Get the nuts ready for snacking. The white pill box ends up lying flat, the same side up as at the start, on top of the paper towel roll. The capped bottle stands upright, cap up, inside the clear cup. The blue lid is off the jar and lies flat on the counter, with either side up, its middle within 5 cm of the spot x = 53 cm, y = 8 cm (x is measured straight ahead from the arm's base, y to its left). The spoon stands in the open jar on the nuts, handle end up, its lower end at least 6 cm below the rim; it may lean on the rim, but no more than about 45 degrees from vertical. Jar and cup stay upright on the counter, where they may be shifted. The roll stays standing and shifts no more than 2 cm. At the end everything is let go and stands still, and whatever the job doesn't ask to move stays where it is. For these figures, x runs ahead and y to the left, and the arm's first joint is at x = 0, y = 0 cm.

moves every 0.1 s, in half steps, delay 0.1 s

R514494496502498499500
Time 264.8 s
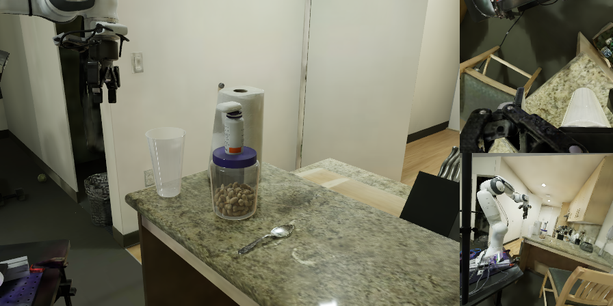C521 R415573528501597474512525596088e313517483

R528488491503496498500
R565470478506492494500
R589460472509490492500
R606454468511488491500
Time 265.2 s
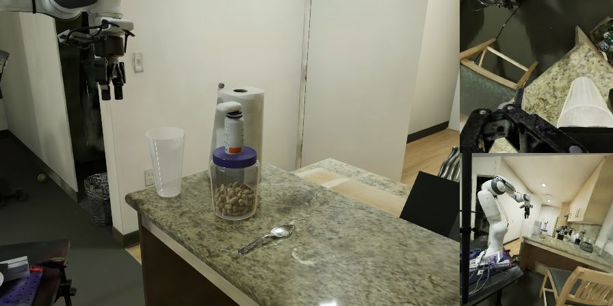C521 R427568524506597479508521597088e317516483

R604454469510488493500
R607456470509486492500
R608456467511486491500
R609462466512486489500
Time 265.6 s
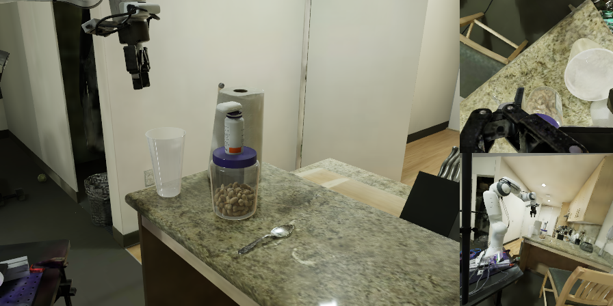C521 R449559517514598487499513599088e329515483

R606464468511486491500
R609466469511486491500
R610468467512488492500
R607470470513488491500
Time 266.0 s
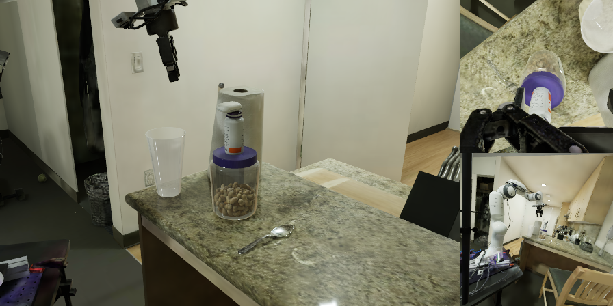C521 R471552510522597496490506599088e342516483

R603472470511486491500
R573480480507490493500
R547486488505494497500
R518492498
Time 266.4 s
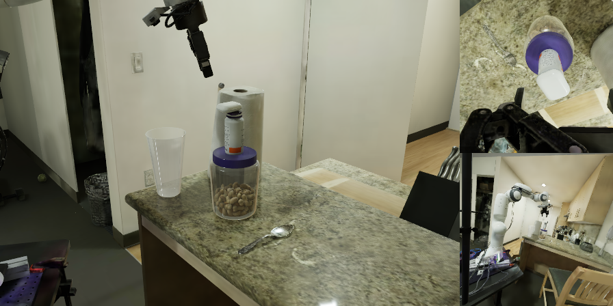C521 R487549506527596504483501599088e354518483

R504496499
hold
hold
hold
R506506501502492499485
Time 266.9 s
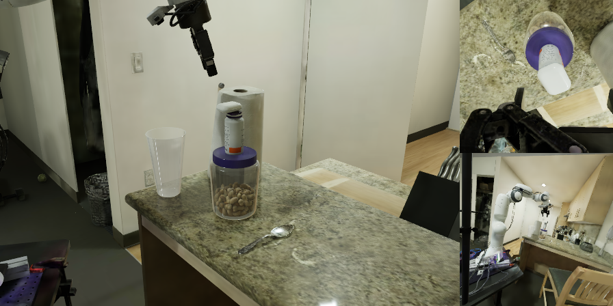C521 R488548506527596504483501599088e356518483

R513514501504482495485
R531534503507464488487
R542548506506450484500
R545552506508448483500
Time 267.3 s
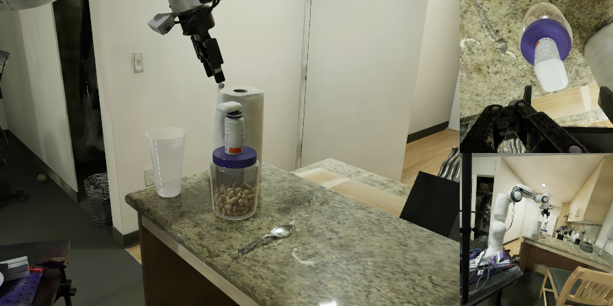C521 R493554507531594514459500591073e356518482

R545546506509448484500
R533548507506468491500
R523552506504486495500
R508540509
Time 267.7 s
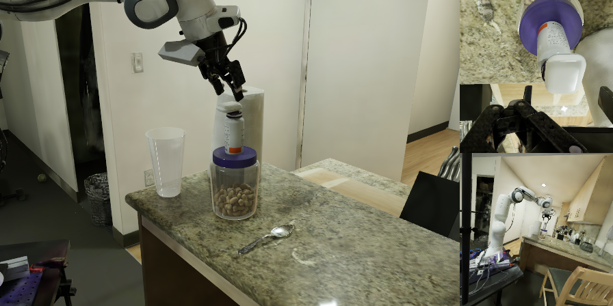C521 R500565508532591526438500578073e359519481

R501524504
R498508497500500500460
R499502498500500500460
R502500499500500500460
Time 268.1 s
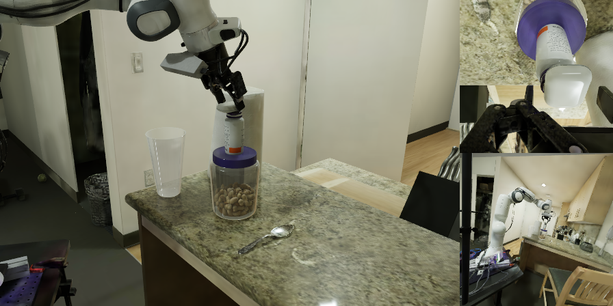C521 R500568509533591526437500578060e359519481

R502500499500500500460
R502500499500500500460
R502500499500500500460
R502500499500500500460
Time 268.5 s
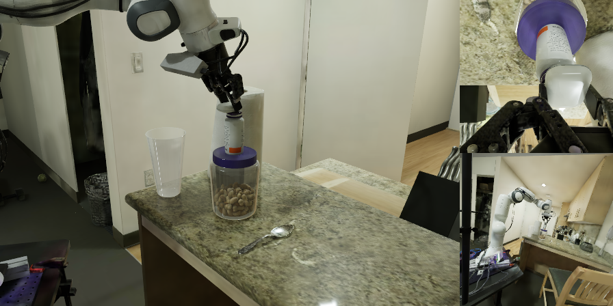C521 R500568509533591526437500578044e359519481

R500484500500500500460
R500466500
R500434514500502500490
R501418526
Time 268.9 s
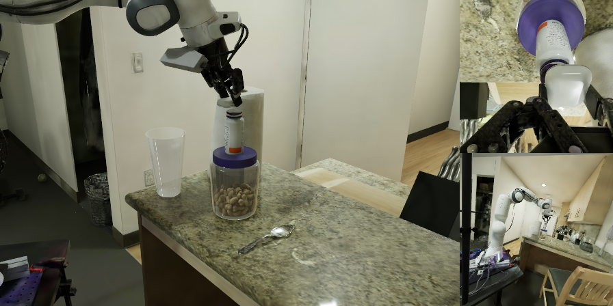C521 R500563509533591527437500578044e359519482

R500442569498508501490
R500476598499512503490
R503500623498512501490
R506494621499512498490
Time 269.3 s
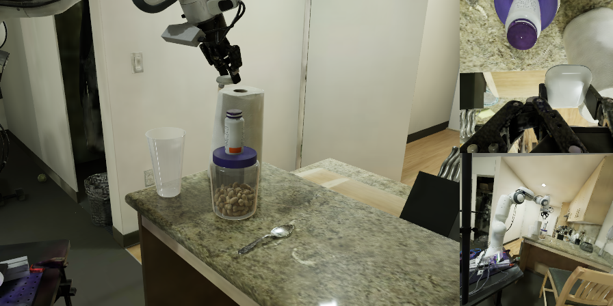C521 R500554529534591525442499582044e363521485

R504488618499514498490
R503490623499514498490
R504492618499514498490
R505492612500512500490
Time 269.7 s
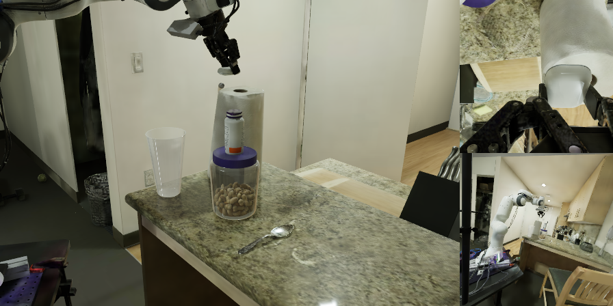C521 R500552554537591521450500587044e369525492

R503492577498508501490
R503492551498506501490
R501494516
R499496506
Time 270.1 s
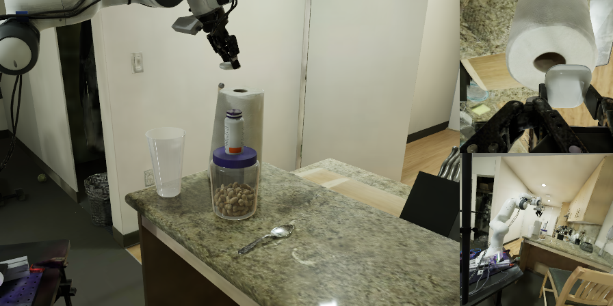C521 R500552566537591519454500589044e374529498

hold
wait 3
R498512494
R498526489
R497554481
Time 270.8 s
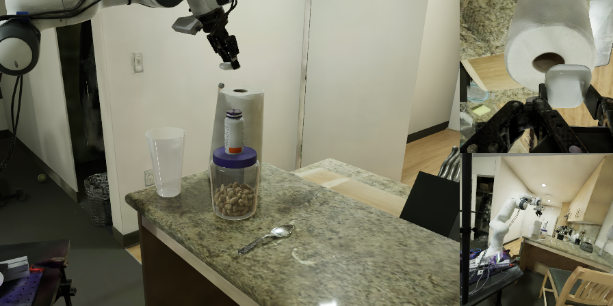C521 R500554565537591518454500589044e373528497

R494570477
R496562486
R498544497
R498522504
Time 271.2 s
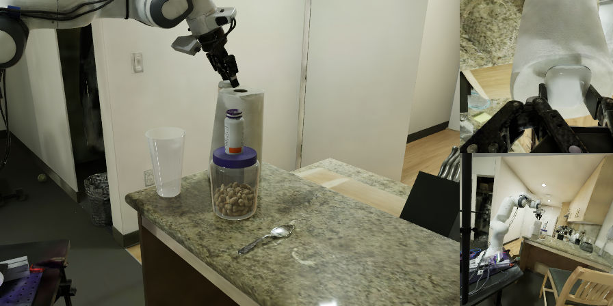C521 R500566562537591519454500589044e369525494

R498518501
R500508500502500499518
R500504500502500499518
R499500498500500500518
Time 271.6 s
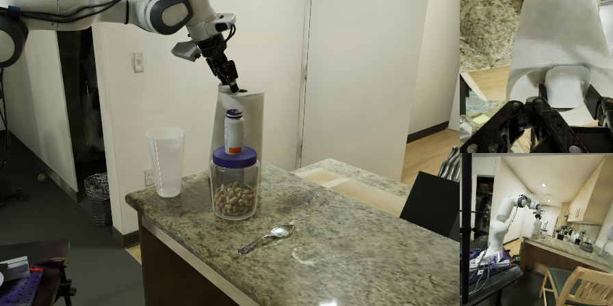C521 R500569562537591519454500589050e369525494

R499500498500500500512
hold
hold
hold
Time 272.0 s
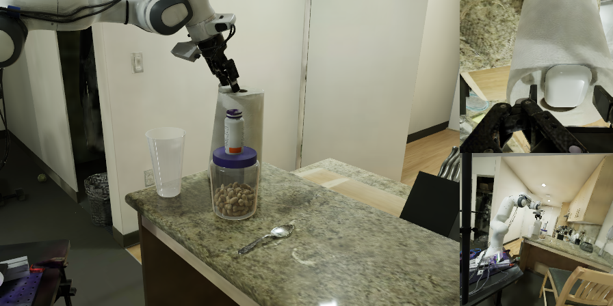C521 R500569562537591519454500589062e368524494

hold
R496482498
R491466497
R466458489498500504500
R448464484496500505500
R422500480493502507500
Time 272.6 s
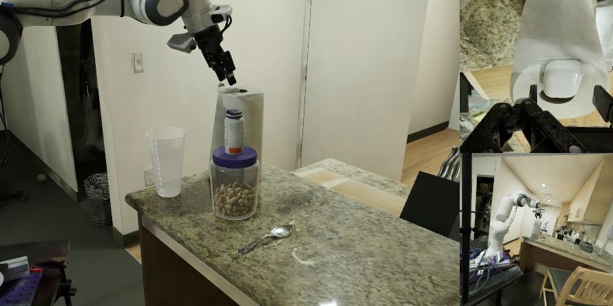C521 R494561560536592518454501589062e363522493

R406536478489504509500
R395558476486504512500
R397552475488504511500
R393550473487504513500
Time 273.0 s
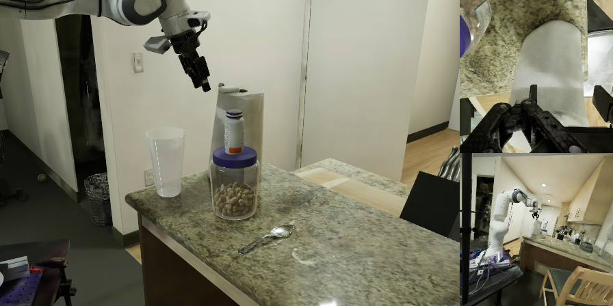C521 R473570555528595509456505590062e350517489

R392552471487504513500
R397546475484506513474
R404540475481506515474
R431526483484504513477
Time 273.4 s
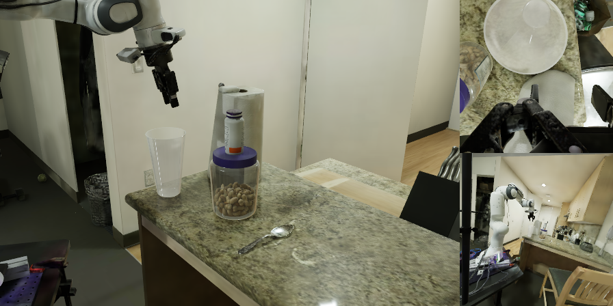C521 R451580549518598497458510590050e338515486

R460516491491502508487
R487506494
R494502499
hold
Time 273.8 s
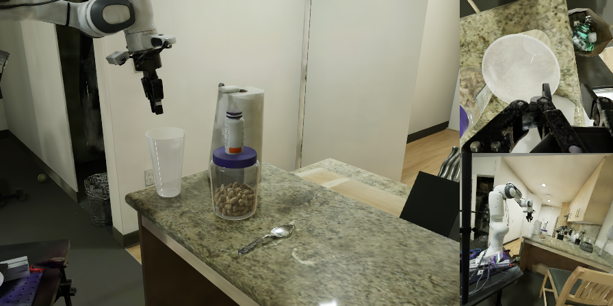C521 R446582548514599493458512590037e335515486

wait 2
R504524499
R508548497
R509568496
R511564495
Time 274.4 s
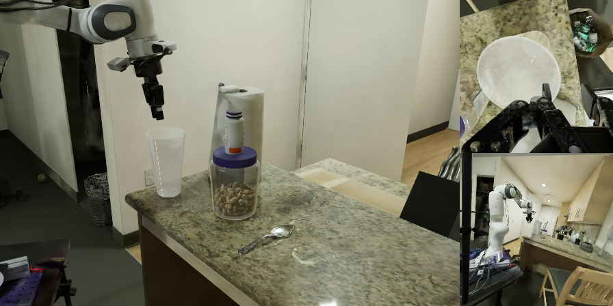C521 R447590548514599493458512590037e336515486

R509550496
R508542497
R506522498500500500464
R503508498500500500464
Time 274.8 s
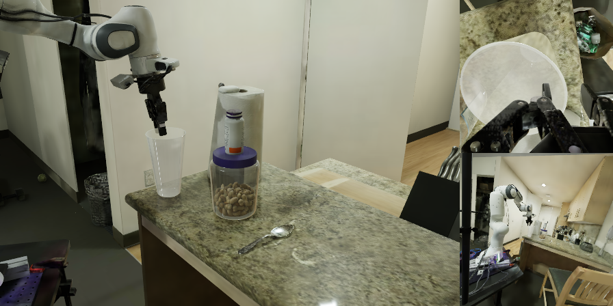C521 R448599547514599493458512590034e337515487

R502498499500500500466
R500498500500500500476
R500498500500500500486
R500498500500500500491
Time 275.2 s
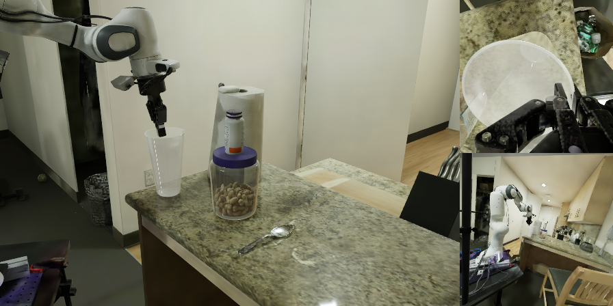C521 R448599547514599493459512590010e338515487

R500500500500500500491
R500500500500500500491
R501484502
R504470502
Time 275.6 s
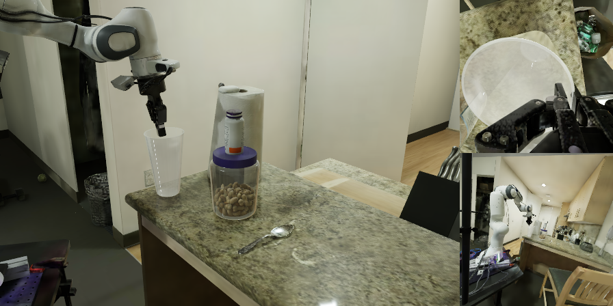C521 R449598547514599493459512590009e339515487

R522470522
R541486540
R562504560
R569506564
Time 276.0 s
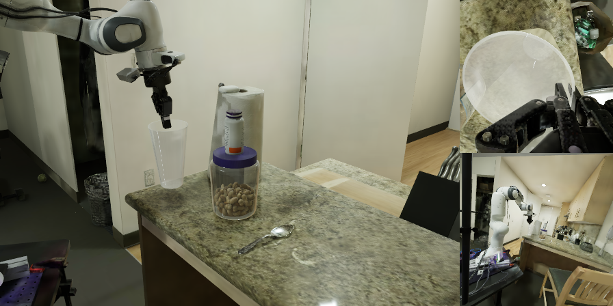C521 R454594552515599494458512590009e343516489

R553498551
R536496536
R514496514
R504498507
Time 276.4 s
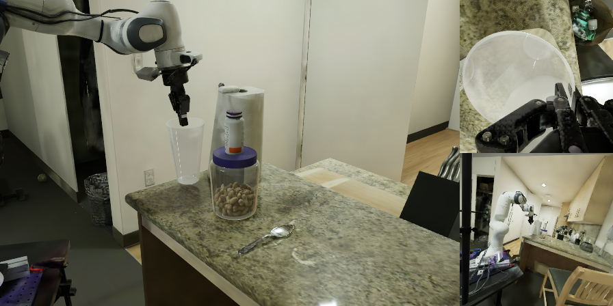C521 R464595562514599494458512590009e356520494

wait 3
R504508499
R511516498
R511520498
R507518500
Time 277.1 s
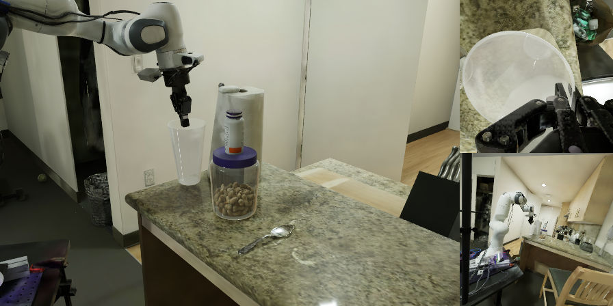C521 R465597562514599493459512590009e357520494

R501508502500500500526
R500504500500500500526
R502502499500500500525
R500502500500500500515
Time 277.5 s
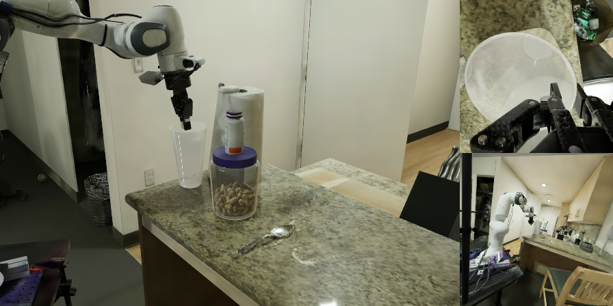C521 R465598562514599493459512590028e358520495

R500502500500500500507
hold
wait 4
R498482501
R497464502
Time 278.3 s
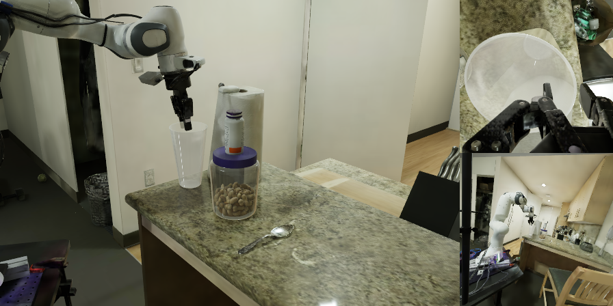C521 R465598562514599493459512590035e358520494

R499442488500502500500
R503434476503502501500
R528456441507504503500
R546480414508506504500
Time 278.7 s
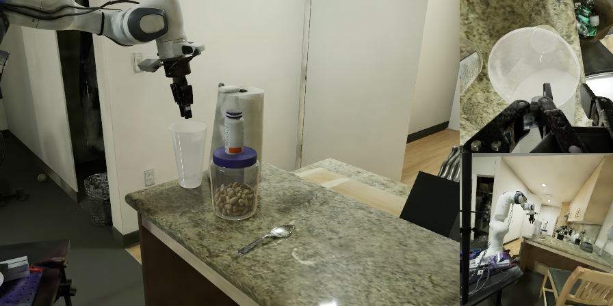C521 R467586556515599495461511591035e357520493

R559476401508506504540
R557452409507504503540
R552432412506502501540
R553432410505502504540
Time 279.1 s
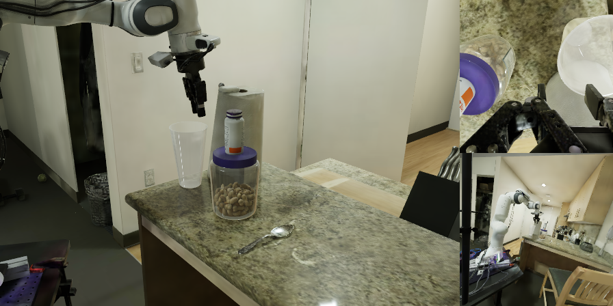C521 R479578535513599498465506593055e360520489

R556436410507504503533
R555432413505504504524
R552434415504502502515
R551436418505502504506
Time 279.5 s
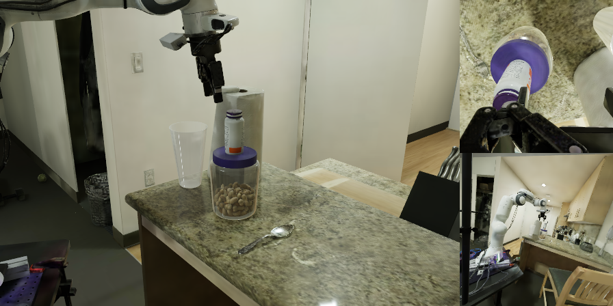C521 R491564516512599501468503595088e368523486

R538452441
R525468462
R509486492
R502494499
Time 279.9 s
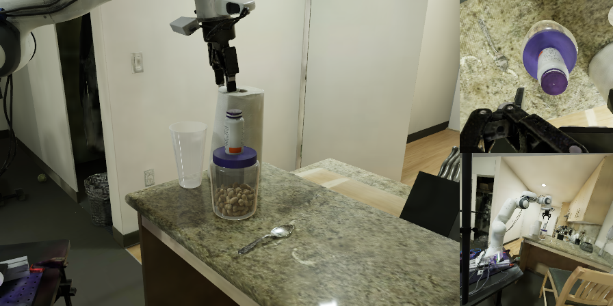C521 R497557507511599503468501595088e377528485

hold
hold
hold
hold
R508516502502500499473
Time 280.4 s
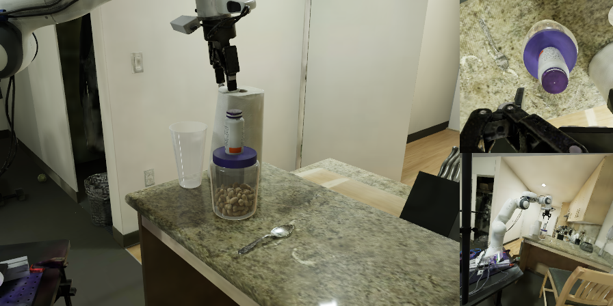C521 R497557507511599503468501595088e378529485

R519532504502500499473
R529556504502500499475
R532566505503500501485
R519552504502500499494
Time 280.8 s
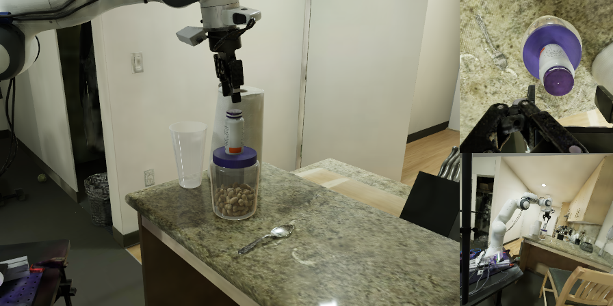C521 R501567508511599503468500595061e378529485

R507532503
R497508502500500500460
R496502501500500500460
R500502500500500500460
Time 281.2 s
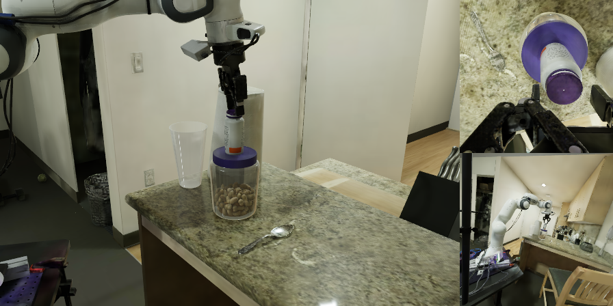C521 R502571508511599503468500595048e378529485

R500502500500500500460
R500500500500500500461
R500500500500500500461
R500484500500500500461
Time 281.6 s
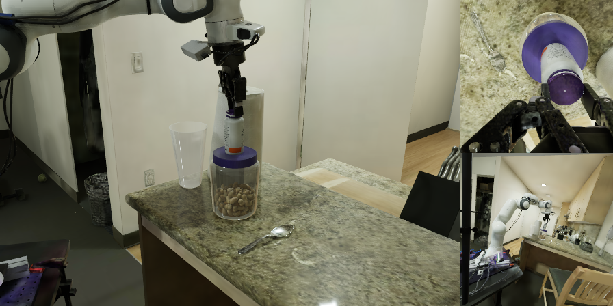C521 R502571508511599503468500595039e379529485

R500468500
R491440511
R484426523
R459452554500496500490
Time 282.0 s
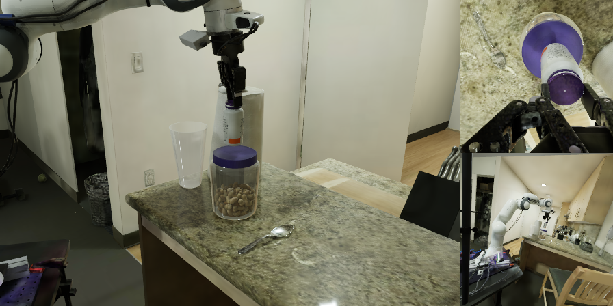C521 R500561510512599504468500595039e378529486

R441486573502492499490
R424512589501490497490
R420506589502490496490
R420504589501492497490
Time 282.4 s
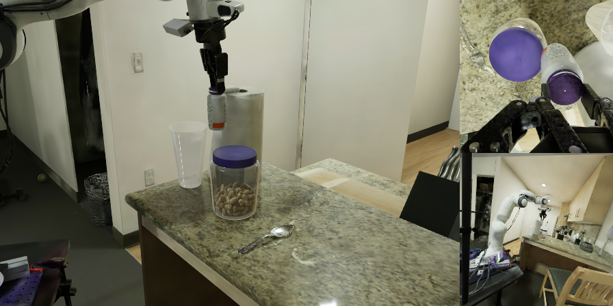C521 R489560525512599505462500592039e370524488

R424508589502492499490
R428508586501492497490
R430504583502492496490
R449504558501494497490
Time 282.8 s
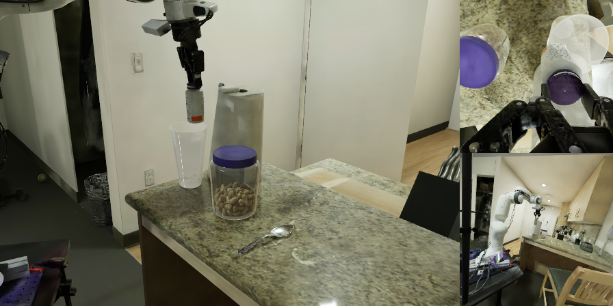C521 R471561546513599506455501589039e357519489

R467504537
R492502513
R498498504
hold
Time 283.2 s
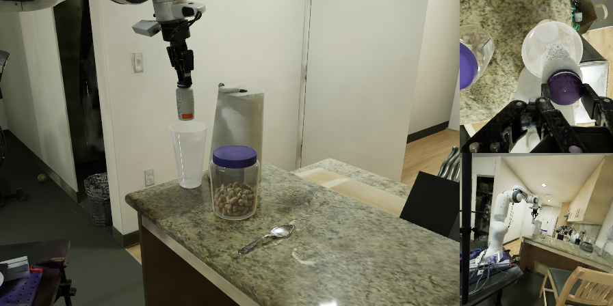C521 R467562551513599506454501589039e353518490

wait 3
R504520499501498502490
R508542502
R512582504499500503490
R513602506
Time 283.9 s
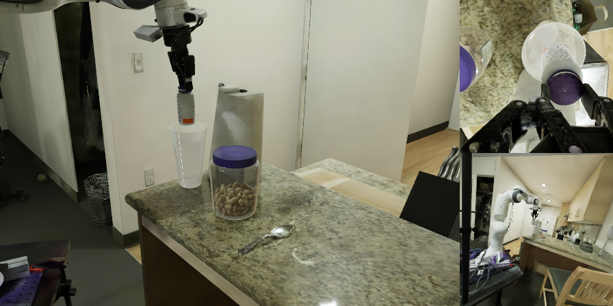C521 R468569551512599506453500588039e354518490

R508608504499500503490
R508598504
R505590504499500503490
R506588506
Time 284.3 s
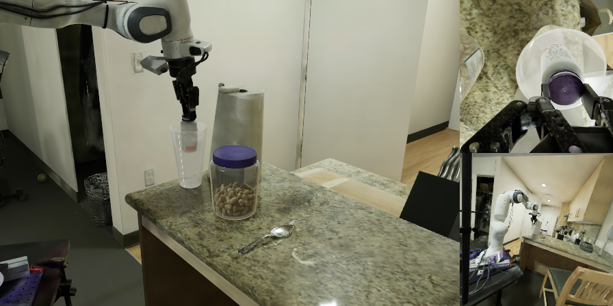C521 R469590551510599506453500589039e356519490

R505572504
R504552502
R501530502
R501522502
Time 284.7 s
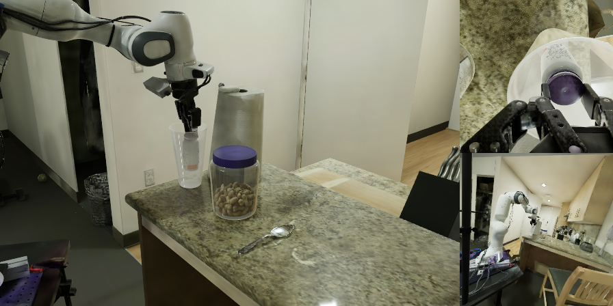C521 R470602551510599505453500588039e358520491

R501514502498500501514
R501506502498500501506
R499502503498500501506
hold
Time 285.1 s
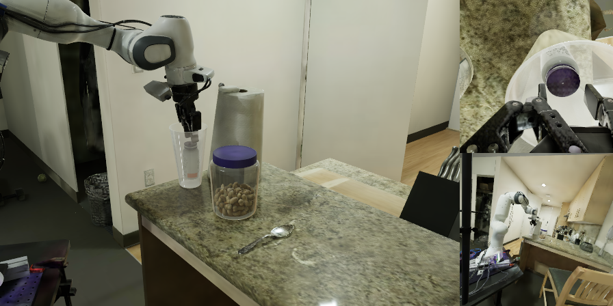C521 R470604552509599505453500588045e358520491

hold
hold
hold
R497484499502500499500
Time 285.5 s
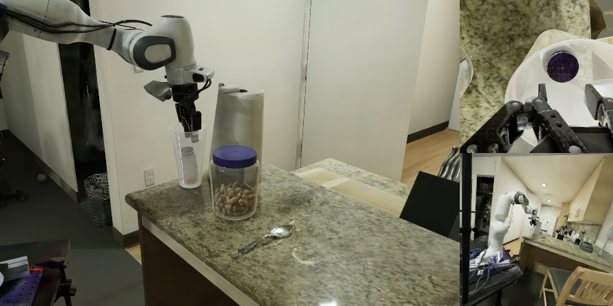C521 R470604552509599505453500588045e358520491

R493468497
R486432493502500496500
R479412487504500495500
R488414482503510498540
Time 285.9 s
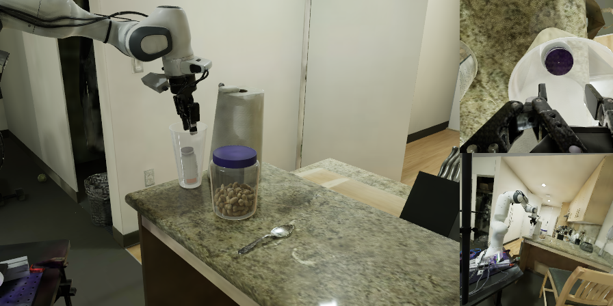C521 R468592551512599506454500589045e355519490

R497432478501520502540
R524470467502544503540
R536494457503566505532
R547510447503578505523
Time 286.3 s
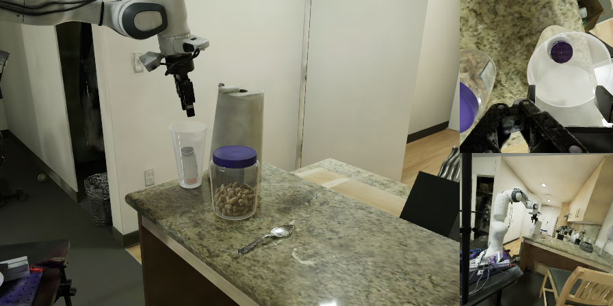C521 R471584544512599504484498599074e354518489

R548506449503580505514
R545500448503580505505
R544502447503582505500
R547504447503582505500
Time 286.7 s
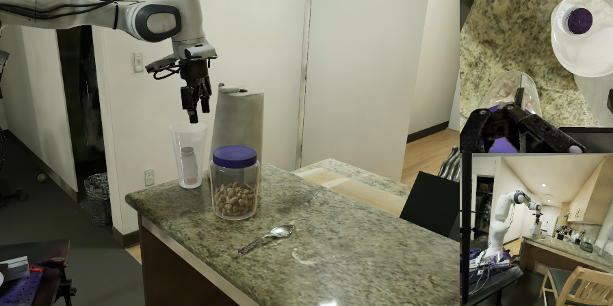C521 R481585532510600501545495589088e361521489

R548504449503582505500
R547502447504582507500
R547500447504580507500
R546502450504580507500
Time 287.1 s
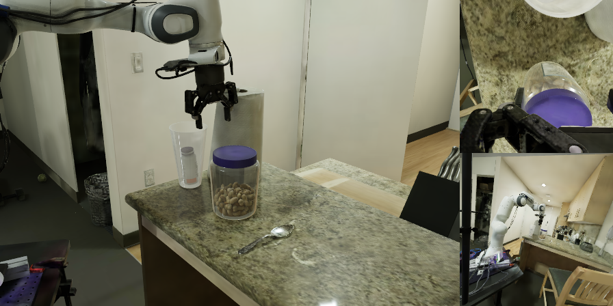C521 R491587521505600499588496547088e371525489

R546502450503582505500
R544502451503580505500
R544500454505576504500
R531498467505554504500
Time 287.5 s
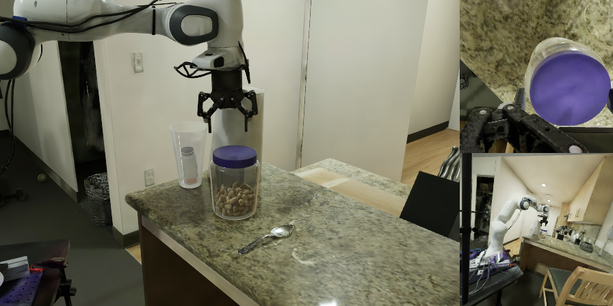C521 R500588510501600499599499488088e380531488

R520498479504532502500
R506496494501514502500
R502496499
hold
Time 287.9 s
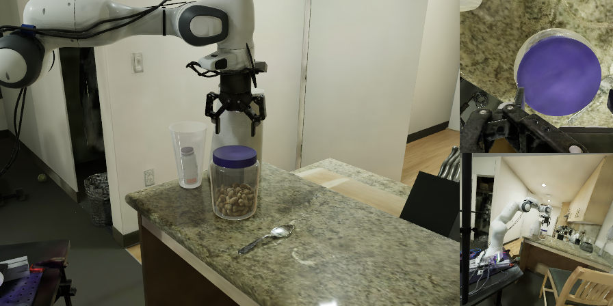C521 R502588508499600500597501474088e385535488

hold
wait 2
R499522498
R499544498
R501560497
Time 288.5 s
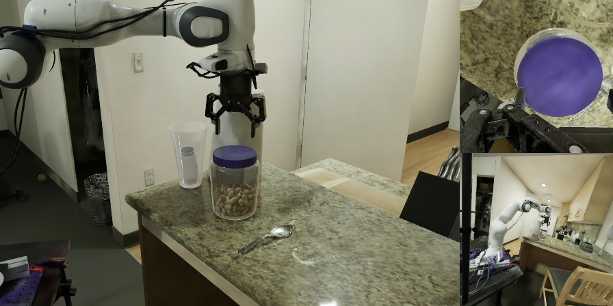C521 R502592508499600500597501474088e385535488

R498552497
R498534497
R497524499
R500510500502486499500
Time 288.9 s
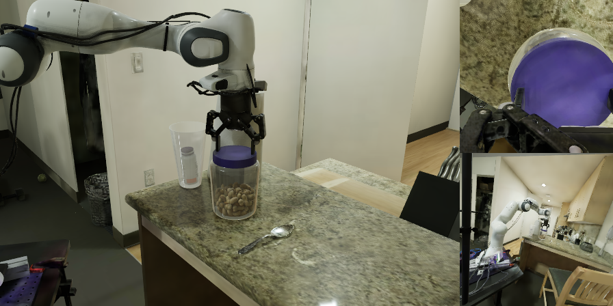C521 R502600507500600500597500474088e384534488

R497506499500472500500
R497506499500448500500
R497506499500428500500
R499506498500420500500
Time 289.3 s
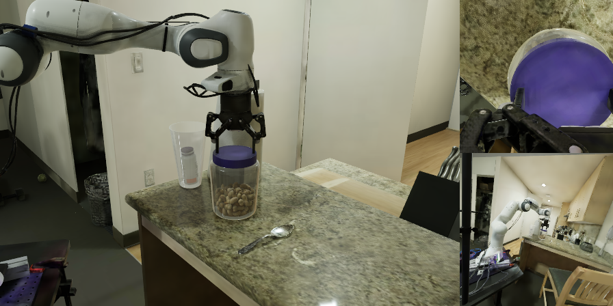C521 R502600508500600500599500511088e384533487

R501506497500420500500
R499506498500420500500
R499506498502420499500
R499506498500420500500
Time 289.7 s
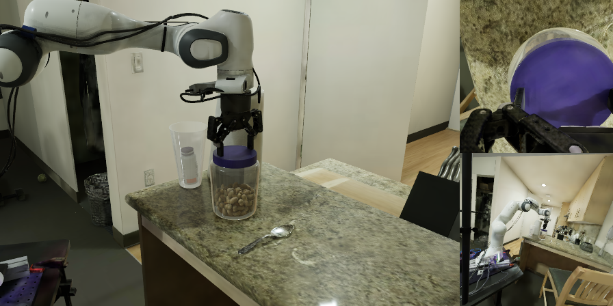C521 R502600508500600500575500566088e383533486

R498506497500420500500
R499506498500420500500
R501506497501420502500
R501508497500420500500
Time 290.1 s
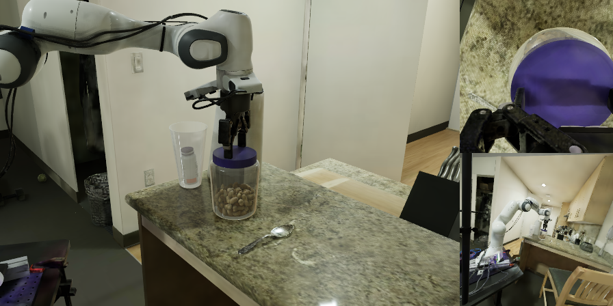C521 R502600508500600500524500597088e383533484

R501506497500422500500
R499506498500442500500
R499506498500462500500
R490492499500482500500
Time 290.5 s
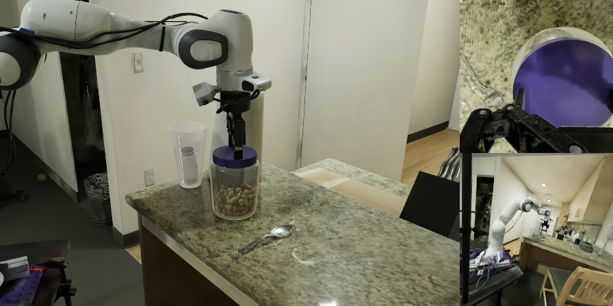C521 R502600507500600499480501598088e382532483

R481478496
R448476487
R420486484
R432522488
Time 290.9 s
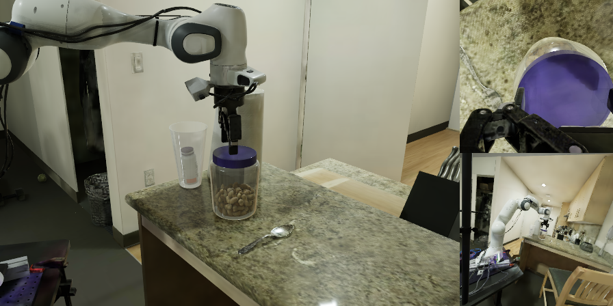C521 R493596505499600499478500598088e377528482

R463548496
R500550500
R513534501
R517504503
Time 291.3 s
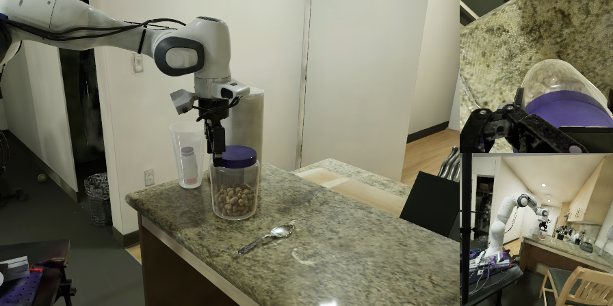C521 R489604504500600500478500598088e371524482

R512494504
R511488502
R508486502
R508488502
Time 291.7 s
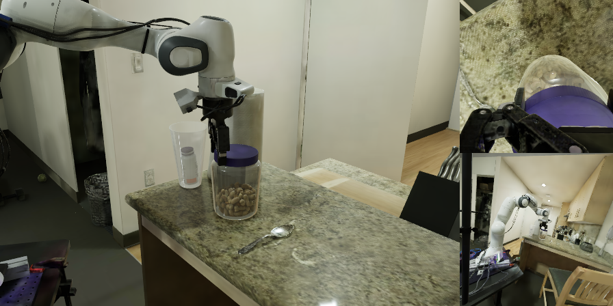C521 R492603505500600500478500598088e373526482

R507490503
R507492500500492500500
R508494497500482500500
R509496492500476500500
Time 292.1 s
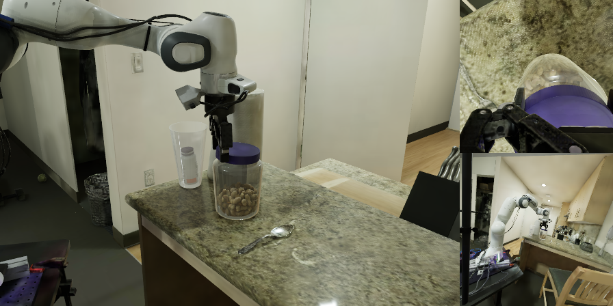C521 R493601505500600500472500596088e374526481

R508498490500472500500
R507498488500470500500
R508500490500470500500
R509500492500474500500
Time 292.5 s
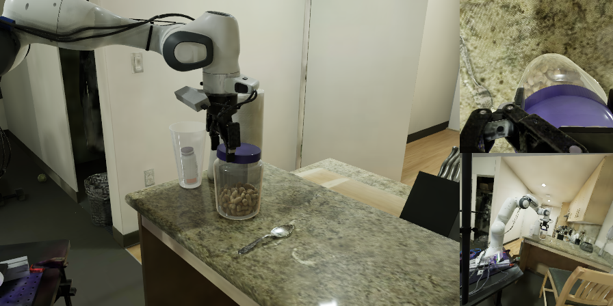C521 R494601503500600500452500588088e375527481

R507500493500476500500
R496492491500486500500
R484484487
R481472493496494493468
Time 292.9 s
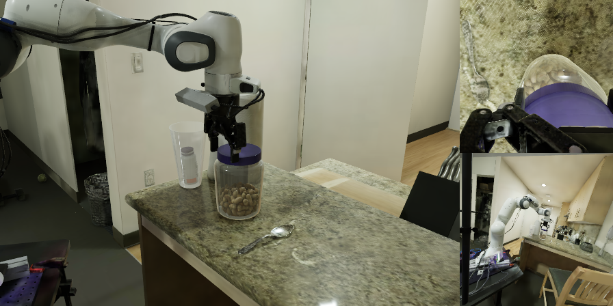C521 R494600500499600499443500582088e374526480

R483466504492490488468
R488480522480478473470
R491496533469466461480
R486508540463460452489
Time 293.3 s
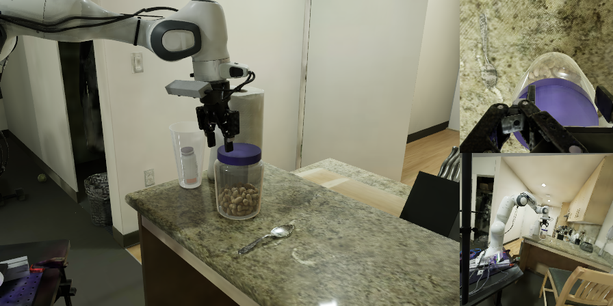C521 R493594504518598488432521570057e364522482

R484504537463460452500
R491500530463462452500
R492502534463462452500
R492504527474472464500
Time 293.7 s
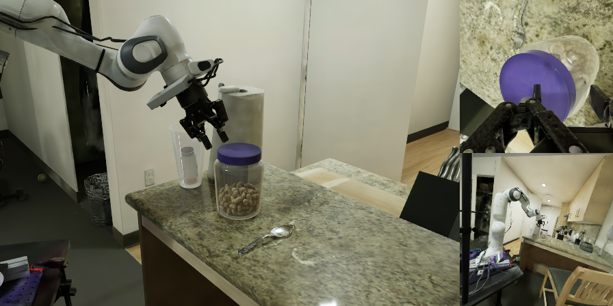C521 R491594512555580474430560538055e349517486

R493502514483482478500
R501496502492492491500
hold
hold
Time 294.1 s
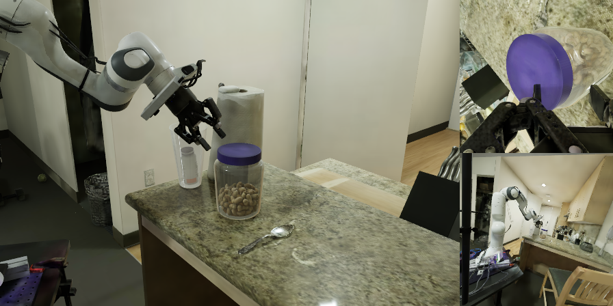C521 R490594514564572473434569528055e345516486

hold
hold
hold
hold
hold
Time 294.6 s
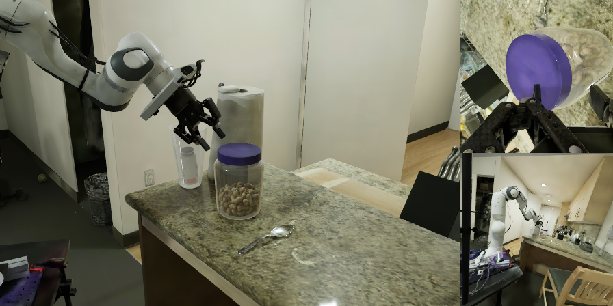C521 R490594514564572473434570528055e345516486

hold
R511512498
R522524493499500498500
R532526491499498496500
R534518489
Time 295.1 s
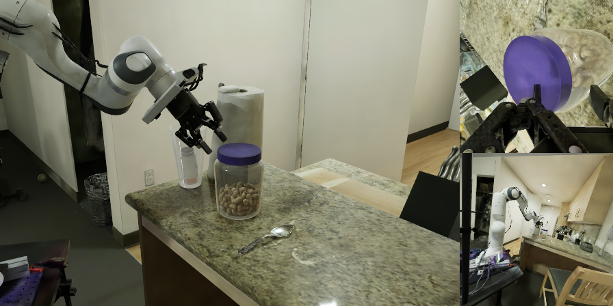C521 R493598513565571473434570527055e347516486

R528504491
R524498493
R518492498499500498500
R511488495498502497500
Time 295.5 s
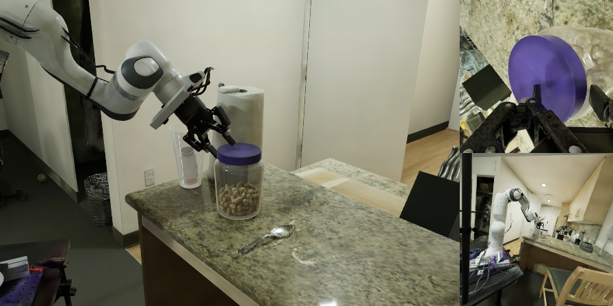C521 R497598511566571474435571527055e351517485

R506488498494502492500
R503488498494500487500
R500490500493500483500
R499490498493500483500
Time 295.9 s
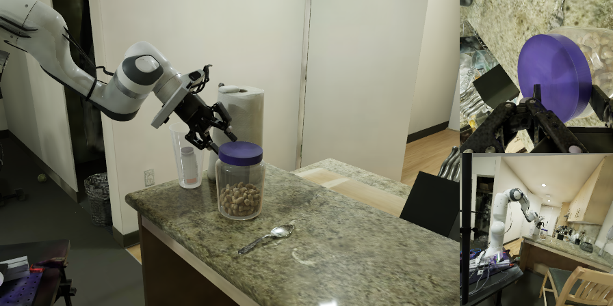C521 R498595511571564471440577524055e351517485

R498490501491502479500
R498490501490500478500
R498490501489500473500
R497490499491500472500
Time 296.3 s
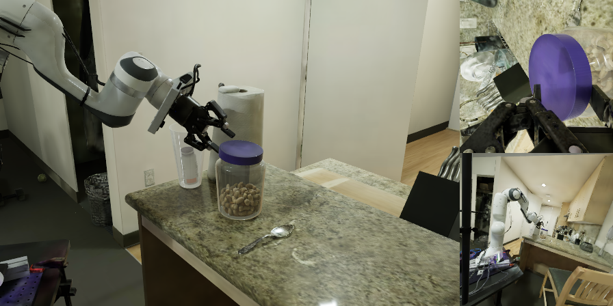C521 R498593511580551468453586519055e349517486

R498490501491502475500
R497492502491502479500
R499494503495500489460
R500496500499500496460
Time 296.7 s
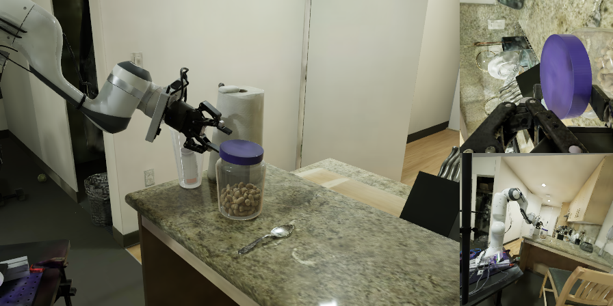C521 R497592511586538465465593514052e348516486

R503494498502500499460
R502494499501500497460
R503498501499500498467
R503500501499500498477
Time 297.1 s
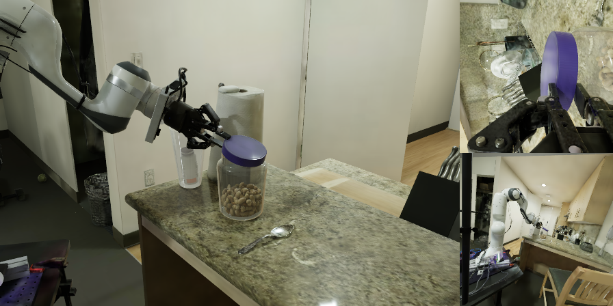C521 R497591511586537465465593514021e348516486

R501500502500500500480
R501500502500500500480
R503486501500500500480
R504472499
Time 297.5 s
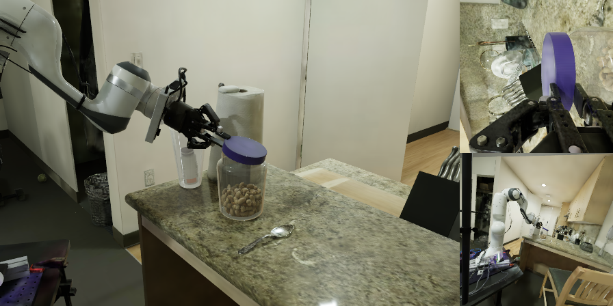C521 R497591511586537465466593514021e347516486

R503442498
R499424498
R462436508
R427462520501502504490
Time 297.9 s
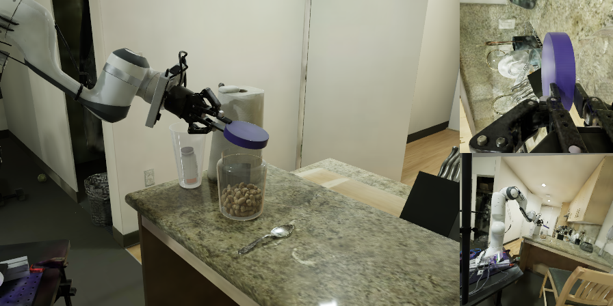C521 R497578511586537465466593514021e339516487

R383494530502502506490
R366500534503504508490
R369536530504504509490
R381560526503504512490
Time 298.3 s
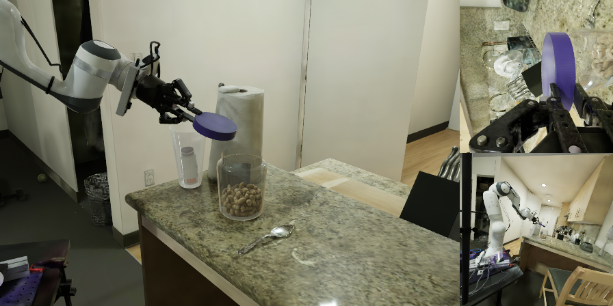C521 R471579518583542464462591517021e322516487

R412596520506500516490
R431612512508500516490
R446620509508500516490
R448616513506500516490
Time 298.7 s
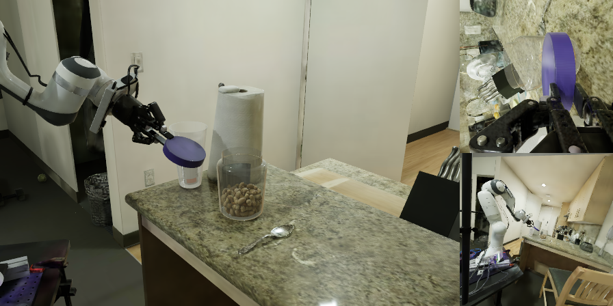C521 R455601521578553466451585521021e315517487

R464584512505500511490
R478556507504500507490
R494520502
R497508502
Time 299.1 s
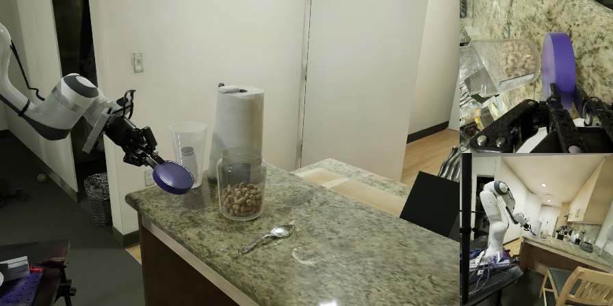C521 R450614523574558467447581524021e318516487

hold
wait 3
R500512500
R500526500
R499540503
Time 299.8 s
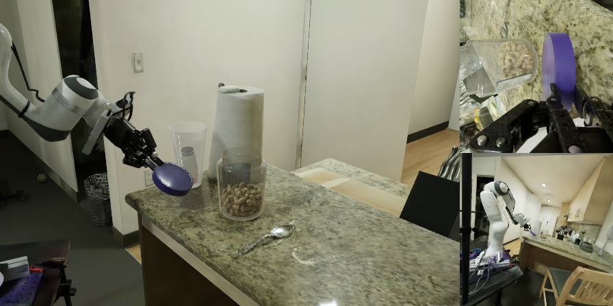C521 R449616523574558467447581524021e320516488

R501542504
R502530503
R503518501
R503506501
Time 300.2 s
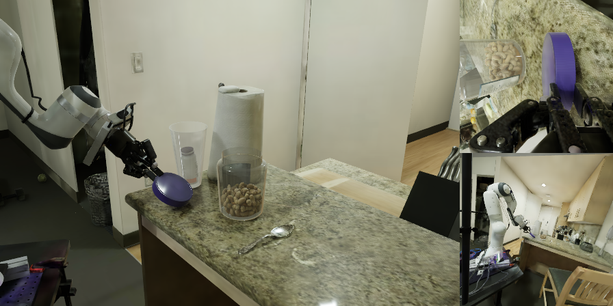C521 R449623524574559468447581524021e324516489

R501504502
R504500499498500501514
R507496496498500501513
R502512499500500500518
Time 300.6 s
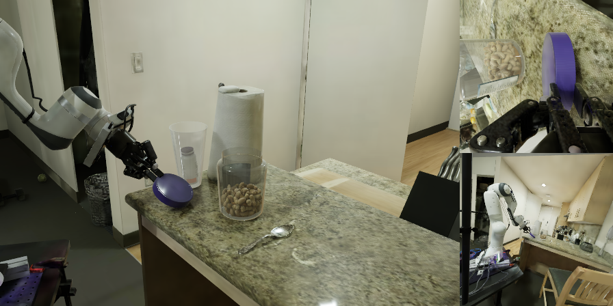C521 R450623523574558467447581523028e326516489

R492532503501500502511
R487546506
R491542504
R495532503
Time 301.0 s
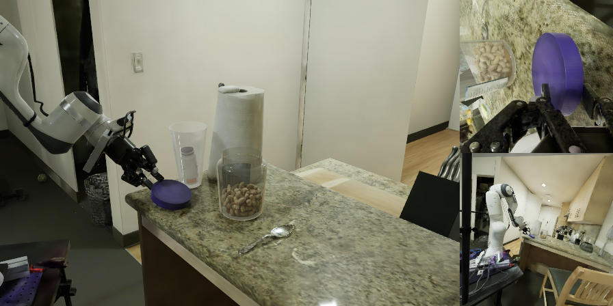C521 R448630524574559468446581524039e329515490

R497528502
R500514500
R503504501
hold
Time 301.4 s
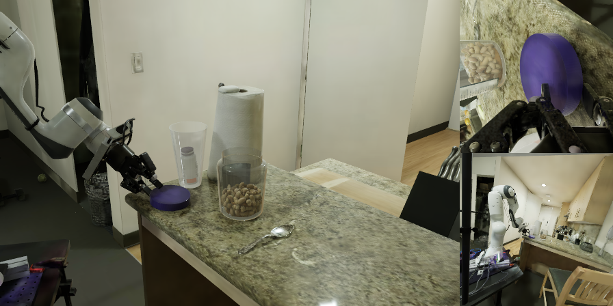C521 R447634524574559468446581524039e333515491

hold
hold
hold
R484498506
R470498513
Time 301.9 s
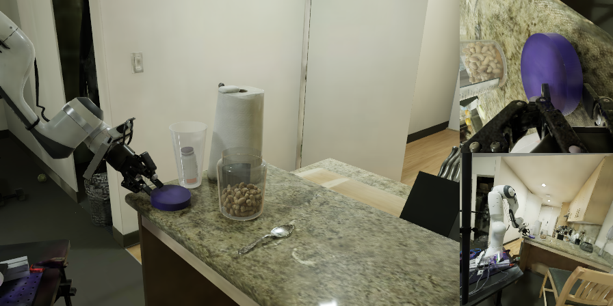C521 R447633525574559468446581524039e332515491

R469470511504502502500
R480444506508504504500
R508426487517504511500
R526432471522504514500
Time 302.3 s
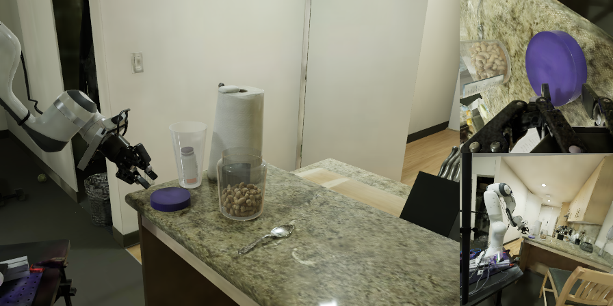C521 R444624526572563470444578530039e323516489

R561460443524504515500
R579488431522504514500
R591508423523504516500
R596504424524504515500
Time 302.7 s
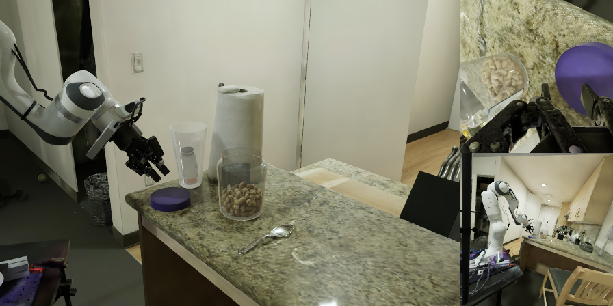C521 R458620512563574478438565544039e326515484

R593498426526504514500
R588502427527506516500
R584502432525504517500
R552500463517502511500
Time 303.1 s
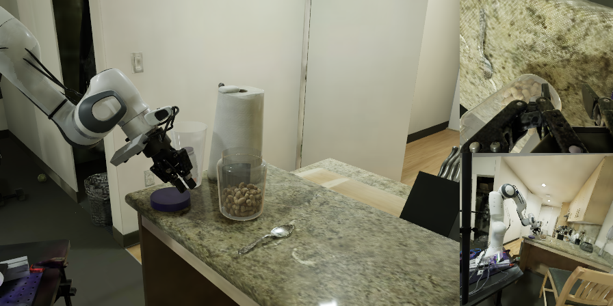C521 R477620495554583490435549558039e341515481

R548500468517502511500
R529500476513502508500
R554500452517502511500
R537502473513502508500
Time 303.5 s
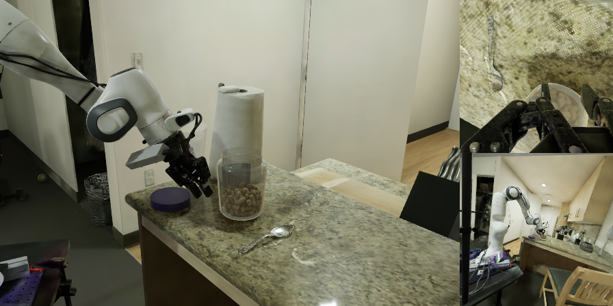C521 R485620488549587497434539564039e350517480

R557502455521504513500
R571502441527506516500
R592502422534506518500
R592502425531506518500
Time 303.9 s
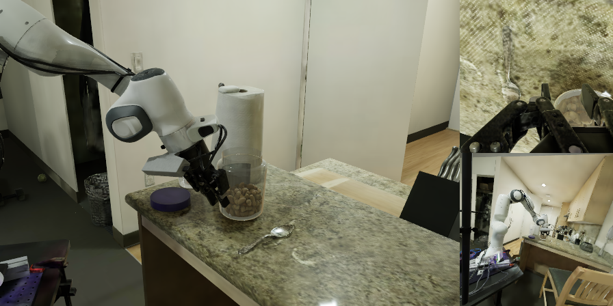C521 R496621477541591509434523572039e360520480

R582500436530506516500
R562498452522504512500
R543500467516500509500
R518498495507500503500
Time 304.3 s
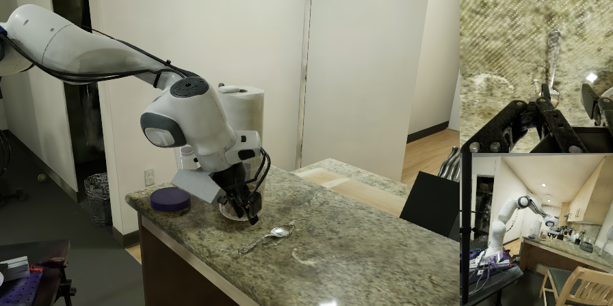C521 R511622463531592525436501577039e378529476

R508496504
hold
hold
hold
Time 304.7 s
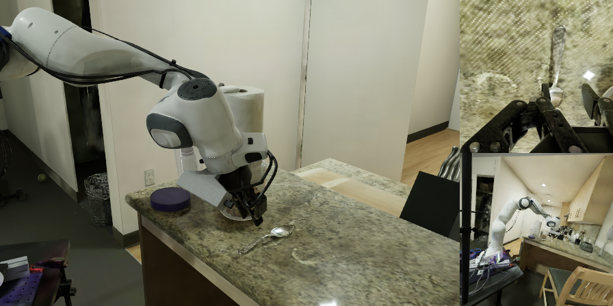C521 R512621464531591526436500577039e380530475

hold
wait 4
R499514498
R499532498500498500500
R498558497
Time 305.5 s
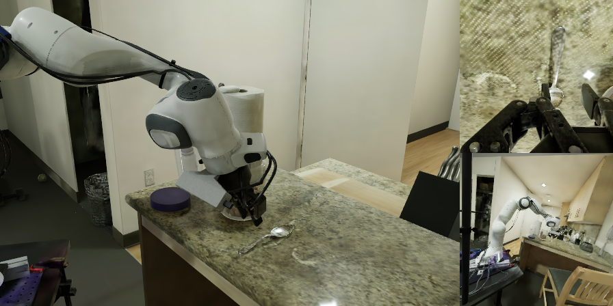C521 R511624464531591526435500576039e381531475

R502570496500496500500
R502560496
R504542499
R504524502
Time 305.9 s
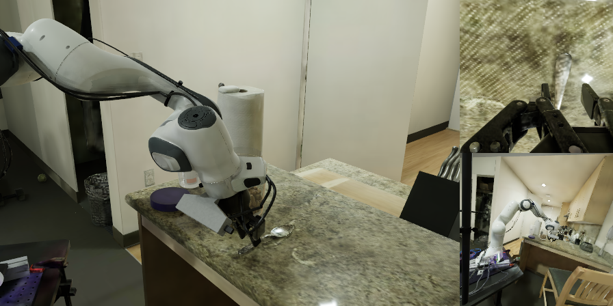C521 R511636463530592527434500575039e384533475

R504520502
R504512499500498500462
R504504499500498500462
R504500499500500500464
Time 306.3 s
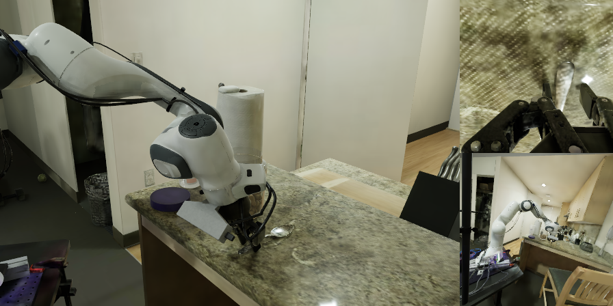C521 R511638464530591527433500575026e385534475

R503502501501500502475
R502502499501500502484
R502502499501500502486
R502502499500500500486
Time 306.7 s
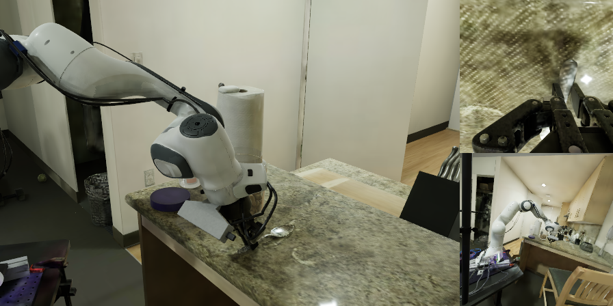C521 R512638464530591527433500575015e385534475

R500502500500500500486
hold
R500482500
R500460500
R497416509502514506490
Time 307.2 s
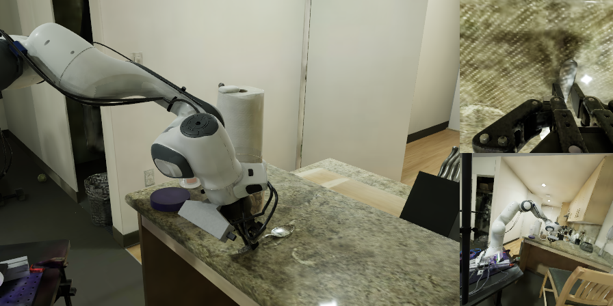C521 R512637464530591527433500575015e385534475

R492386517505526511490
R491372526504534514490
R490376528506538516490
R489380527505540518490
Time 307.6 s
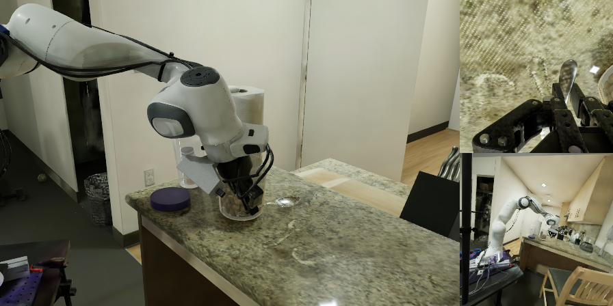C521 R511611468528593524454492588015e378528477

R490378528507542517490
R488386539508546519490
R482400553509550521490
R479426577509556525490
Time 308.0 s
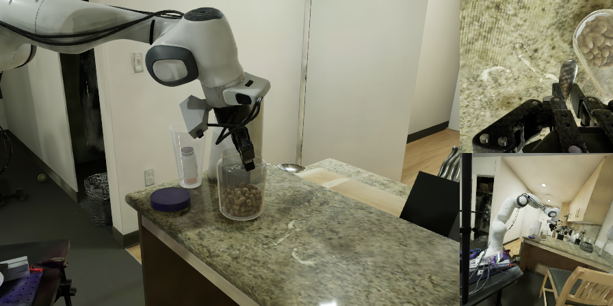C521 R509588477523595521488481597015e374526479

R477444588509560525490
R475464596509560525490
R475472596509560525490
R474474599509560525490
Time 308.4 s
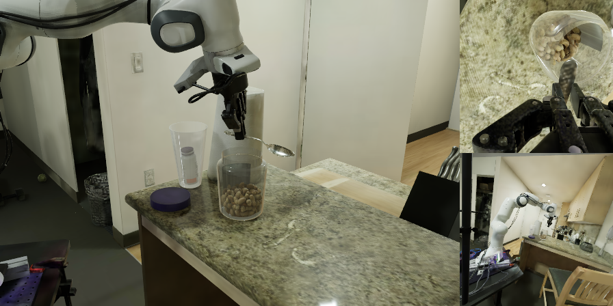C521 R504580497514597520535476590015e374526484

R475474600509560525490
R475472600509560525490
R474472599509560525490
R476472598510560522490
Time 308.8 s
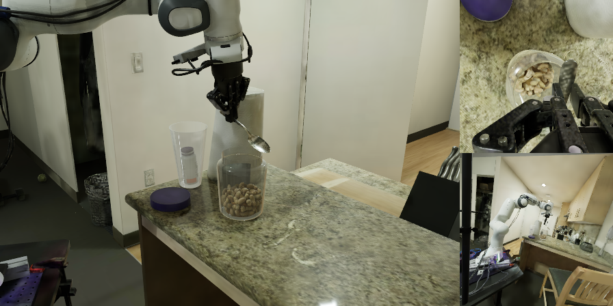C521 R499575518506597523575481563015e376528489

R476472598510558522490
R481478573507542517490
R488484547505526511490
R497492517503512505490
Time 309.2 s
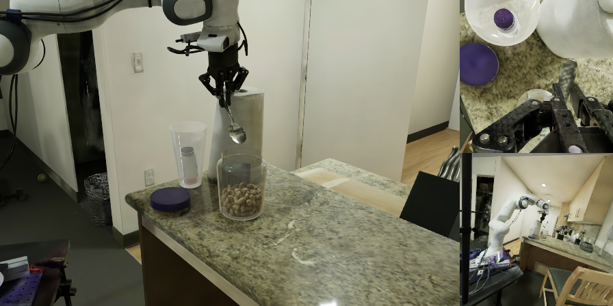C521 R495572533502597526593489535015e378530493

R496494505
R497496499
R498496501
R498496501
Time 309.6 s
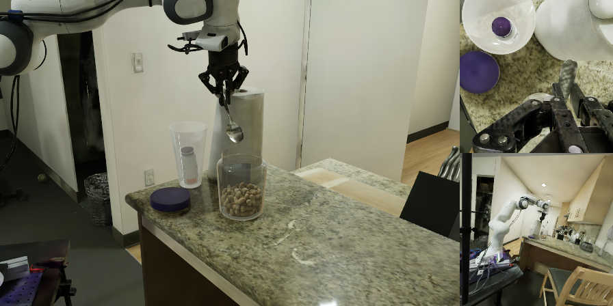C521 R495571534501596527594489533015e378530493

R498496501
hold
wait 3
R503506493507500503490
R504512485513500506490
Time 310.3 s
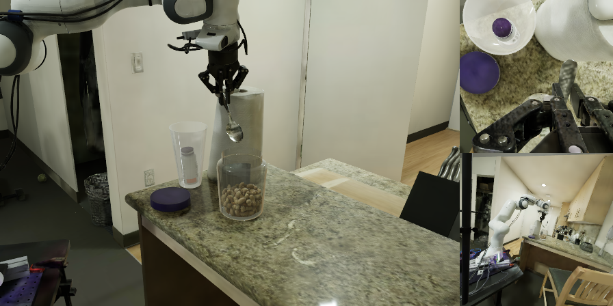C521 R495571534501596528594490533015e379531492

R514526467528500513490
R518534459537500516490
R523540456541500518490
R521540460538500518490
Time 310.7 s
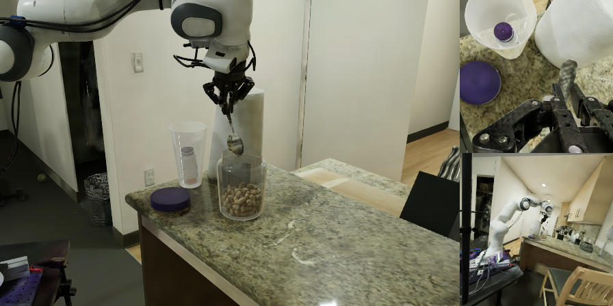C521 R498578525491586550595492530015e385535487

R516544473534500516490
R515550476530500513490
R511548481524500511490
R509542484520498508490
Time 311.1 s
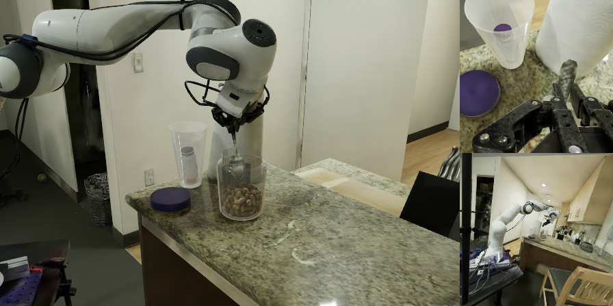C521 R501587520483573566596496529015e392541481

R504528492509500503490
R502520496506500501490
R501508502500500500522
R500504500500500500522
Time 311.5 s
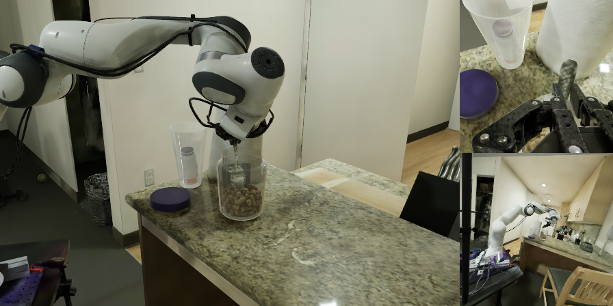C521 R501593518481568571596496529015e395544478

R502502499500502500522
R502502499500502500513
hold
hold
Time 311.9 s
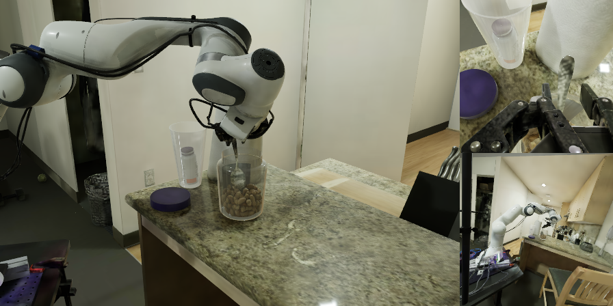C521 R502593518481568571596496529036e395544478

hold
hold
hold
R502482492
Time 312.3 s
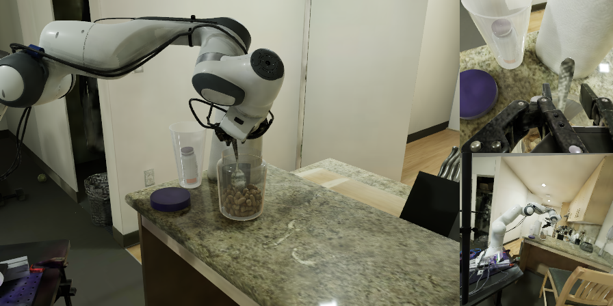C521 R502593518481568571596496529036e395544478

R506466484
R499440474493498497540
R490432471487498494540
R467432476473500489540
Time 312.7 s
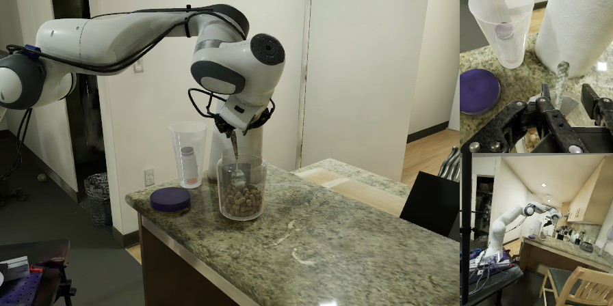C521 R502583514483571568596495529048e392541477

R450434478467500486540
R455456489472500490531
R474478493481500493522
R497504492493500497514
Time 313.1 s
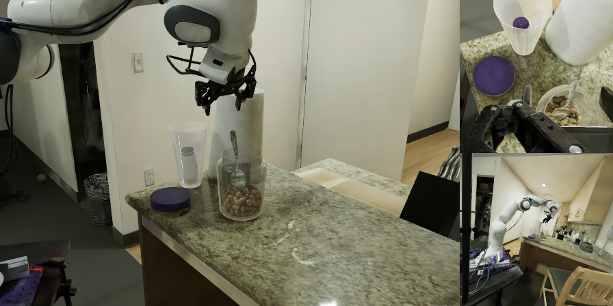C521 R493572511489584554595493530084e383532480

R499504496499500498505
hold
hold
hold
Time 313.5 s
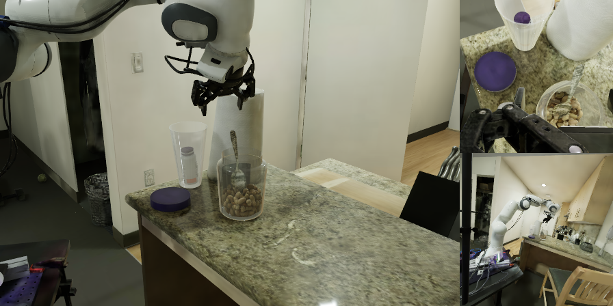C521 R493572510490584553595493530088e382532480

hold
hold
hold
hold
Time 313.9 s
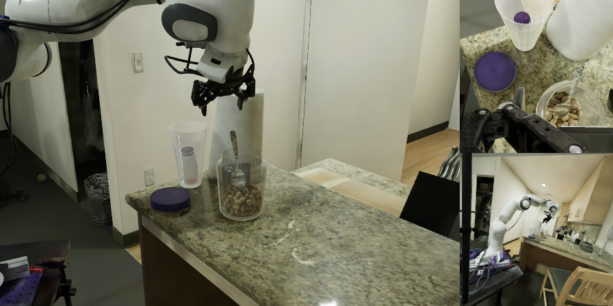C521 R493572510490584553595493530088e382532480

hold
hold
hold
hold
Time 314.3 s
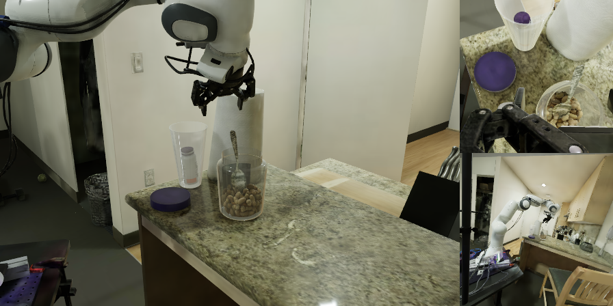C521 R493572510490584553595493530088e382532480

hold
hold
hold
hold
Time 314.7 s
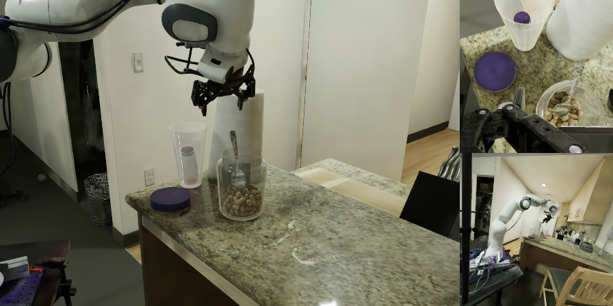C521 R493572510490584553595493530088e382532480

done
